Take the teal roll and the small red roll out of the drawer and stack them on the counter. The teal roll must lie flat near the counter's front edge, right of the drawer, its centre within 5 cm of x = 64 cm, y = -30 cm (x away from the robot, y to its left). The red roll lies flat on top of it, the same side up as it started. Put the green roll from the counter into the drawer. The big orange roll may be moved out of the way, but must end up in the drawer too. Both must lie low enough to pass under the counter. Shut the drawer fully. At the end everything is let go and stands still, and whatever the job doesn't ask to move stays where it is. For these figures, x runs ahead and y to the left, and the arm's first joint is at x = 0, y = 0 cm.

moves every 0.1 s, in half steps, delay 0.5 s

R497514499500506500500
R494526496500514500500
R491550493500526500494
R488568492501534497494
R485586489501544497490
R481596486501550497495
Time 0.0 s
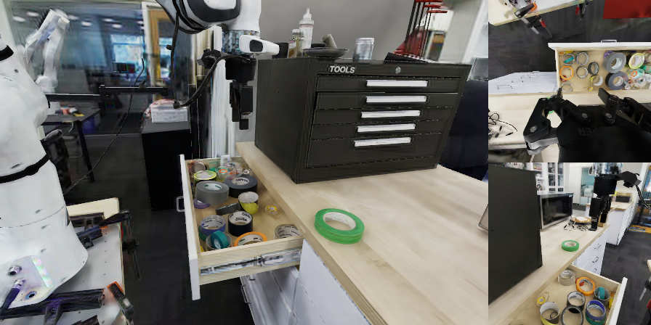C522 R497538409500600500476500597084e397435353

R480598487501554497491
R480598487502554499495
R480598487502556499491
R480598489502556499495
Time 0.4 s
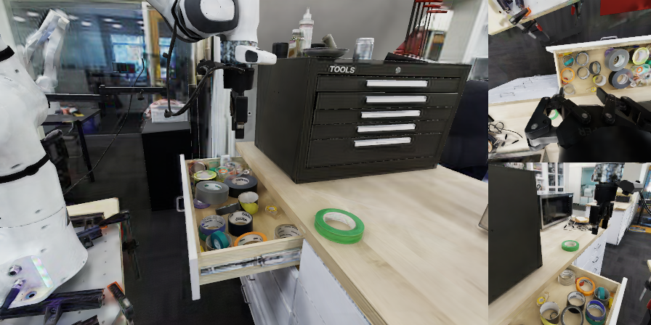C522 R495546408499600499490501599076e399435353

R480598489501556497492
R480598489501556497495
R480598489501556497492
R482600488502556499495
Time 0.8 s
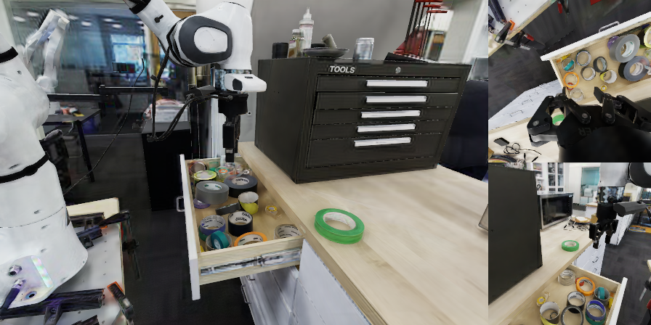C522 R492561405499600499516501599066e402435356

R482600488502556499492
R484602487501554497495
R487604490501548497493
R493608492499540498500
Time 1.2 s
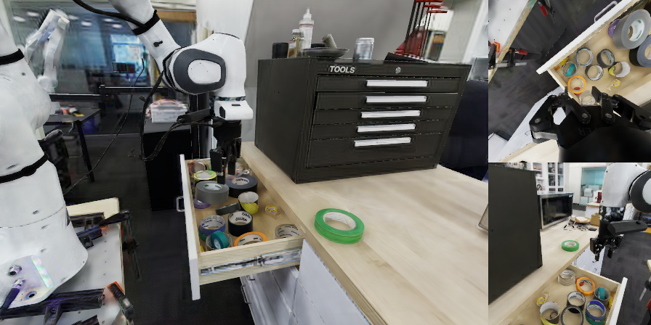C522 R488576403499600499543501590056e409436359

R499598496500528500500
R503588497500518500500
R506568498499512498500
R506550498499506498500
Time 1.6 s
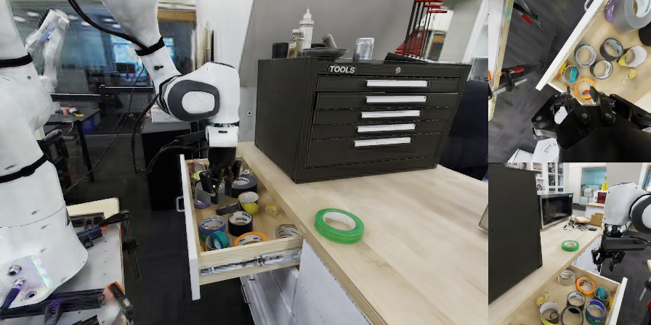C522 R485590401499600500566500575047e419439363

R508528503
R507514508
R510504509
R509500507
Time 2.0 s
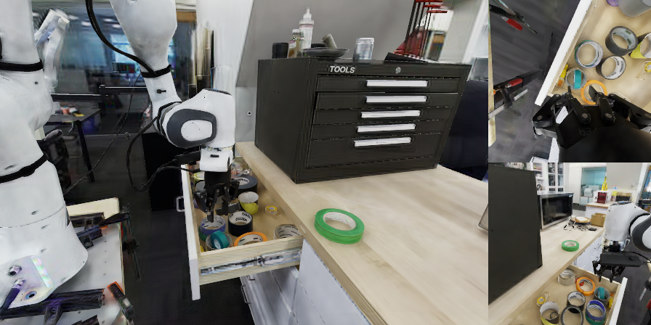C522 R483602400499600500573501568044e429443367

R507500506
R507500506
R504500505
R503500503
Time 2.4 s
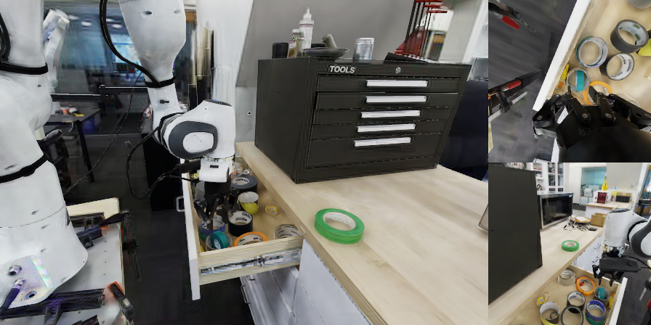C522 R483607399498600500575501567044e435445368

hold
hold
hold
hold
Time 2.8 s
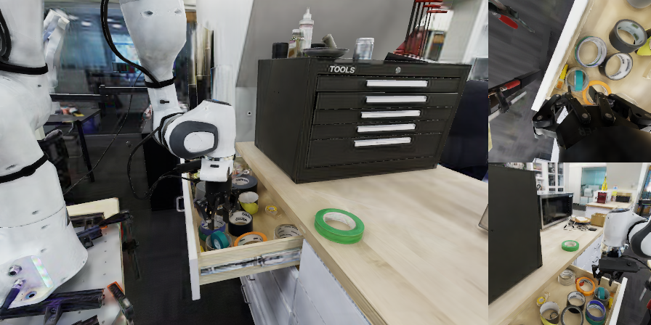C522 R484607400499600500575501567044e435446369

hold
hold
R504510505
R509520507
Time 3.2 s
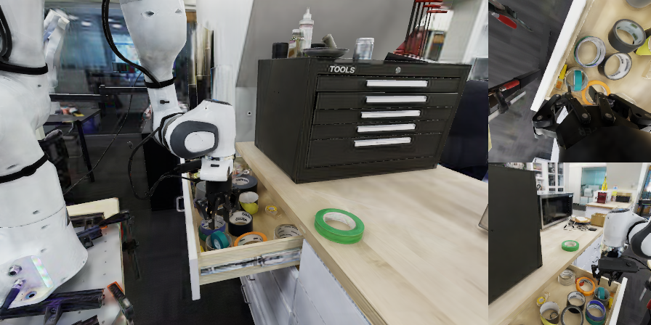C522 R484607400500600500575500566044e436446369

R508538510
R507548508
R505550507
R503546503
R503538503
R503530501
R501524502
R501516502
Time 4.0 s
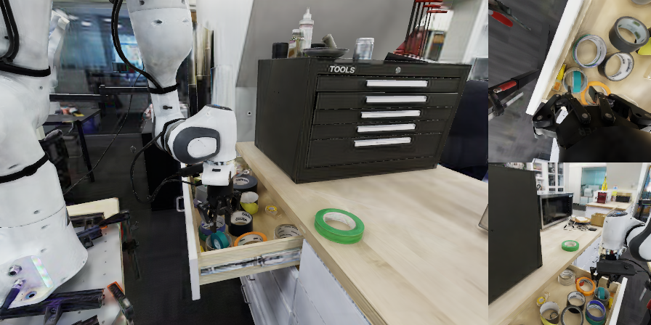C522 R485612401500600500575500567044e439449372

R498516501
R497514499
R495514498
R497510499
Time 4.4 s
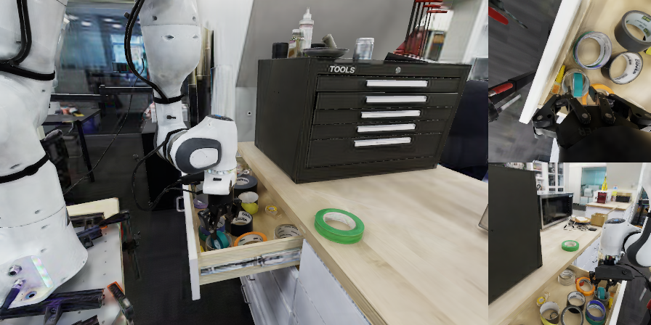C522 R485617401500600500575500567044e444453374

R497506499
hold
hold
hold
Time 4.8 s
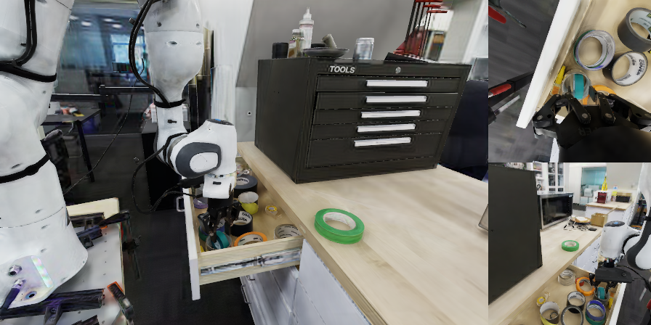C522 R485620401500600500575500567044e446454376

hold
R501498502502500499460
R500498500502500499460
R500498500500500500460
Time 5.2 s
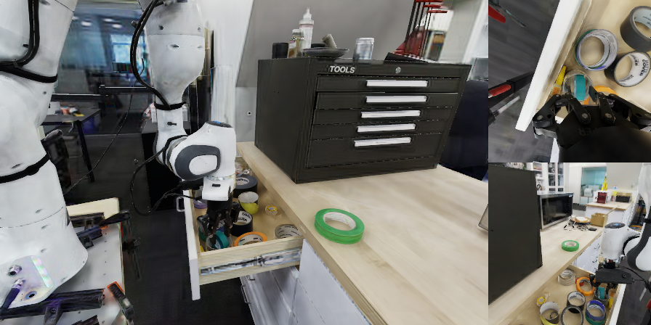C522 R485621400500600500575500567044e446455376

R497500499500500500468
R497500499500500500477
R497500499500500500479
R497500499500500500479
R497500499500500500479
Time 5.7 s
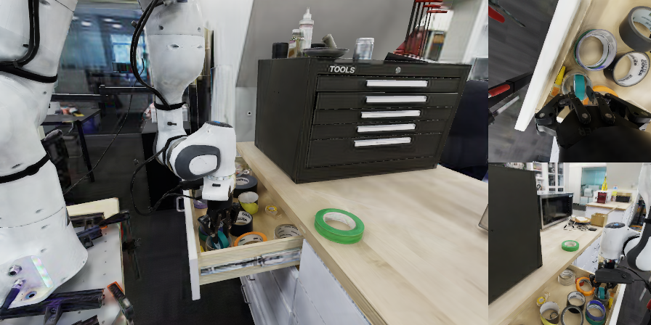C522 R485620401500600500575500567023e446455376

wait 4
R494484496
R489470494
R488448492
R491426495
R494410496
R496400495
R514390486
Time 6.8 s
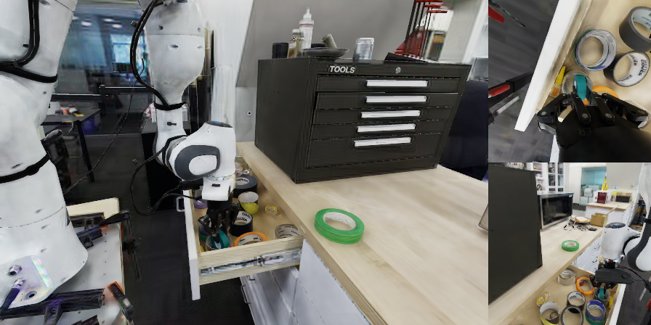C522 R484620401500600500575500567021e445454376

R530382477
R549394465
R563412457499496503490
R573430456500494504490
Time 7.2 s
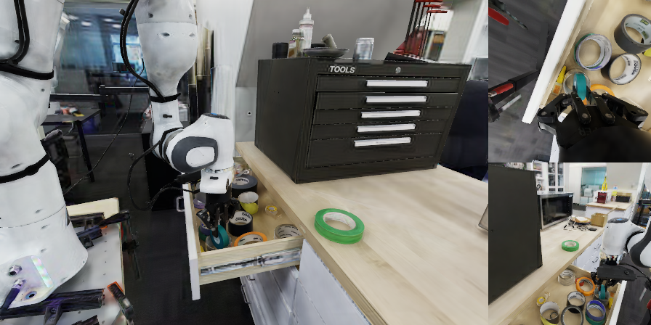C522 R484613401501600500575499567021e439449372

R556452469501494504490
R561460469502494506490
R564460466502494506490
R573456462500496506490
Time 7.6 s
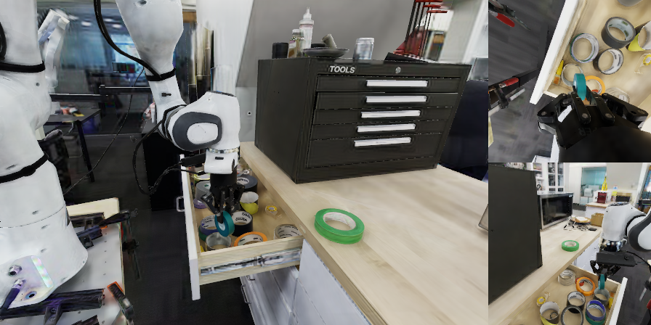C522 R491599398502600500575499566021e430443366

R559462470500496506490
R563462468502496506490
R565462469502494506490
R576460463502494506490
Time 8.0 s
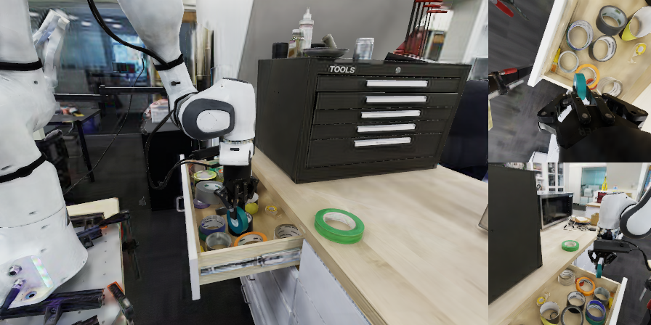C522 R500593392502600500574499567021e428441363

R560470472502496506490
R564470472502496506490
R568470470503496507490
R577466467503494507490
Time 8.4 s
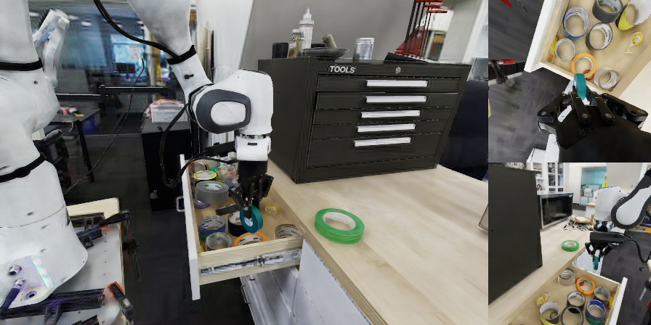C522 R509588387502600499574499567021e429442361

R563472475505494507490
R567472473508494503490
R569470472510494503490
R577466467511494500490
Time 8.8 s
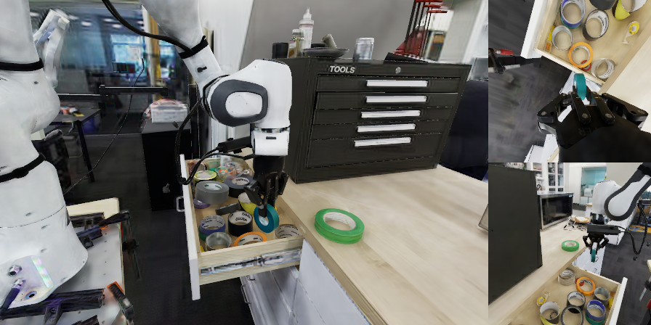C522 R518584382503600498574499567021e431442360

R563472475510496503490
R565470474516494496490
R569468474522494489490
R575466472524494486490
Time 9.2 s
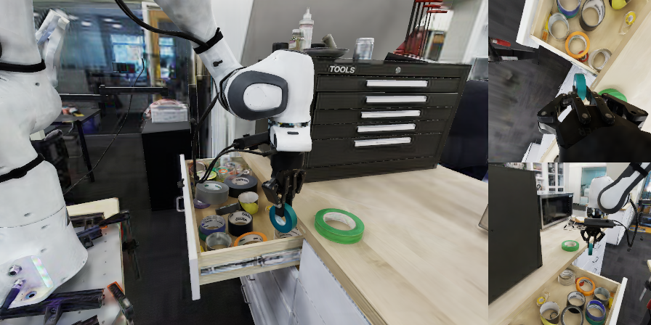C522 R528580376504600499573498568021e433443359

R582462469530494477490
R587462469536492471490
R586464474538492465490
R582466473539492463490
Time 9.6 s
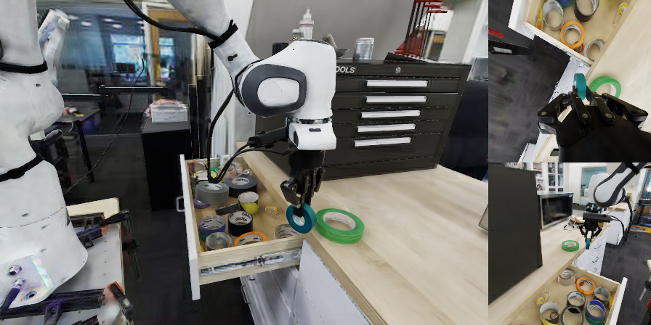C522 R537575371507600504573492568021e436444357

R581466476538494461490
R582466478539494458490
R582468478539494458490
R585470476538494456490
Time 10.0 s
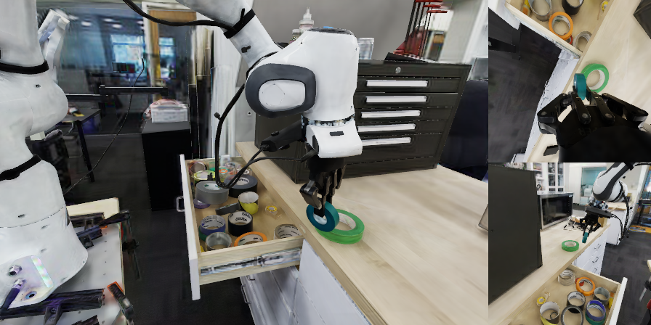C522 R548570366520596520570472566021e437445354

R588482477538494456490
R589488481540492456490
R590512483540492456490
R589532481538492456490
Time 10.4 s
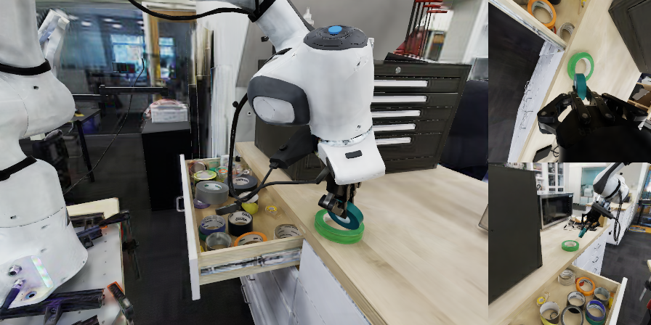C522 R556567361535587535564451559021e439446349

R577528488531494464490
R566536493523496471490
R558532500516498476490
R552526507515498479490
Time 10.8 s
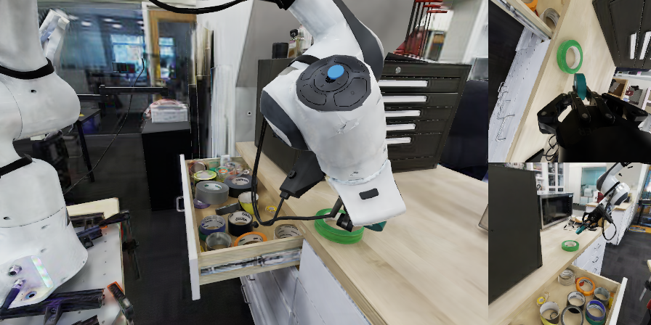C522 R566567356550570551551428548021e445451341

R546512507511498480490
R541504505510498483490
R538498502508500484490
R535494501508500484490
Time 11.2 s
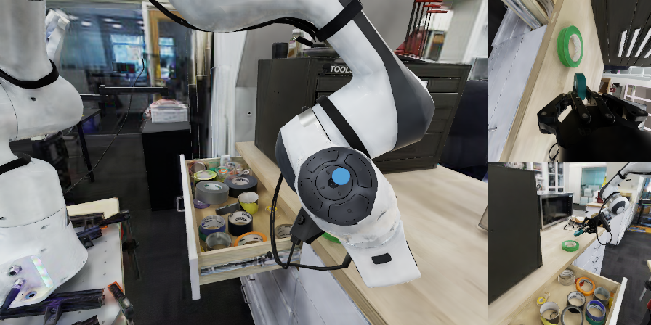C522 R571578352556558559542419540021e453459334

R533492502508500484490
R529494501507500486490
R527496502506500487490
R525500503506500489490
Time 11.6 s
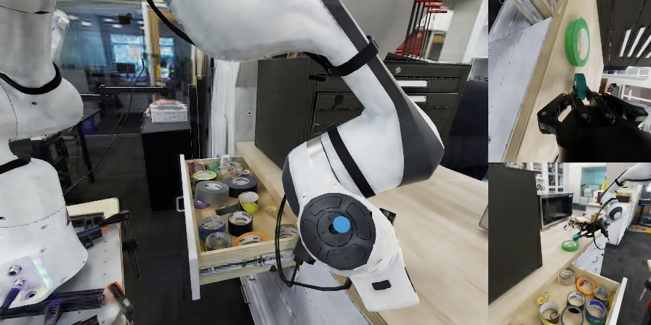C522 R573584353557556560540417539021e457464331

R523506504504500490490
R522510502504500490490
R520508503504500490490
R519508503504500490490
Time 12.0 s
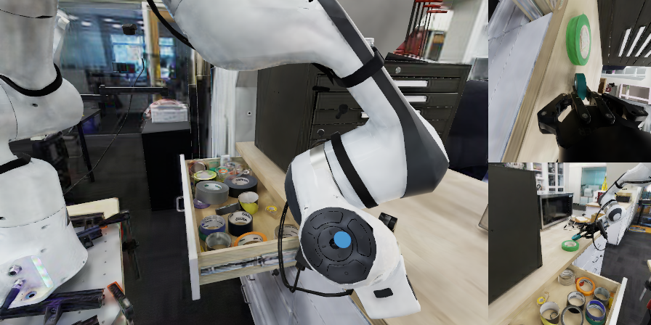C522 R574585353557554561539416538021e459465330

R519508503503500490490
R519506503503500490490
R519506503503500492490
R517506504503500492490
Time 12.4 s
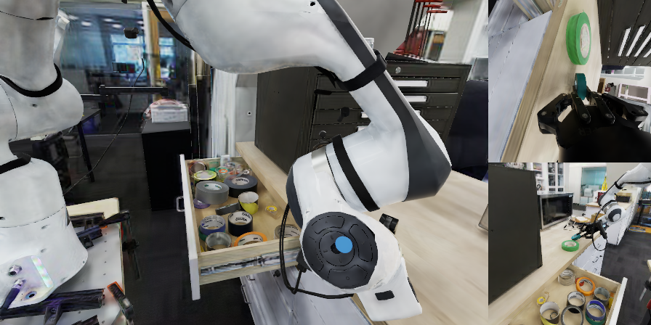C522 R575585353558553562538415537021e459466330

R516506502503500492490
R516506502503500492490
R516506502503500492531
R516506502503500492531
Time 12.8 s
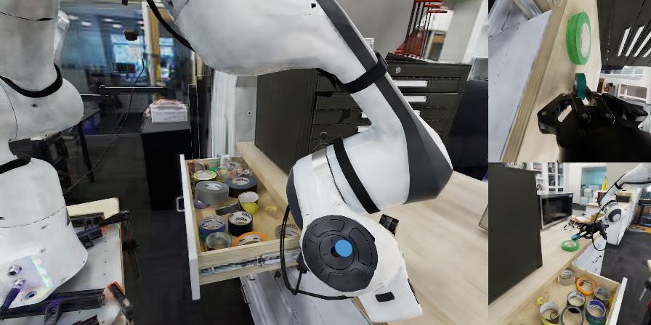C522 R575586353558553562538415537021e459467330

R516506502503500492531
R520498501503502490523
R523486499503502490514
R516488498501502493506
R510494498
R507494497
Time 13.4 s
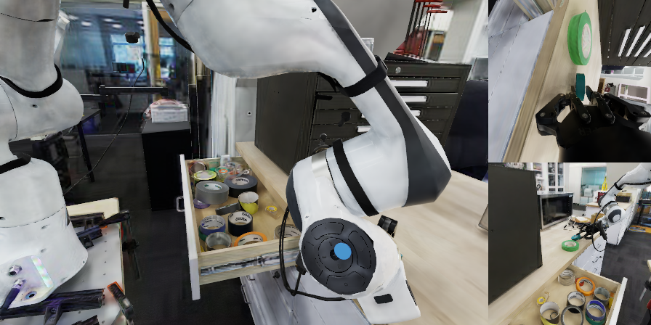C522 R574588353557553562538415537037e460467329

R506494498
R504494500
R503494501
R501494502
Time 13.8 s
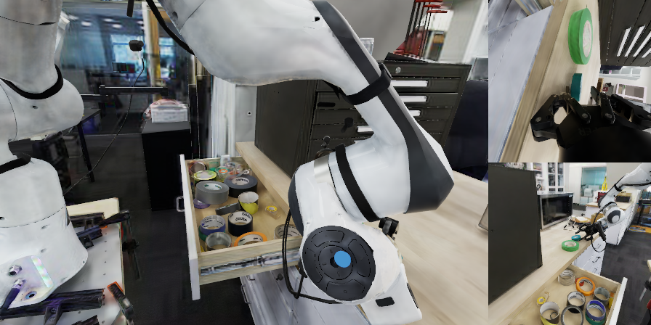C522 R576587353559551563536414536052e460468329

R499494503
R488494492
R479492480
R462486464
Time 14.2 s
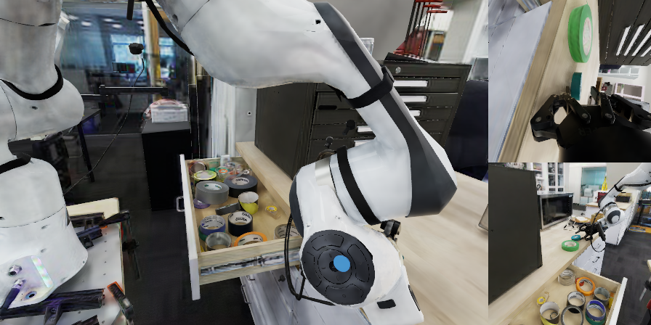C522 R577587353560550562535413536052e461469328

R444482452
R435452462497498503500
R432422476496496506500
R424430516483494518500
R413448550473494530500
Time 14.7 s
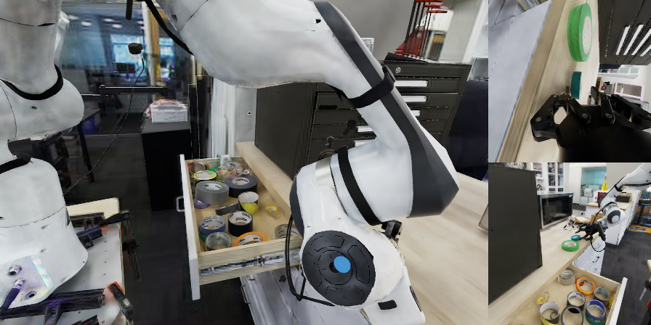C522 R577587352561550562535413535052e460469327

R404478573464496540500
R402498583460498544500
R403506580459498542500
R406510571459500542500
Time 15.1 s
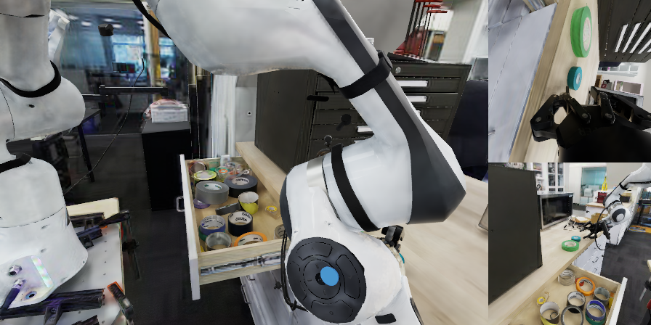C522 R573583345562550560535414536052e456465327

R407510559458502541500
R410510554458504541500
R413510550457504539500
R413508552459504538500
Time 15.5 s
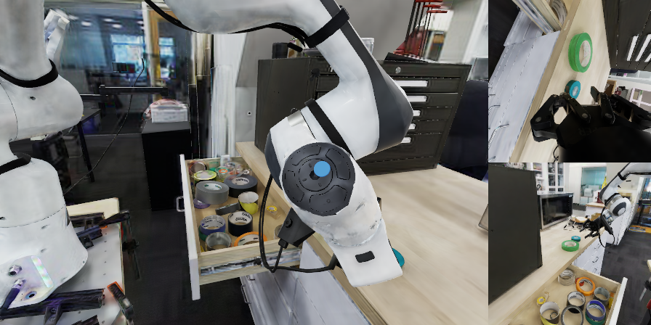C522 R562580357549571551548429552052e450455338

R414508554459506536500
R412508555458506534500
R400510568459506532500
R391512577458506530500
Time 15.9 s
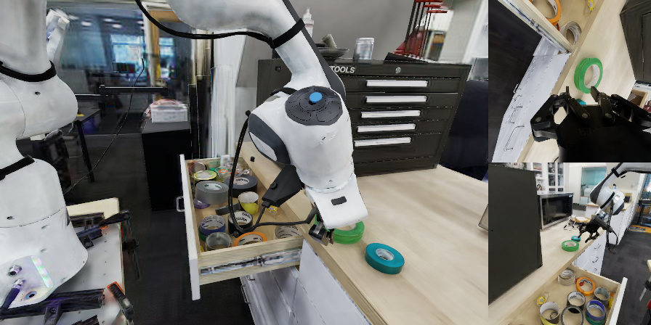C522 R552583367534586538558449564052e447451348

R386514585464508519496
R383514588471508508500
R382518587480506493492
R385520583484506483500
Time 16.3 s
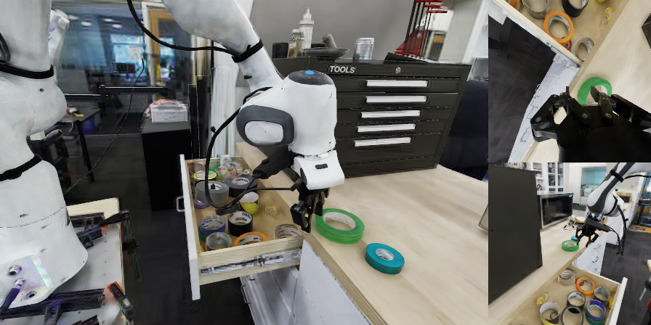C522 R541587379515597517564477573052e443449360

R401538576490506476494
R414558571492504475500
R446576552496504480500
R475594534497504486500
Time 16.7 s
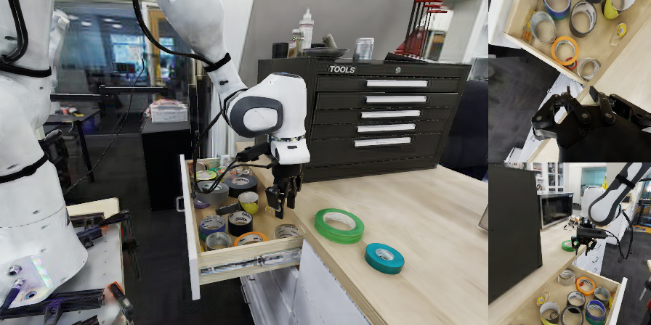C522 R526591396509600501566493575047e439448370

R500594511496504491500
R515588494497504493500
R519566488496504495500
R514548488496504495500
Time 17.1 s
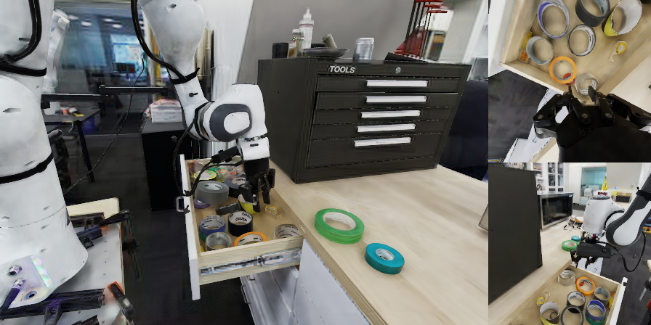C522 R514597409519598498565489575041e436449377

R510524494
R507510495
R504500499
R503496497
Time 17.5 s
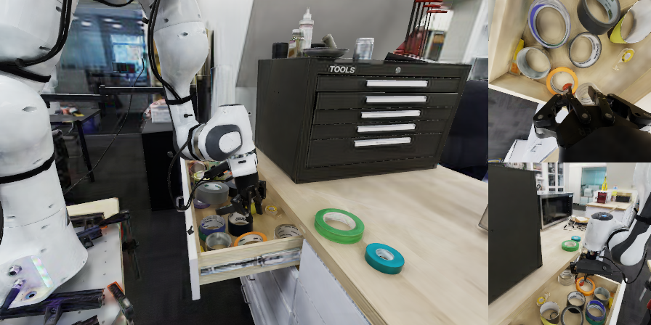C522 R511610412523597497565487575041e440456387

R501496497
R500496496
hold
hold
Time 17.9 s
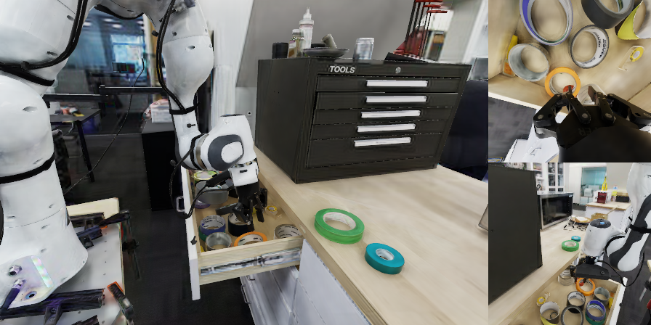C522 R513615411523597496565487575041e443460391

R497500497
R497502497
R497502497
hold
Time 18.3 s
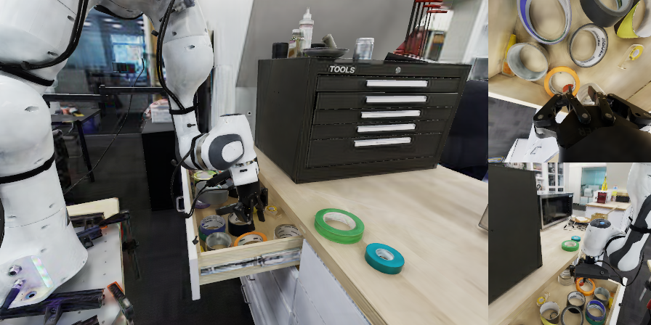C522 R513615411524597496566487574041e442460391

hold
hold
hold
hold
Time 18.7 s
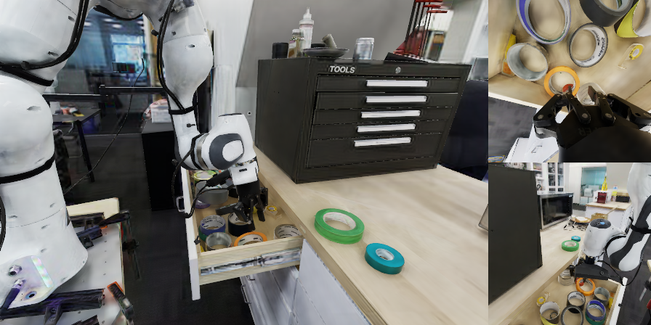C522 R513615411525597495566487574041e442460392

R504508500
R511518500
R513534499
R516546498
R521550498
R522546500
R520540503
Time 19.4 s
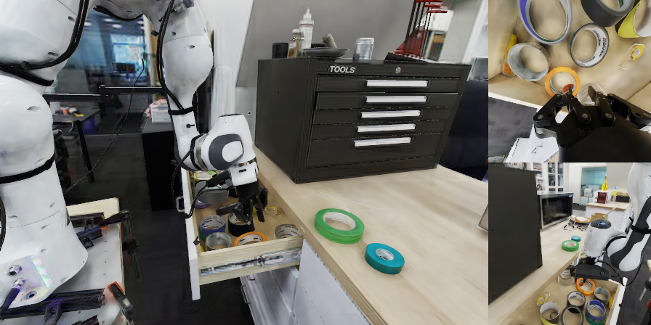C522 R513615411525597495566487574041e442461392

R517534506
R516530508
R514524507
R511522506
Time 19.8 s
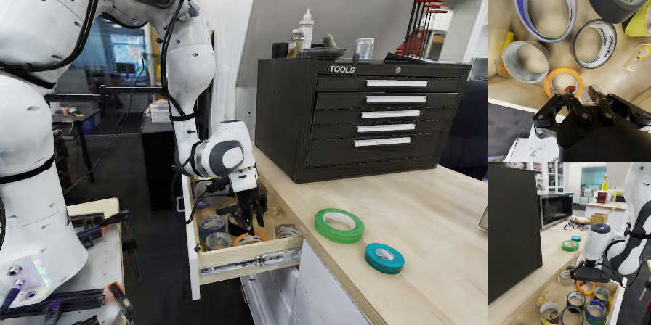C522 R513621410525597495565487575041e444464394

R509522505
R506520504
R507516506
R507512506
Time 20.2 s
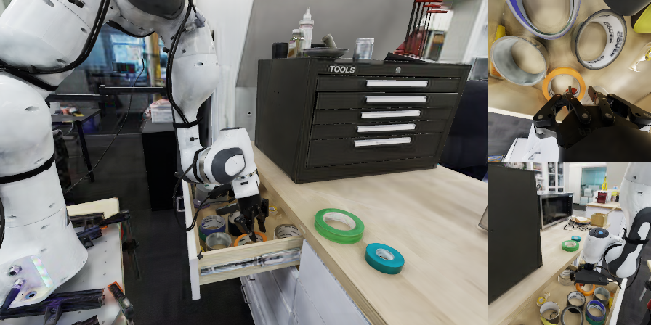C522 R514624409525597494565488575041e447468396

R509508507
R509506507
R509506507
R506506504
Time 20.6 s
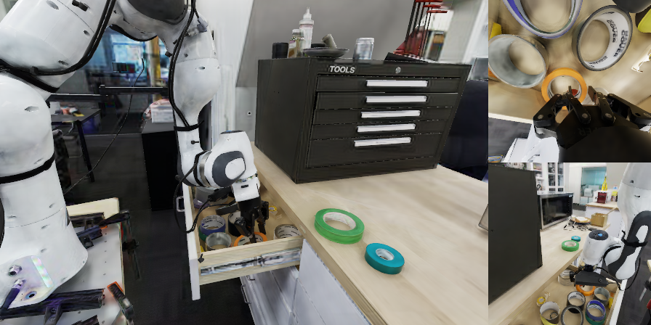C522 R514626409525597494565488575041e448469397

R505506502
R502504499
hold
hold
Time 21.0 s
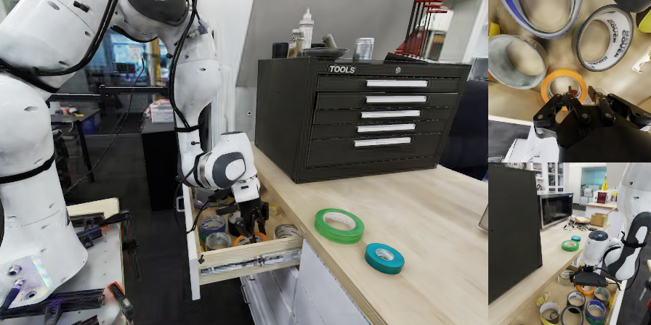C522 R515627410525597495565487575041e448470397

hold
hold
R497498499500498500460
R497498499500498500460
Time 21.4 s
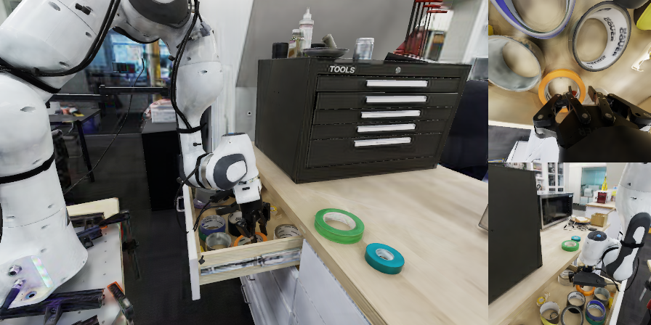C522 R516628410525597496567486573041e449471396

R497498499500498500462
R497498499500500500472
R497498499500500500479
R497498499500500500479
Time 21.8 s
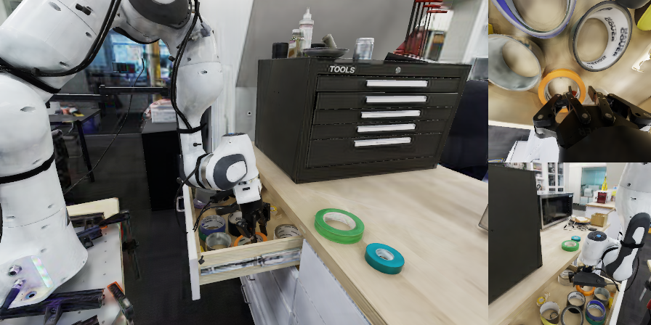C522 R516628410525597495566487574038e449471397

R497498499500500500480
hold
hold
hold
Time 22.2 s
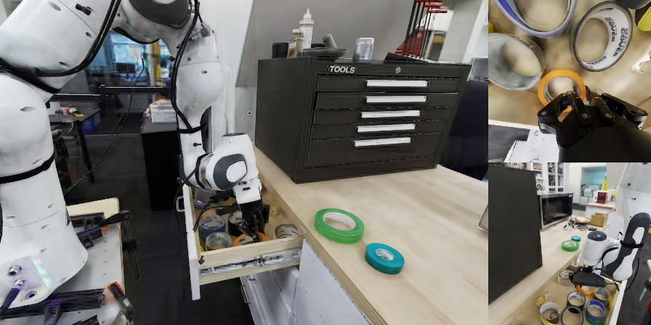C522 R516628410525597495565487575021e449470396

hold
R492484497
R487472494
R485442495
R488416496
R478388509500500504490
R464368519499500509490
R445388540500500517490
R430416556502500521490
R427446560503498523490
R428476557503498523490
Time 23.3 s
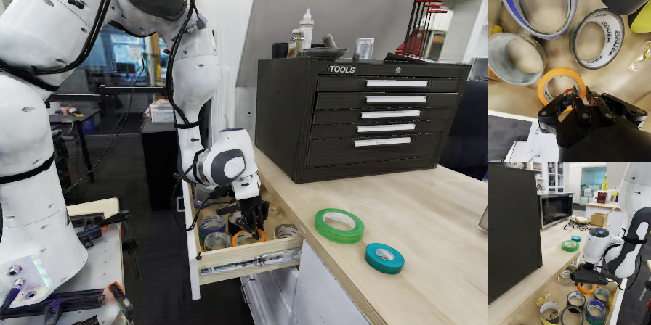C522 R515622410525597497565486574020e447466394

R431498554503500523490
R438508549503500523490
R448522543501500519490
R461530537500500517490
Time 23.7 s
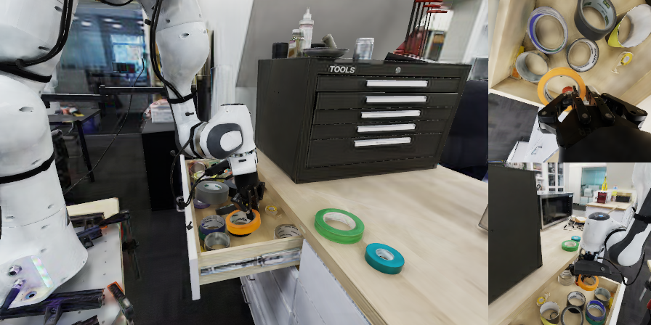C522 R507607418517599498566490574020e439455386

R474536532499500513490
R488532524500502511490
R498536516499502507490
R504534511
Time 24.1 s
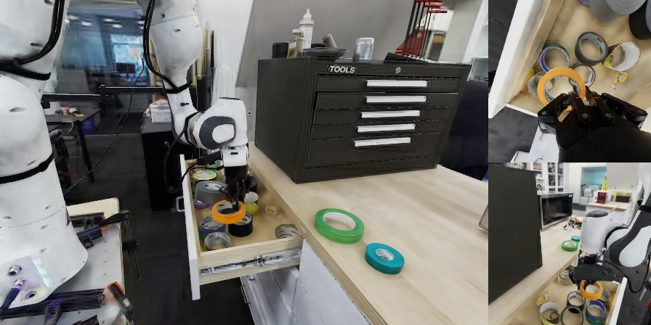C522 R495608426506600500566496575020e438453384

R508534510
R509532511
R510528513
R510526513
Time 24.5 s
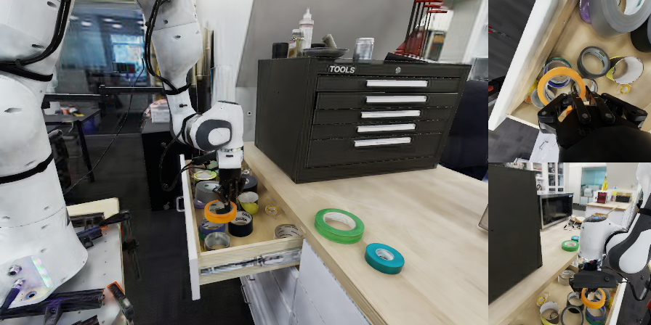C522 R491612429502600501566498575020e439454385

R509524511
R506524510
R508520510
R509514511
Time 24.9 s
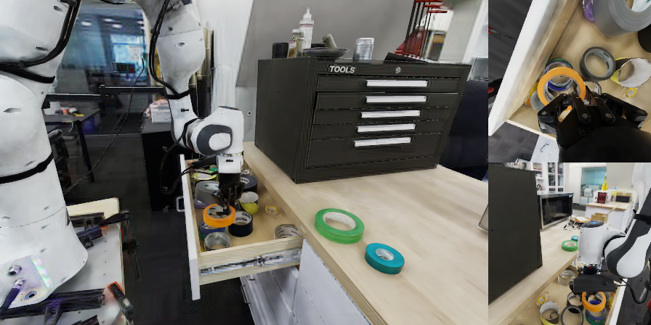C522 R490616429500600499566500575020e441457387

R511510511
R512506513
R512506513
R512506513
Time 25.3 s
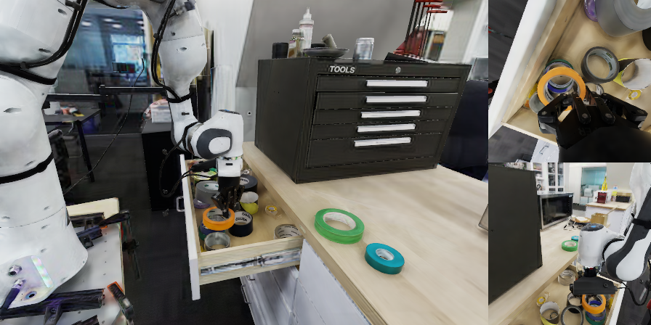C522 R489619429500600499566501575020e443458388

R511506511
R507506508
R502504506
hold
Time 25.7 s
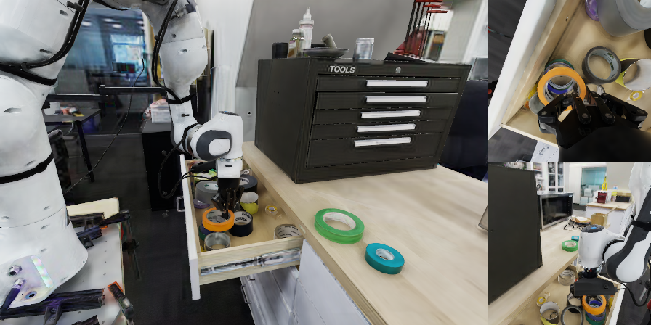C522 R489619429500600499566501575020e443459389

hold
hold
hold
hold
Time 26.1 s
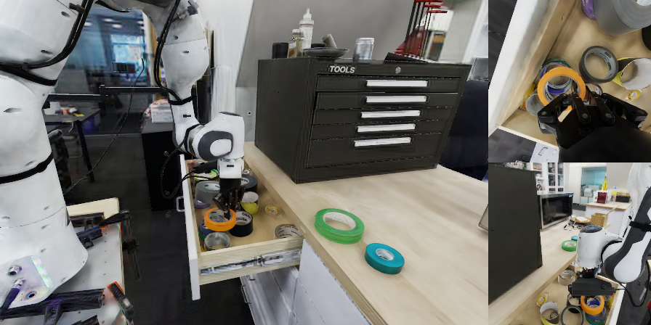C522 R491620430500600500566500575020e444460389

R499498498501500502515
R499498498501500502515
R499498498501500502515
R501498497500500500508
R500498496
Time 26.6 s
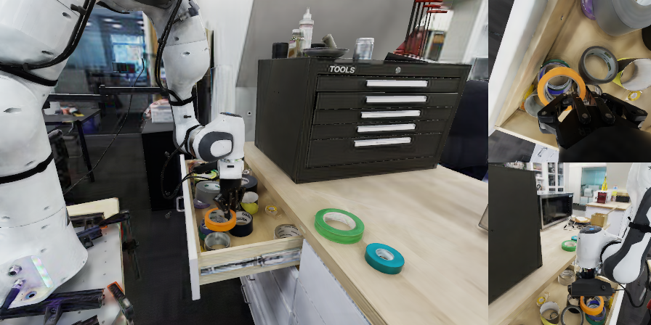C522 R491620430500600500566500575020e444460389

R500498496
R500498496
hold
hold
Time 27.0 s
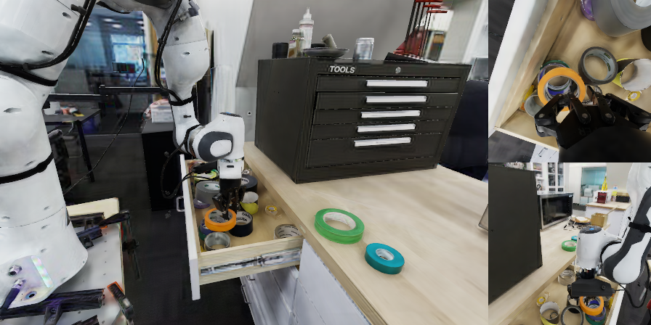C522 R490620431500600500567500575035e444460389

hold
hold
R494484496
R488470492
R493440488
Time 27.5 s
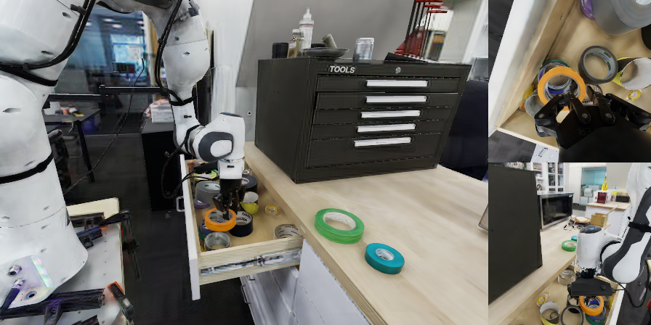C522 R491620430500600500567500574035e444460389

R496414484499502498500
R525414460497512488492
R553424438496524480492
R571456415493532473487
R581482413493536466493
R580502416494538464488
R580512420493538462493
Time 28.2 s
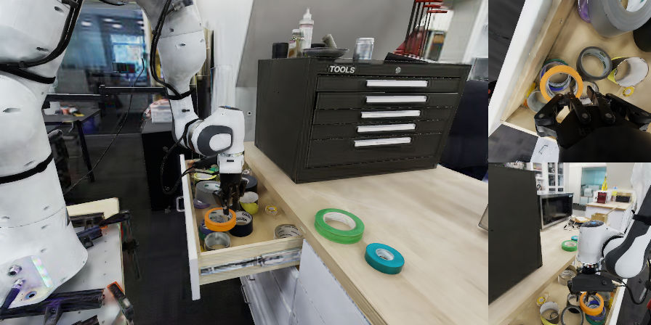C522 R492612430503600502568497573033e440455386

R584516425493538462488
R589520427493536462493
R586530435494532464491
R584542440495528465500
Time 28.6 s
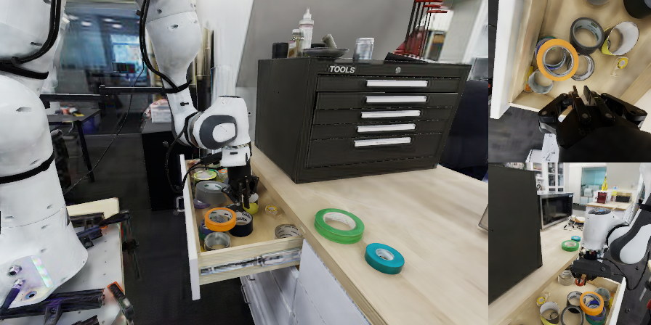C522 R504605418515599498577489563018e436452385

R567554458494520474500
R555564476494514481500
R537556491497506486500
R524546501497504488500
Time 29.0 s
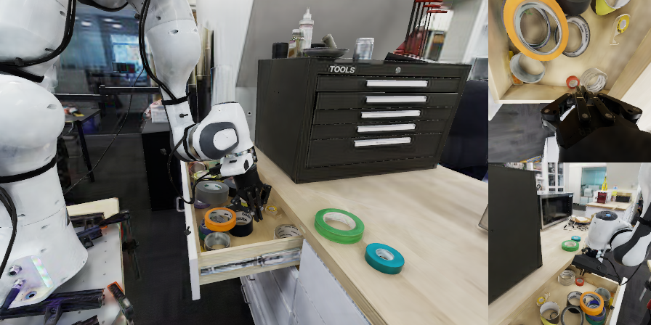C522 R516607404532594490586475545004e434457395

R516530507499502492499
R515516509500500494499
R513506512
R513502512
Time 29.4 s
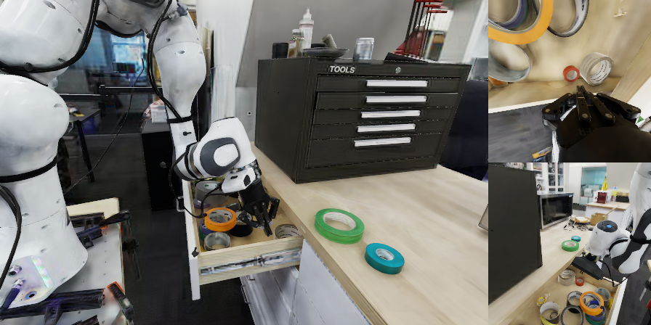C522 R522613397539591486587469538001e436465403

R513502510
R513502510
R510502509
R507502506
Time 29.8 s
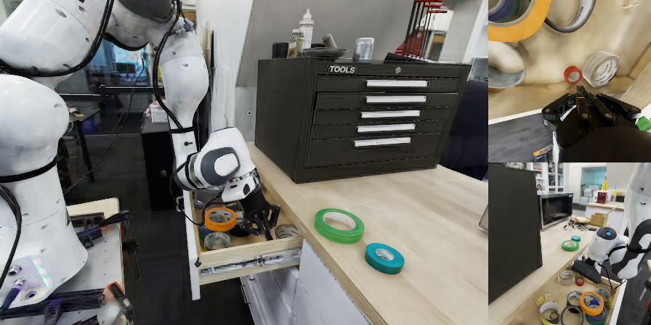C522 R522618396541590485587467537001e438471407

R503502503
hold
R502498495
R502496495
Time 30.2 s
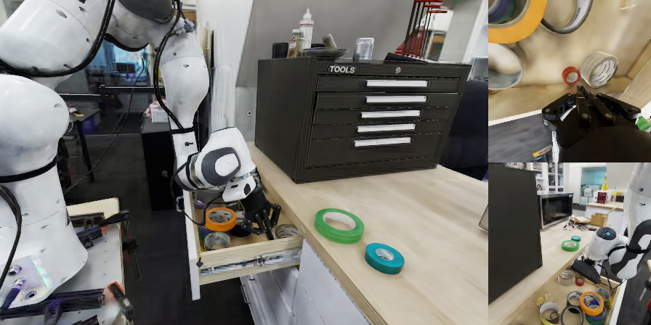C522 R524618397542590485586466537001e438472408

R502496495
hold
hold
hold
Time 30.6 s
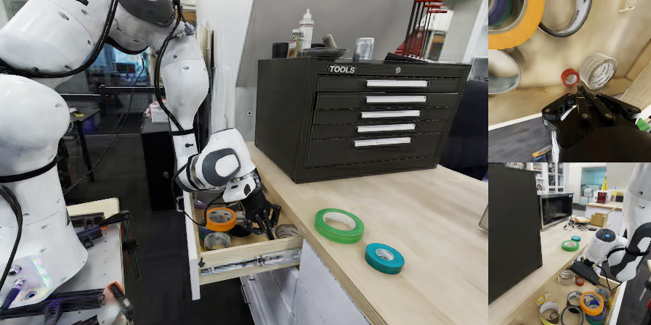C522 R524619398542589485586465537001e437473409

hold
hold
hold
hold
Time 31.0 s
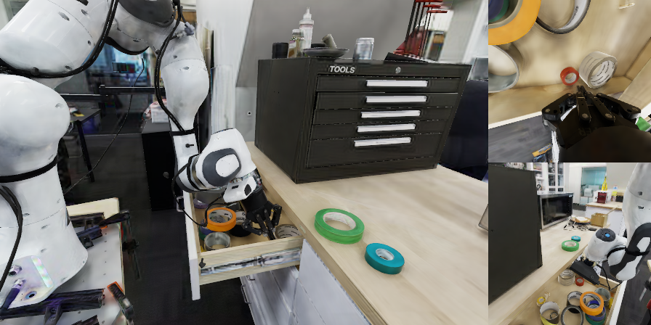C522 R524618397543589485586465537001e438473409

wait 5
R501514504
R507528506
R507546506
R510560504
R512566502
R513568499
R504552500
R497538503
R486524512
R476516521
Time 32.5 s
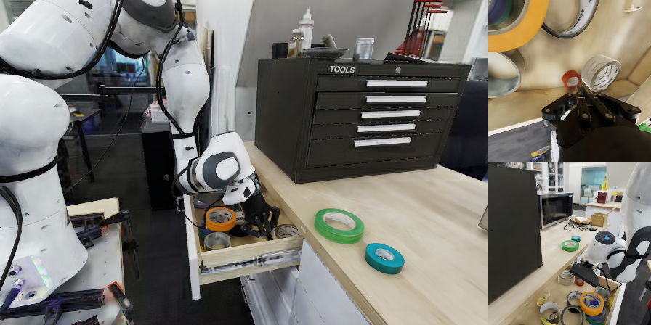C522 R523622399542589485586466539001e438476410

R462510524
R449508523
R456486514500504500499
R472462505498502501499
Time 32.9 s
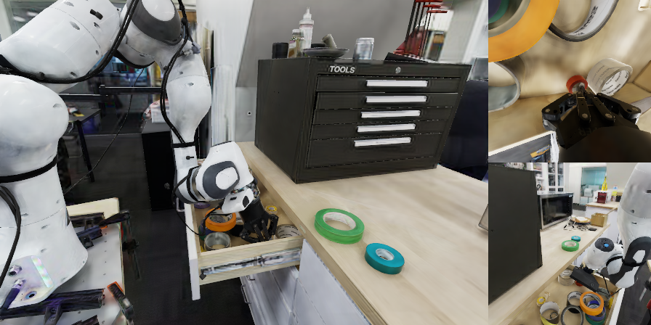C522 R522628399542589485586466539001e439481413

R487452499494492507514
R494450496490482513513
R490460496483470522526
R488468496480464525517
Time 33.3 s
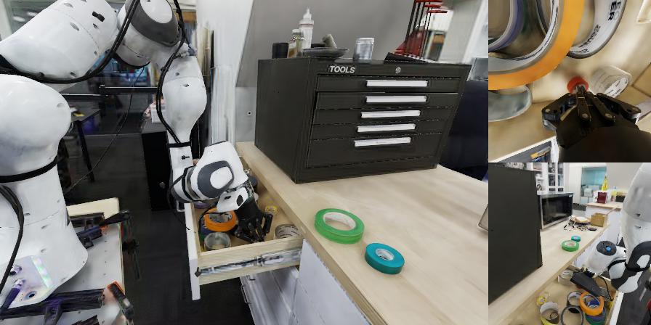C522 R517629403542589485585466539001e436481415

R486476497479460528530
R488480496479460528523
R491486499481462527526
R493488503483464526518
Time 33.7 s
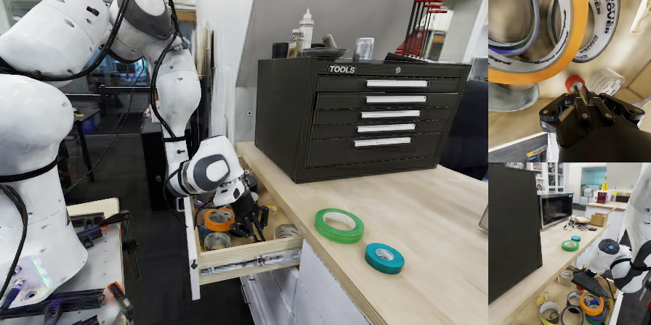C522 R516624404541590485583470547015e433476414

R495490504486468523516
R497492503486472519508
R500492500489480515510
R500494500490484513500
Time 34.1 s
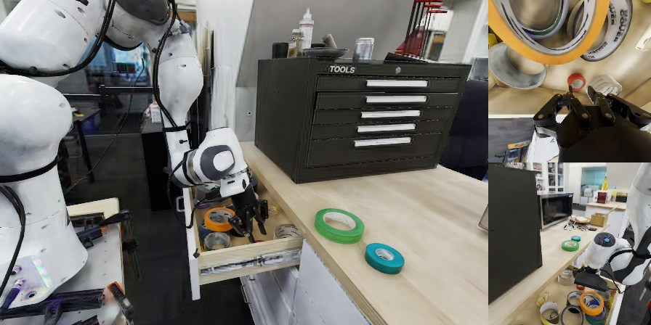C522 R514621404534593483574485565047e434470408

R502496499493490509500
R503496497496494506500
R502496495496498506500
R502498495498498505500
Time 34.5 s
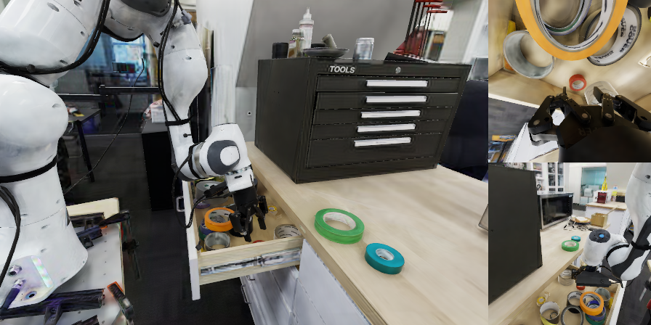C522 R513621405529594481565495576064e437467404

R502498495498498505500
R505496496
R505496496
hold
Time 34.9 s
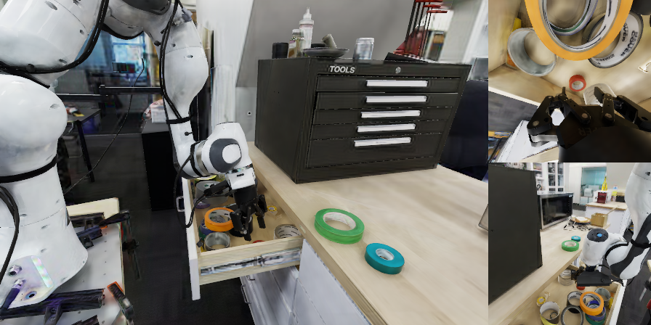C522 R512620406528594481562498578067e437466403

hold
R496502501
R496502501
hold
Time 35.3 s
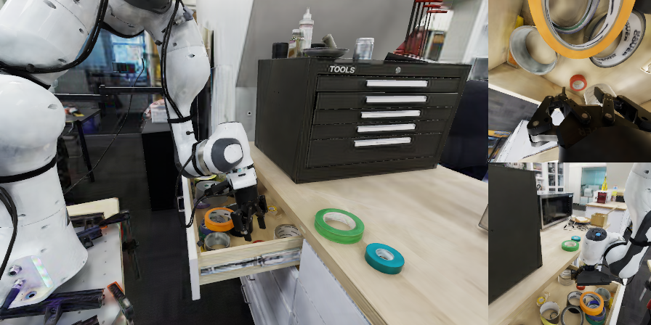C522 R513620405526595480561500579067e438466402

hold
hold
R504512500
R509522501
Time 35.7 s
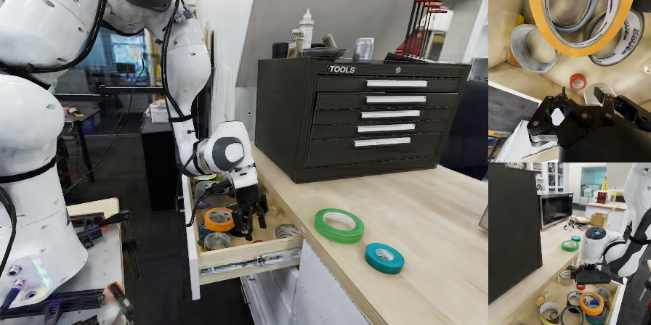C522 R513620405525595480561500579067e439465401

R514538498
R518550497
R520554496
R522554495
R521548498
R520542501
R519538503
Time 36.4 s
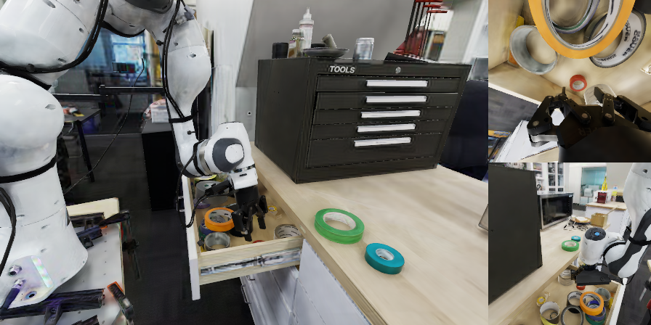C522 R513622405525595480561501579067e440467402

R515532505505502496500
R512530504505502496500
R510530503505502496500
R509528501505502496500
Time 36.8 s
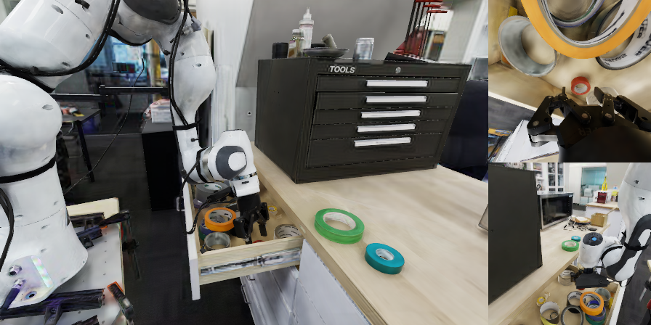C522 R514627403524595478561503579067e442471403

R508526503505502496500
R509522505505504496500
R509518507505504496500
R509516507505504496500
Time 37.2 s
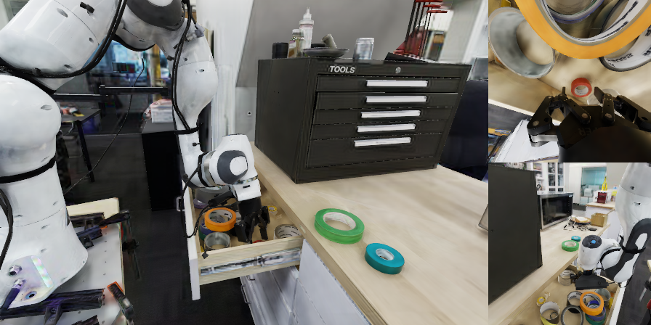C522 R515629403524595478561503579067e444473404

R509514507505504496500
R509514505505504496500
R508514503505502496500
R505512502
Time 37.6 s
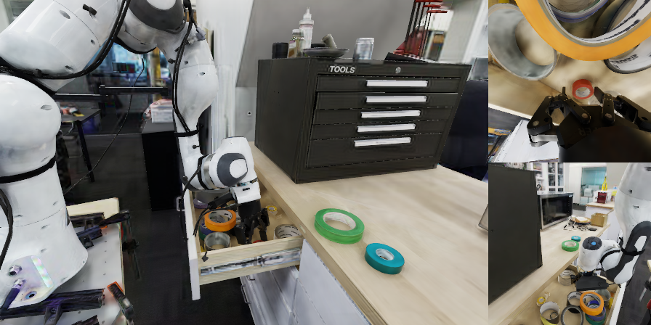C522 R514631402524595478560503580067e444474405

R503506501
hold
hold
R501496502
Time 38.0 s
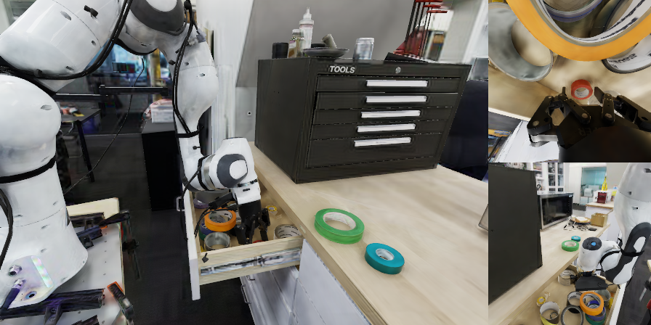C522 R515632403525595479561501579067e444475405

R500496500
R497496499
R497496499
R497496499
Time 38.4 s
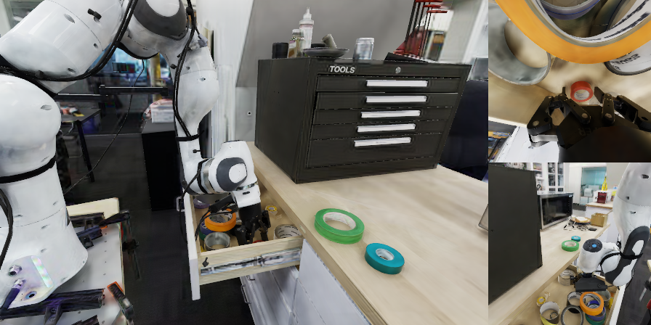C522 R516633403526595480561500579067e445477406

R497496499
R497496499
R497496499
R497496499
R497496499
R497496499
R497496499
R497496499
R497498499
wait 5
R500500500498500501460
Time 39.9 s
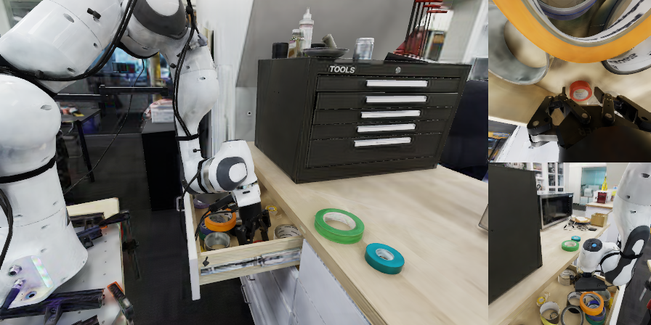C522 R516633403526595480562500579067e445477406

R500500500498500501460
R500500500498500501460
R500500500498500501460
R499500498498500501460
R499500498498500501460
R500500500498500501460
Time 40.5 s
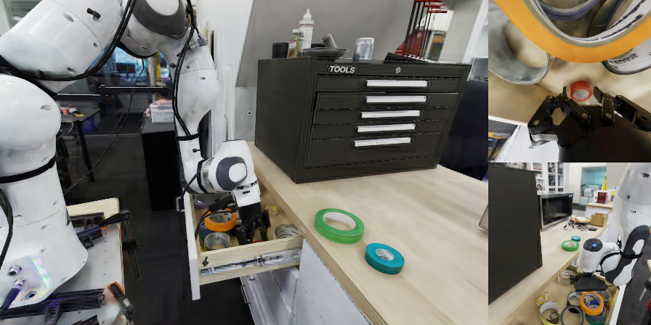C522 R515633403526595480562500579055e445477406

hold
hold
hold
hold
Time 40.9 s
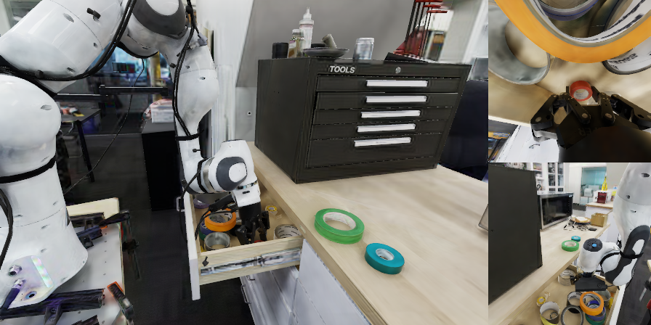C522 R515633403526595480562500579052e445477406

R492486501
R481472501
R469444504
R459420506
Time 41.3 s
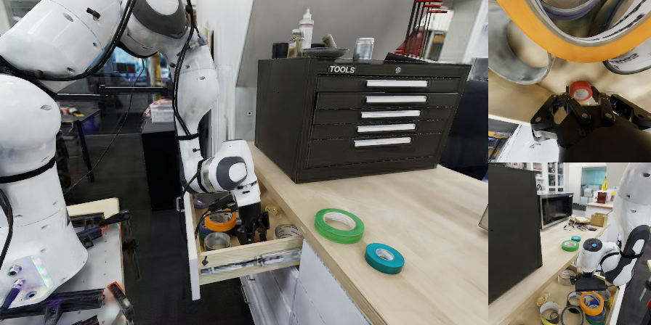C522 R515633403525595480562500579052e445476406

R457390505
R455370501
R478354487
R498344475
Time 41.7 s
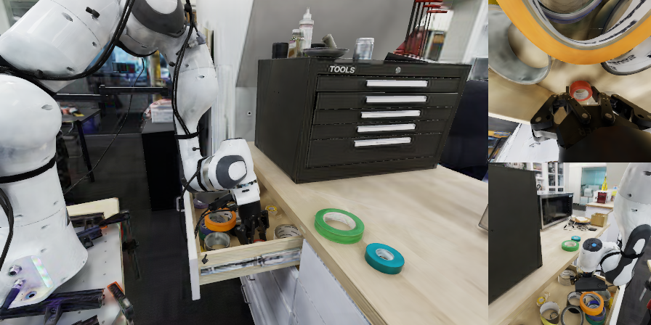C522 R514631404526594479561501579052e442473406

R535354453
R563368438505496502490
R584392421503496503490
R600414410503496503490
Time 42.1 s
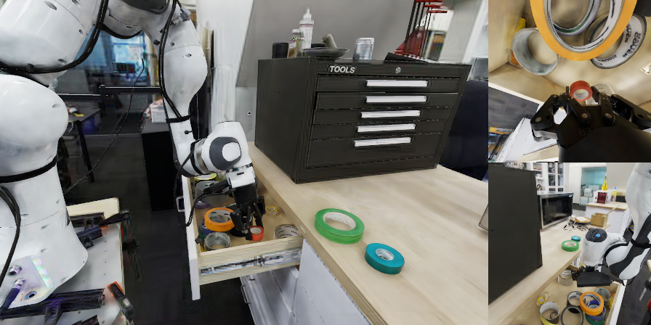C522 R511617405527594478562501579052e435464402

R613428407
R621436410
R622442418
R622444423
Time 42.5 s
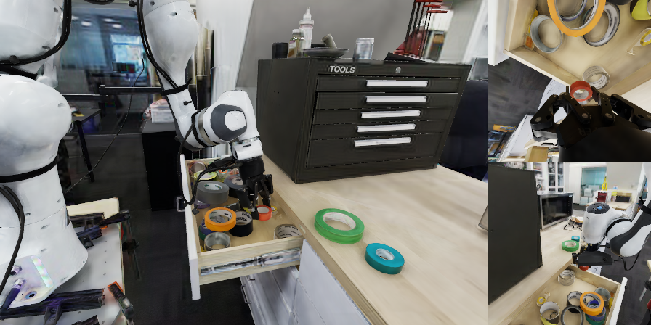C522 R518595398526594479563501578052e430450388

R625446424
R627448420500494500490
R630450417
R634456416
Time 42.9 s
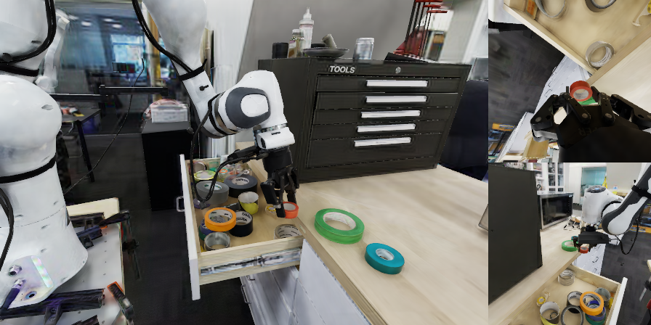C522 R535584383525594479563501578052e433447378

R638474414
R640490415
R622534429
R606572442
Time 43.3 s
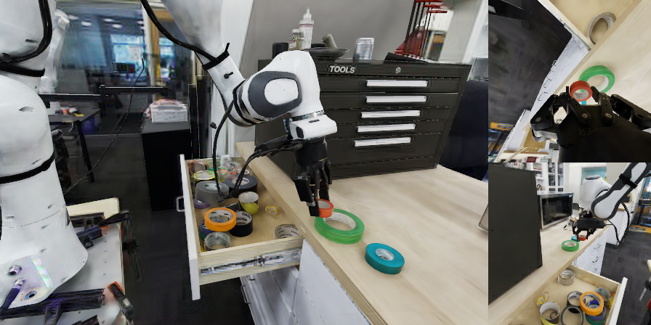C522 R549575372525595480562500578052e437448373

R576598465
R557606481
R545588493
R538566498500494496490
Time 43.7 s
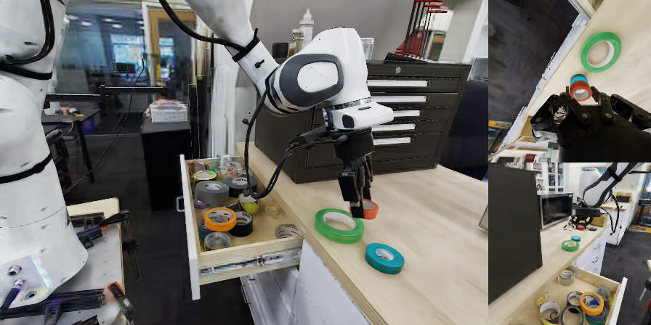C522 R567567357525595480562500579052e446453370

R533540497502496495490
R530522494501496493490
R529512492503496492490
R527510493503496492490
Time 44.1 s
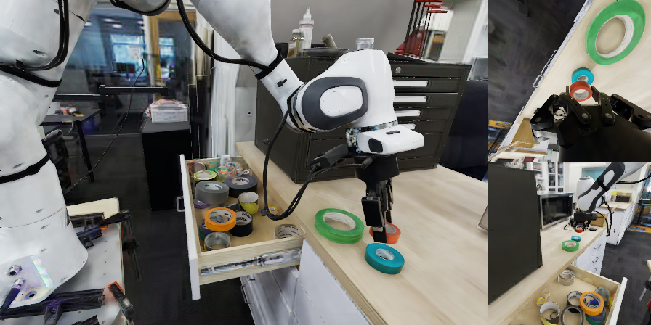C522 R573579352523595479562503578052e455460371

R525512492502496495490
R523514493502496495490
R519514494
R514512497
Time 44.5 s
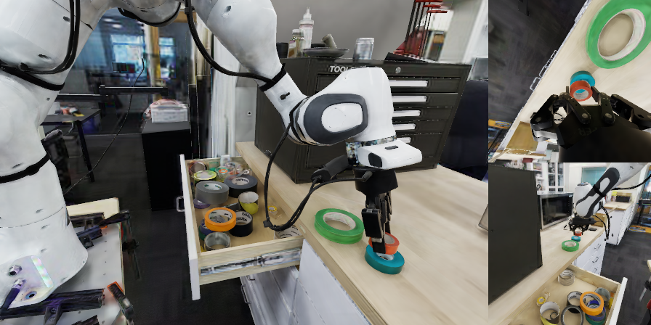C522 R574583353523595478562503579052e457464372

R508508499
R503502501
hold
R499496503
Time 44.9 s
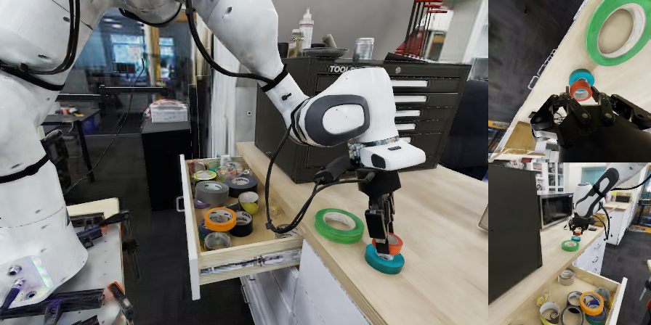C522 R576583352525595480561501579052e458464371

R498496501
R496498500
R496498500
R496498500
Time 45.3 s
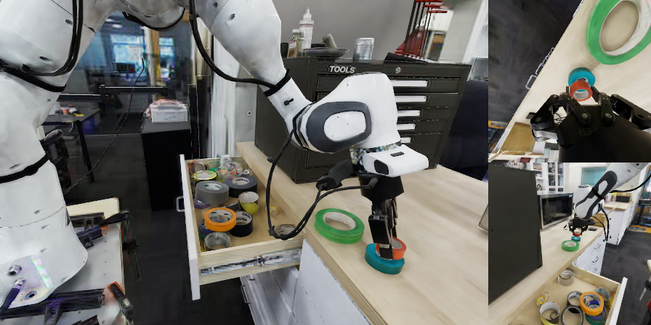C522 R577585352526595480560501580052e459466371

R496498500
R496498500
R496498500
R496498500
R496498500
R496498500
R496498500
R496498500
R496498500
R495506504
R495512509
R496516510
R496518512499500503490
R500522511
R502524510
R503528507
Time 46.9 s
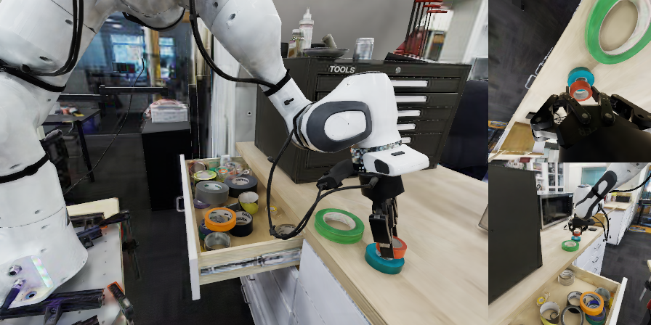C522 R577585352526595480560501580052e459466371

R504524505
R506520504
R508514503
R509512505
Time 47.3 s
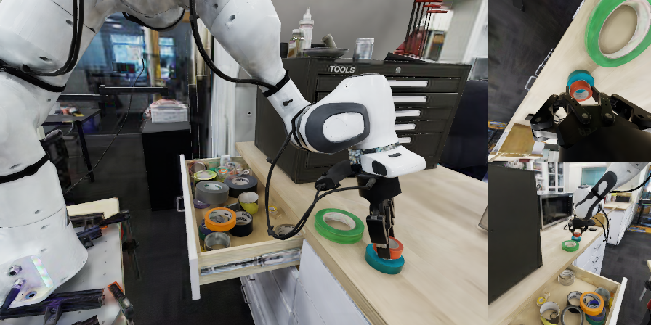C522 R577586353525595480560501580052e460466372

R510510504
R510506504
R512504502
R509500501
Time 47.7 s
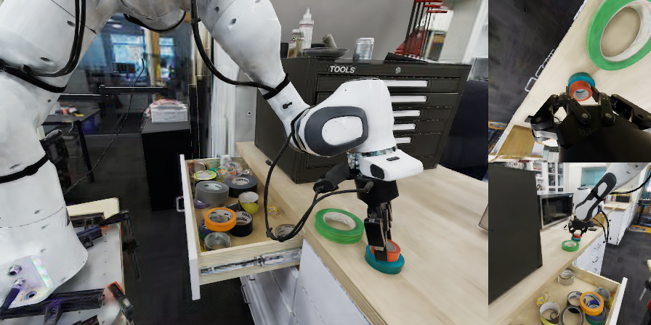C522 R576588353524595480560502580052e460467372

R506500498
hold
hold
hold
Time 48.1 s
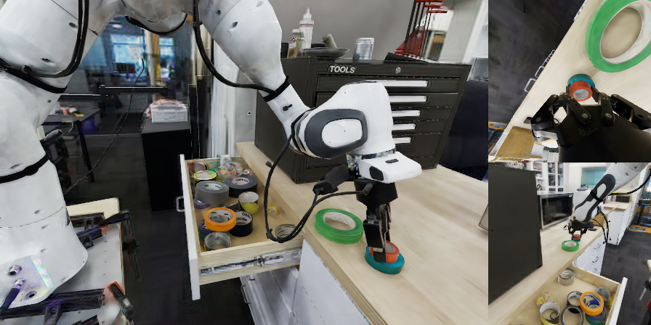C522 R576589354524595480560502580052e461467372

hold
hold
hold
hold
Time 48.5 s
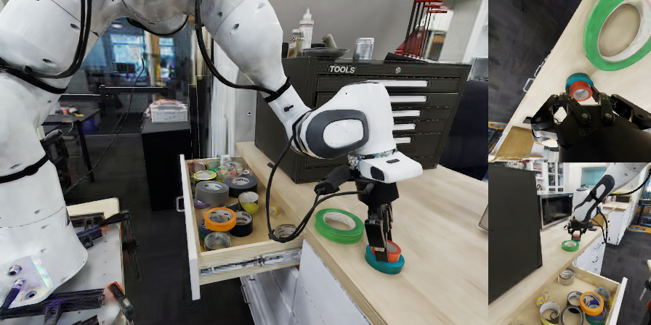C522 R577589354524595480560502580052e461468373

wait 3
R498500501500500500515
R498500501500500500515
R498500501500500500515
R498500501500500500509
hold
hold
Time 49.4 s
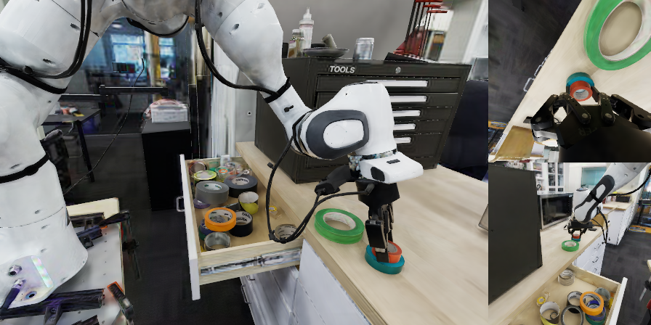C522 R577589354525595479560502580052e461468373

hold
hold
hold
hold
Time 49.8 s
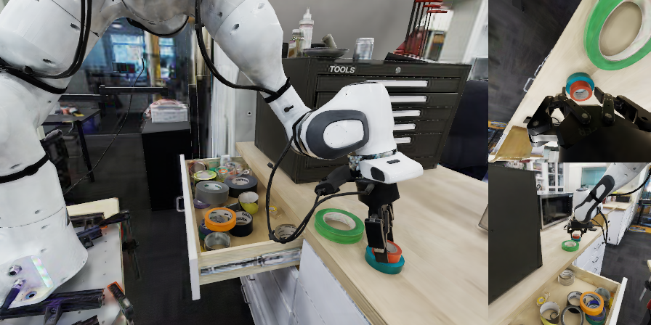C522 R577589354525595479560502580067e461468373

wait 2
R496486501
R494474502
R492448507
R486424514
R475410545508502510500
R463406573512502519495
R458424605519502525489
R462444630523502530490
R467464638525502531490
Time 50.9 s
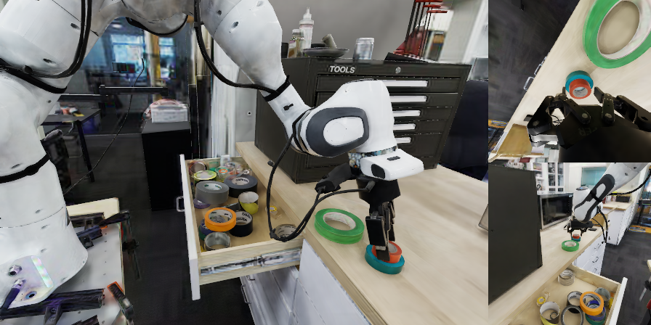C522 R579585354527594479560501580067e459466373

R475478635525502531494
R482498615522502528492
R490516597519502525500
R499538563514502518500
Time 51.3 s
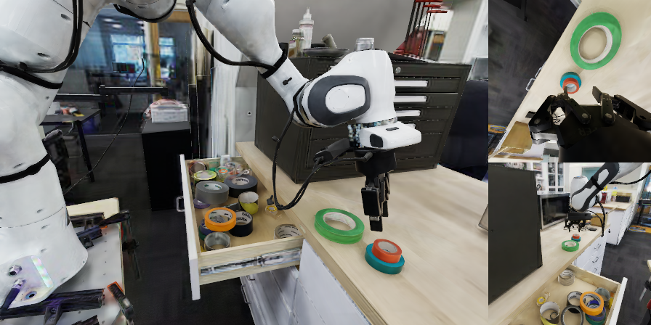C522 R574574367518597485561501579055e455462373

R504552537510502513500
R509548516506502510500
R509536507505500507500
R510516504506500504500
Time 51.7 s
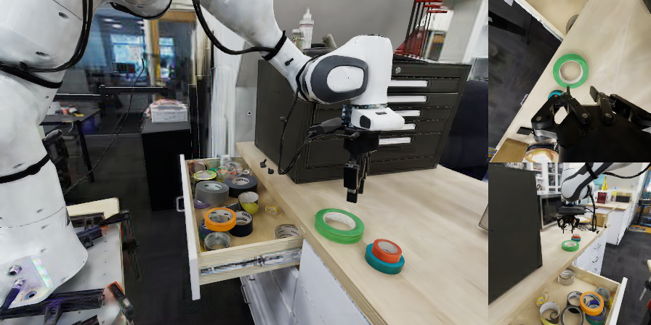C522 R569572386505600496561500579046e455462375

R511502506506500504500
R510494509505500502500
R510492509505500502500
R507494508506500504500
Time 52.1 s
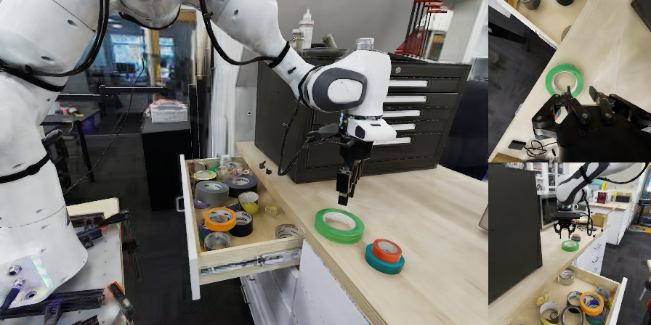C522 R568580390501600497562502579046e458466376

R507496506506500504500
R504498505506500504500
hold
hold
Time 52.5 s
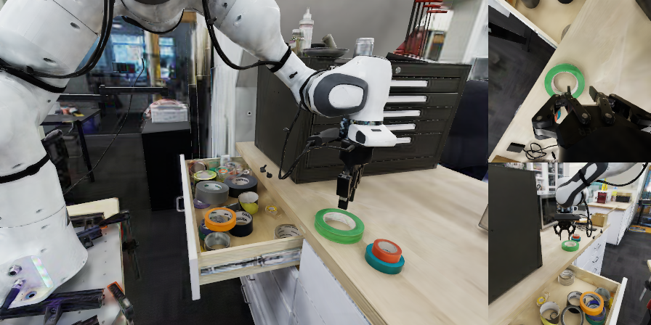C522 R569581390501600497562502579046e459468376

hold
hold
hold
hold
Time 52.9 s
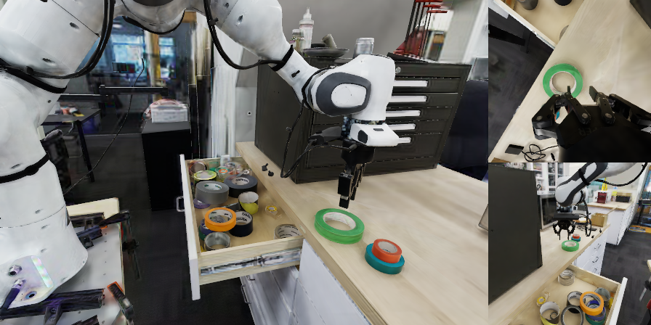C522 R570581391500600500563500578046e460468376

hold
hold
R499508498
R500520500
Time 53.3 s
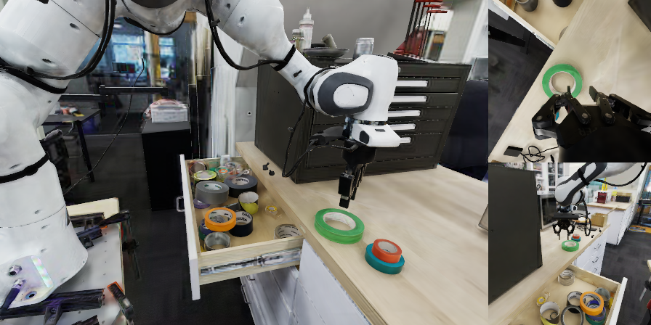C522 R570581391499600500562500578046e460469375

R500536500
R500546500
R504546500
R509542501
R512534502
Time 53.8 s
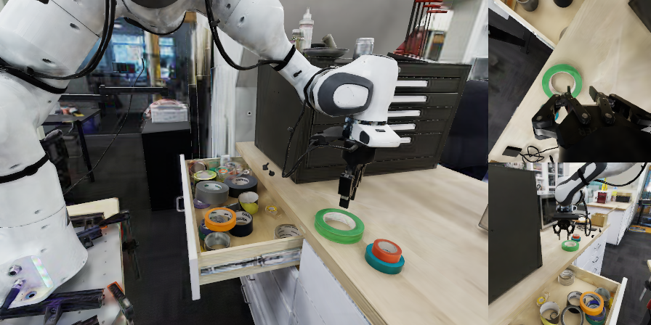C522 R570581391499600501562500579046e461469375

R512526502500500494500
R512522502500500494500
R512516502500500494500
R512516502
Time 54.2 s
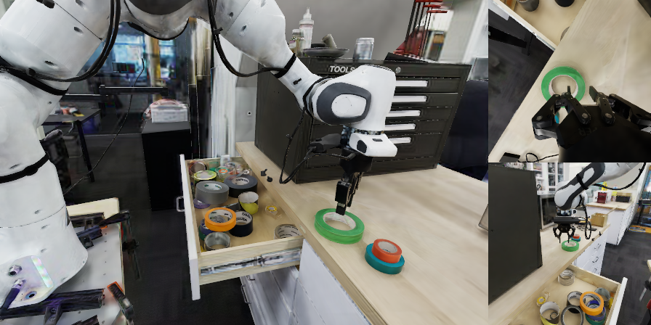C522 R568587391497600500562502579046e462471376

R512518502
R512516502
R512512502
R512508502
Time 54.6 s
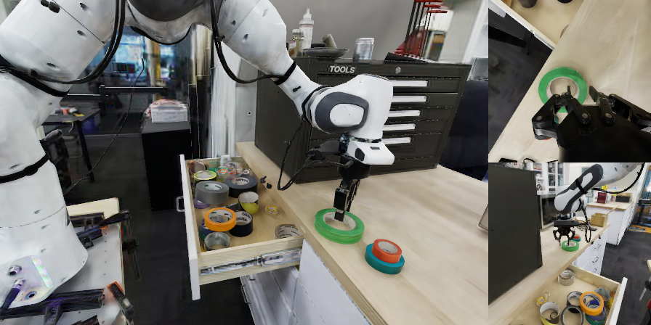C522 R568591391497600500562502579046e463473376

R512504502
R512502502
R509502501
R504502500
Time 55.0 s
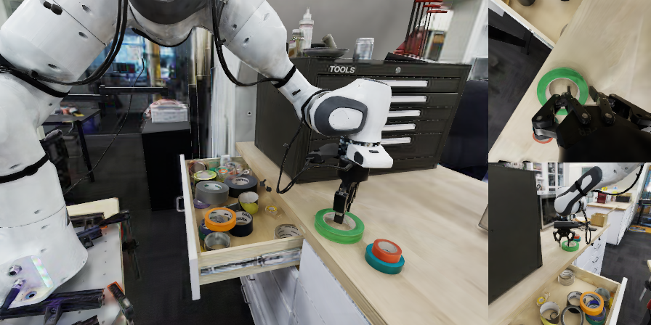C522 R568593391497600499562502579046e464474377

hold
hold
hold
hold
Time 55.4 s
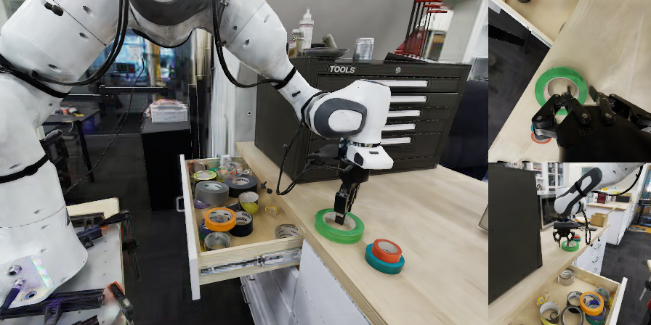C522 R569593391499600499562501579046e464474377

hold
R497500499500500500460
R497500499500500500460
R497500499500500500460
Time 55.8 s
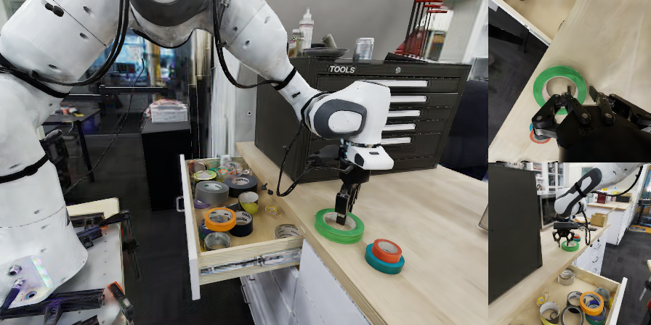C522 R570594391500600500562500579046e464474377

R497500499500500500466
R497498499500500500474
R498498501500500500474
R497500499500500500474
hold
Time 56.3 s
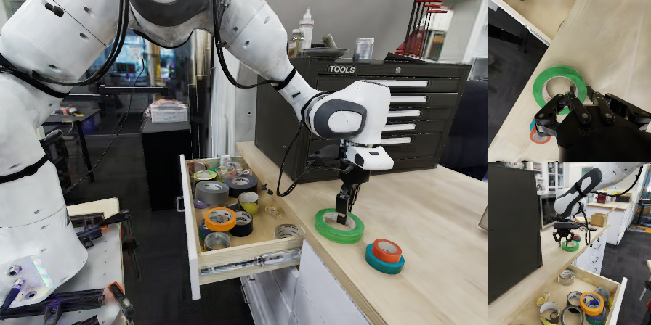C522 R570594391500600500562500579030e464474377

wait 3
R498486501
R498472501
R489448504
R478422509501498497490
R440426527502494495490
R402438542501490491490
R369462555499486487490
R349482559498484486490
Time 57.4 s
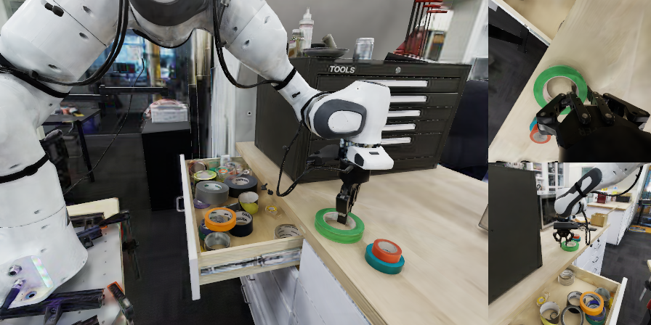C522 R570593391500600500562500579026e463473377

R342492557498484486490
R342494553498486486490
R347496549500486483490
R353498548500488483490
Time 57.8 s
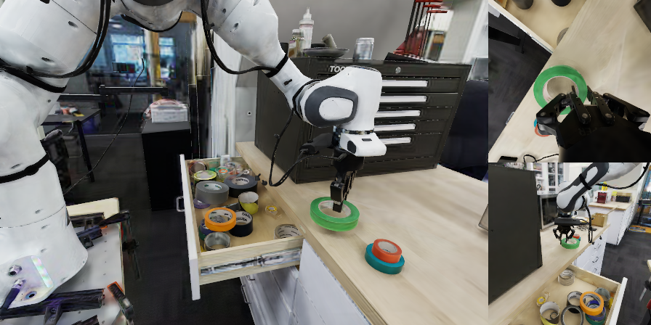C522 R563586397505600503559495580026e456464376

R366518543500488485490
R383538541501490487490
R417556529502494488490
R448570521501496491490
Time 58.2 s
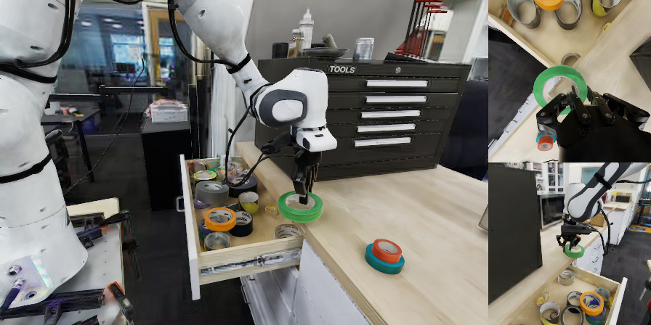C522 R541588407512599504551490585026e444454378

R479570513500498494490
R502570510
R511556506
R515544505
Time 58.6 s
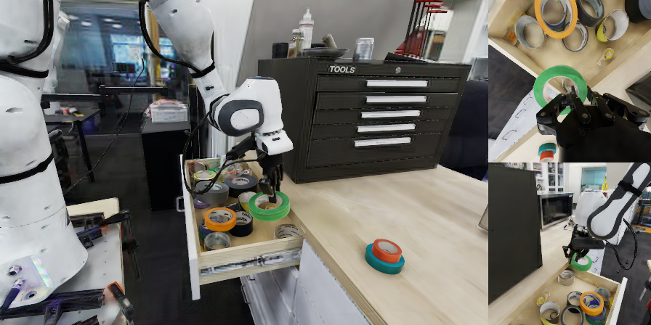C522 R521594415519598506545486588026e438450379

R519524505
R523510508
R525502509
R526500511
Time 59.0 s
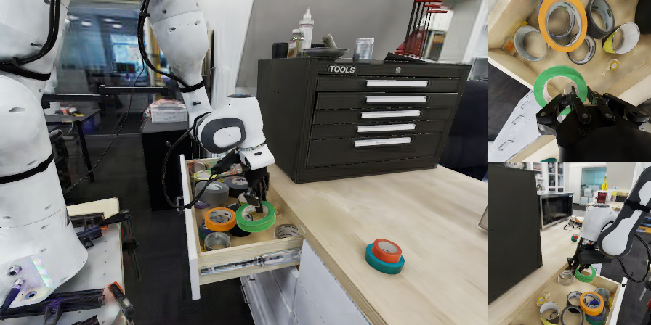C522 R516604415521598506542485589026e440453383

R523500510
R518502508
R510504504
R505504502
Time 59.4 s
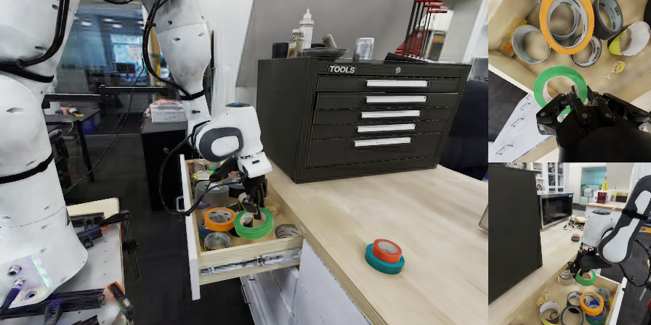C522 R515608415521598506542486589026e442455384

hold
hold
R495500498
R495498498
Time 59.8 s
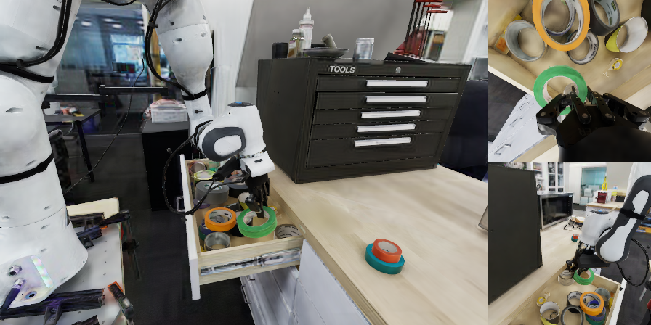C522 R518607416522597507543484589026e443456385

R497498499
R497496499
R498496501
R498496501
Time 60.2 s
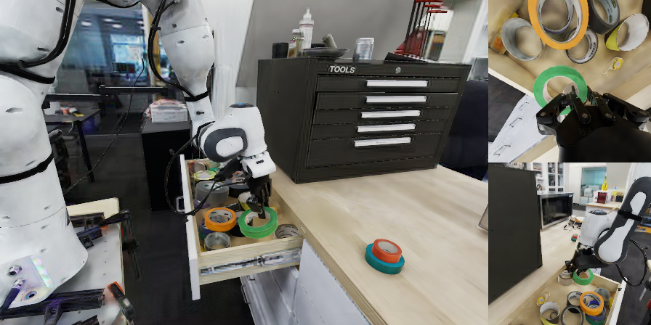C522 R519608416522597506544484589026e443457385

R498496501
R498496501
R497496499
R498496501
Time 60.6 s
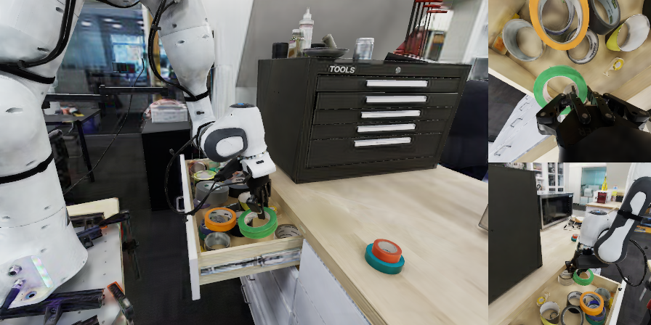C522 R518608416521598506544485589026e443457385

R498496501
R497496499
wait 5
R499512496
R499522496
R499540496501500502490
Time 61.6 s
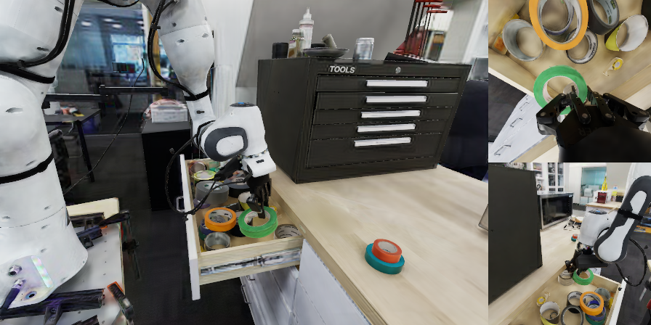C522 R518608416521598506544485589026e443457385

R499558496
R499572496
R503580497
R509584501499498503490
R512582504497498508490
R519562505498498505490
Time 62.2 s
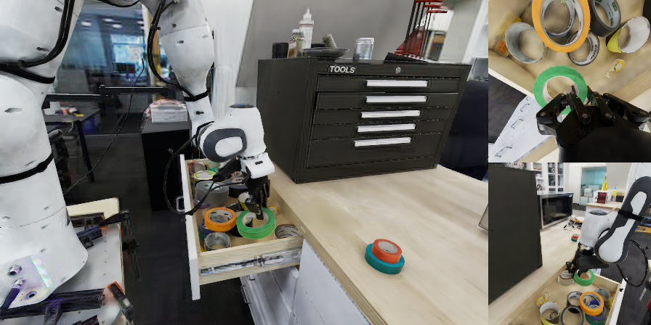C522 R517609416520598506544486588026e444457385

R519556505496498510490
R517552506495496515490
R517548506496496517490
R517540504498496512490
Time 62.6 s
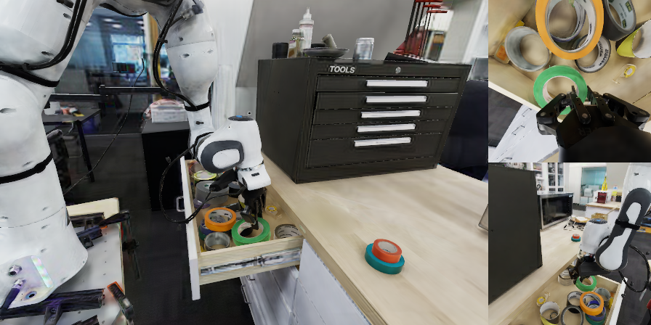C522 R513618414517598505545488588026e448462386

R516538502497496510490
R513540501497496510490
R510540503496496512490
R510538504497496510490
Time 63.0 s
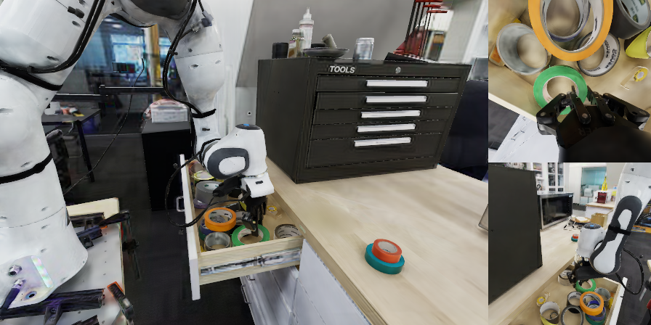C522 R514625415509600503547493588026e452466388

R510538503497496510490
R506538500497496510490
R508532499499496507490
R510528498500496504490
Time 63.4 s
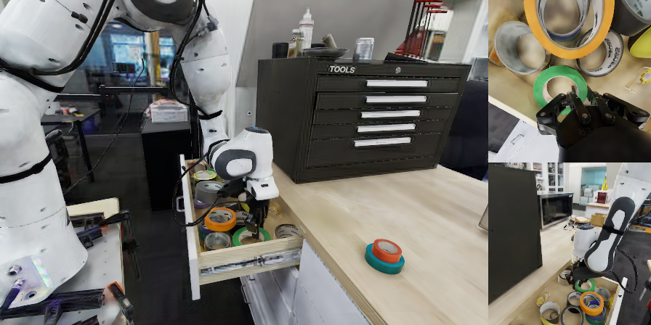C522 R514627414505600501547497588026e454468387

R511524500
R509522501
R509520501
R509520501
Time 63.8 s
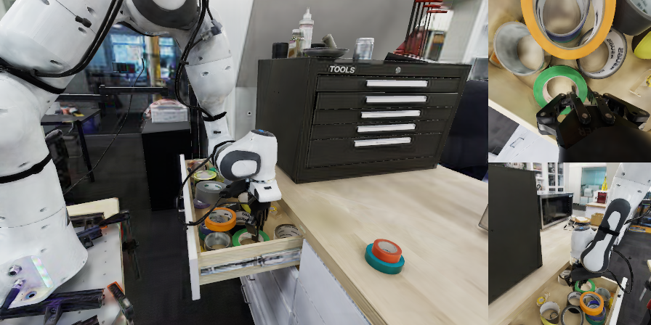C522 R514629415500600500547500588026e456470388

R509518501
R506514500
R504508500
hold
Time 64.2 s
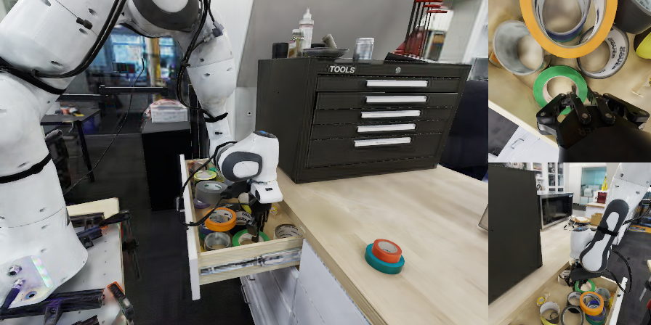C522 R514630414499600500547501588026e456471388

hold
hold
hold
R500502500499500498514
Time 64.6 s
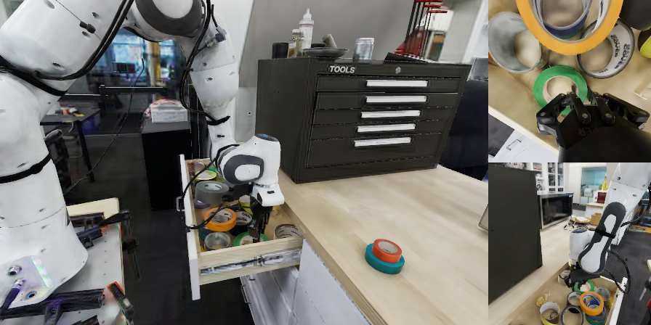C522 R515632414498600500546501589026e458473388

R500502500499500498514
R500502500499500498514
R500500500499500498507
hold
hold
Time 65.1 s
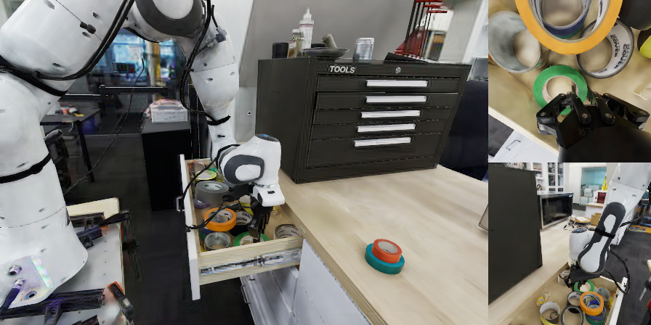C522 R515632414498600500546501589026e458473388

hold
hold
hold
hold
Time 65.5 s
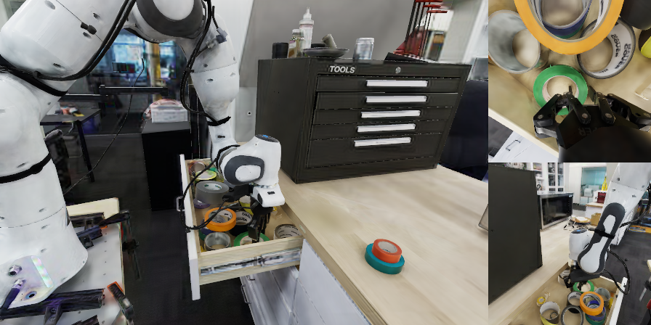C522 R515633415498600500546501589040e458474388

hold
R493484492
R487470490
R483438490
R481408490501500502500
R458378493501492504500
R433358495500486506500
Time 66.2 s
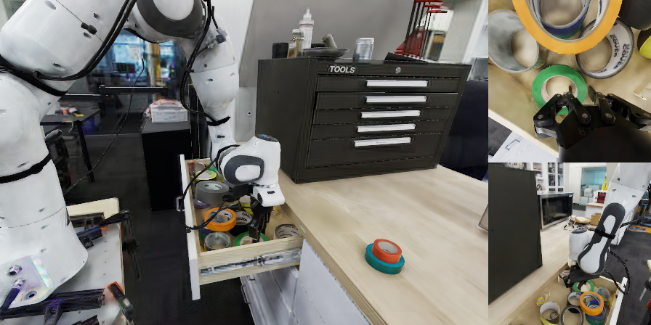C522 R515633415499600500545501589040e457473388

R393370496500472511490
R362388495498462512490
R340414494499456513487
R331432493499452513494
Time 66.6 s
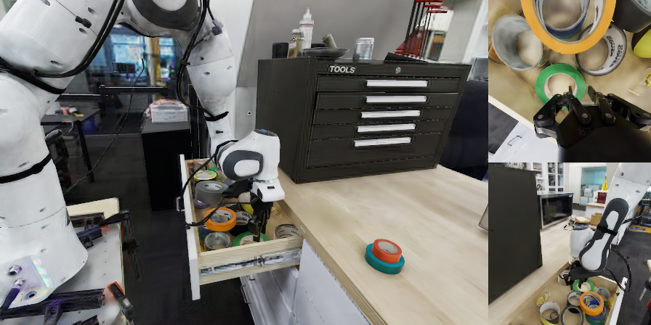C522 R515627415500600500545500589040e455469387

R330440491499450513488
R334442489499448513493
R337440491498448512489
R339438492498448512494
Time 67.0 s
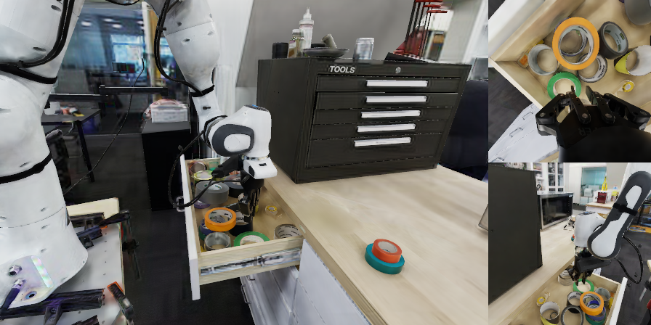C522 R501610417497600501532500595028e442455381

R340444494498448512488
R343452495500448511492
R363494497500456511490
R384532497501462508500
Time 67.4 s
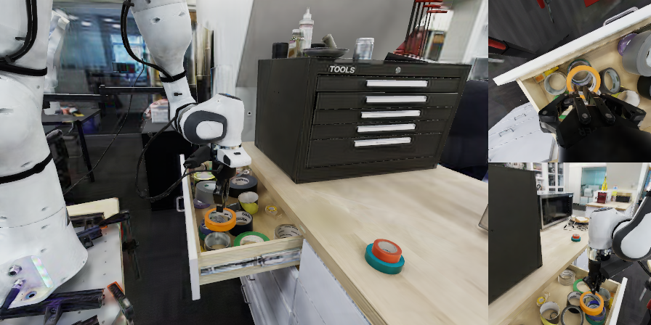C522 R480605418491600501512501599016e432447377

R429568494500476506500
R466594496501486504500
R503592501501492502500
R524582505
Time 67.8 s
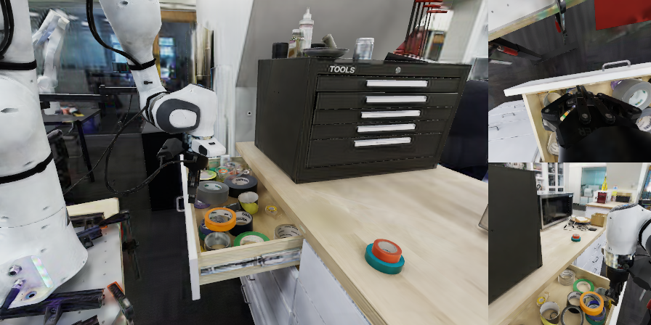C522 R454599420485599497483500599003e421441374

R546554512
R561528516
R577510525501496497500
R588500527502496495500
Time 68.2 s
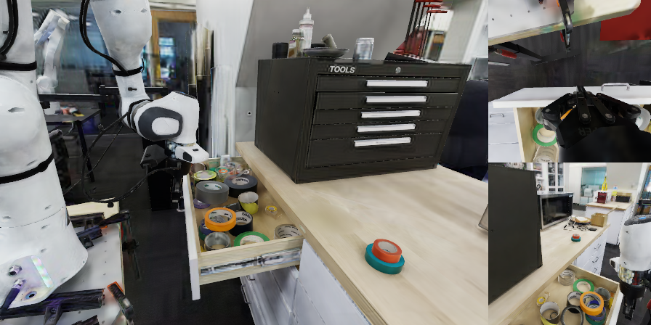C522 R445608419484599496474500597000e423443378

R623496539505496485500
R657494547507498475500
R684492555511498468500
R702490561512500461500
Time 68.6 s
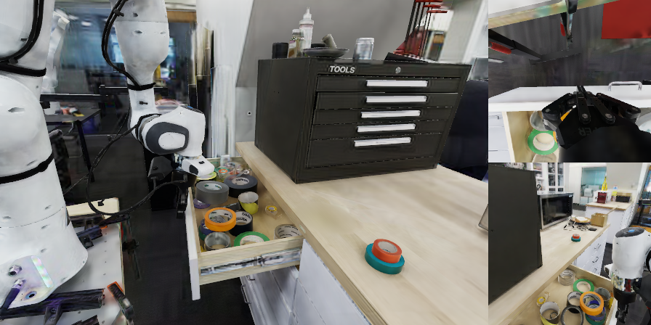C522 R450615419484599496474500597000e430448383

R707488563513502458500
R705488564513502458500
R696490563514502460500
R689492562512500461500
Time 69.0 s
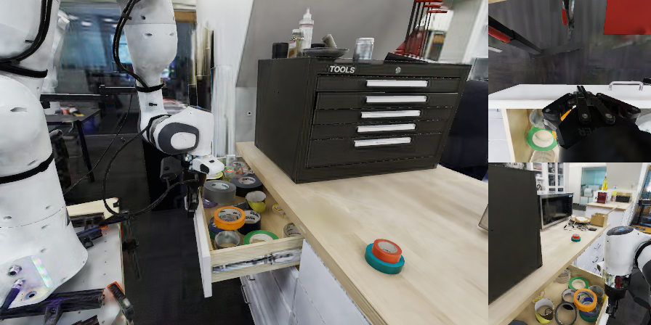C522 R460615422488599496472501596000e432450385

R672494558509500464500
R658496555508500467500
R634500547505500476500
R613504540505500485500
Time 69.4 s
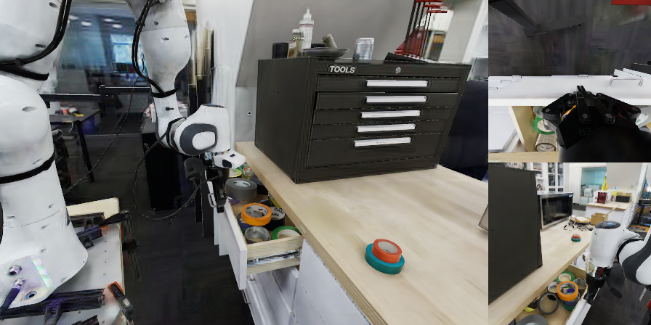C522 R485613429506600502473500596000e435454389

R589506533503500490500
R573508525
R561508518
R557508514
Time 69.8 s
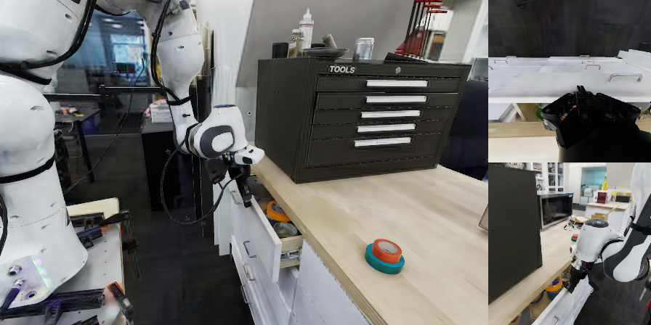C522 R510611436524597507473500596000e439460395

R552508511
R550506512
R542506509
R535506505
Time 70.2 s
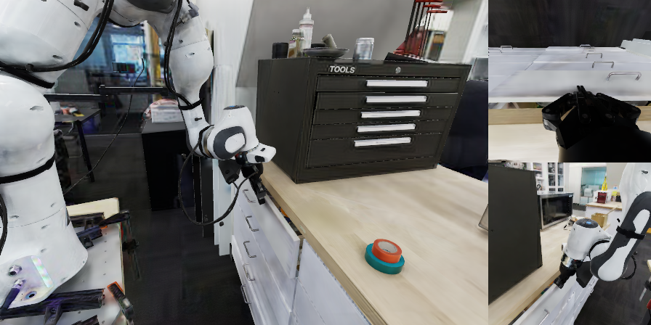C522 R519611440528596508473500596000e441464397

R527506504
R527504504
R527504504
R527502504
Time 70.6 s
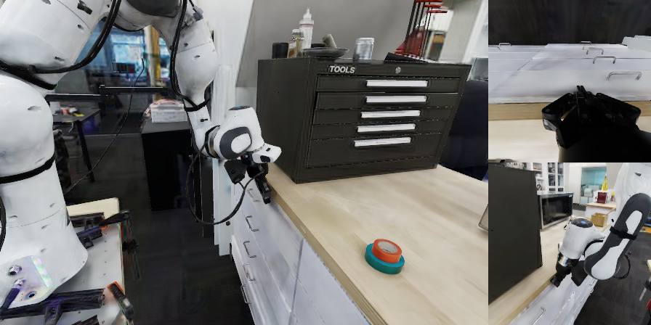C522 R524611441529595508474500597000e443466398

R527500502
R527500502
R527500502
R514498497
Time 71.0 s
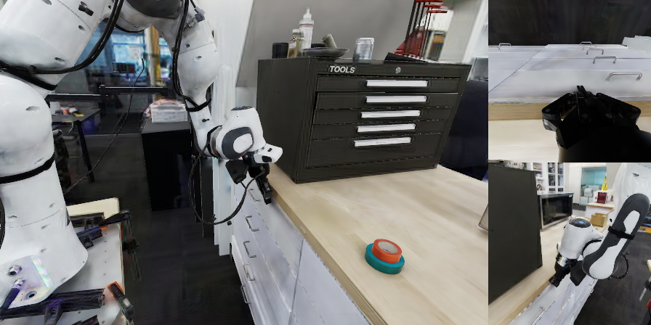C522 R524612441528596508474500597000e444466398

R499496492
R474482484499498503514
R452470476498498505512
R438448473496498512534
R427428474495498519525
R427420475492498523540
R435420477495498524532
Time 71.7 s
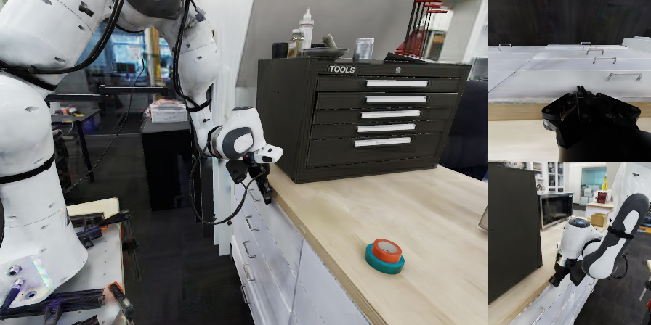C522 R524612441528596508474500596001e444466397

R447434476495498519530
R454450478496498517522
R461472479496498512513
R467486483497498510505
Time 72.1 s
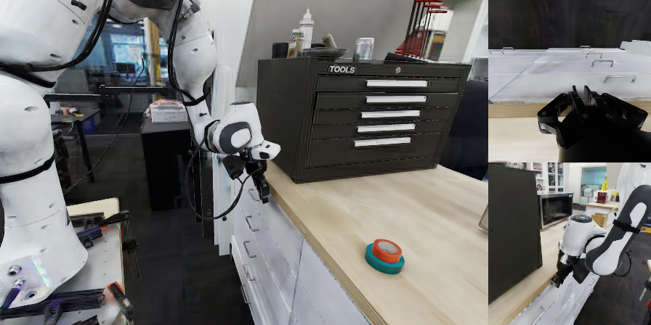C522 R518606440523597506474500597029e441461393

R471494486499498509500
R473496487499498507500
R475496486499500507500
R477494486499500507500
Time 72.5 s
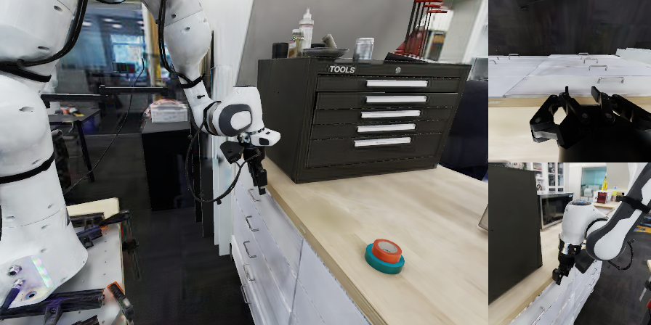C522 R515598439517598504473500596058e438455388

R480494489
R486492493
R492494497
R497496499
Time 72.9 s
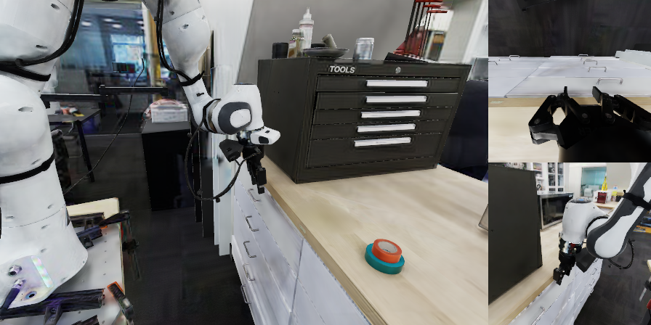C522 R514598439516599504473501596060e437454387

hold
hold
R503504501
R503504501
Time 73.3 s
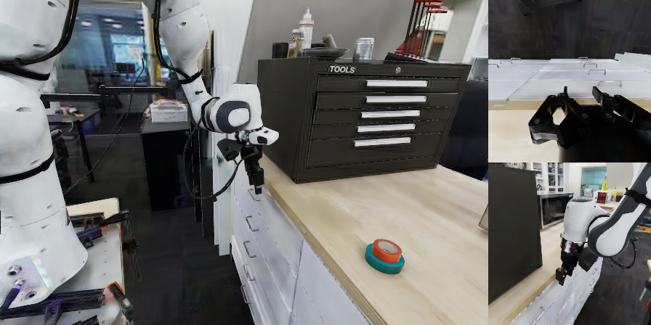C522 R511597437513599503473500596060e437453386

R503504501
R503504501
R503504501
R503504501
R503504501
R503504501
R503504501
R503504501
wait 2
R503500503
R503500503
R503498503
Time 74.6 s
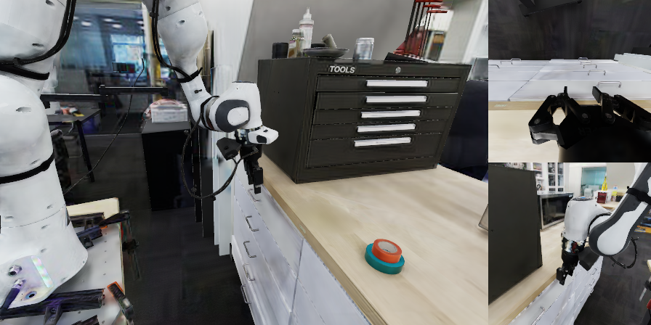C522 R511597437513599503473500596060e436452385

R503500503
hold
hold
hold
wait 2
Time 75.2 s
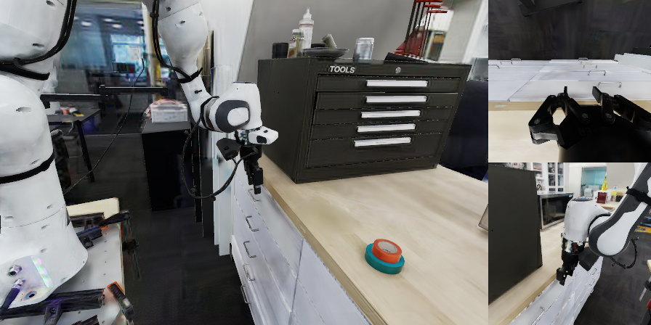C522 R511597437513599503473500596060e436453385

hold
hold
hold
hold
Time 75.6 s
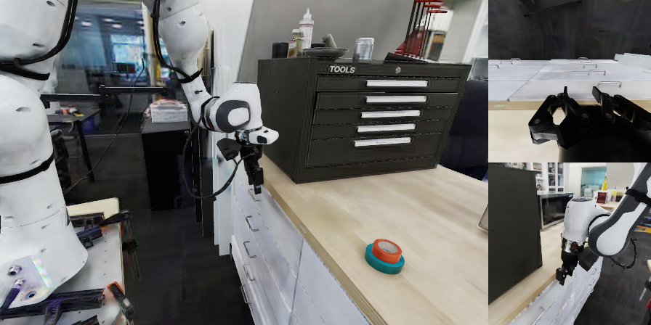C522 R511597437513599503473500596060e437453386

done
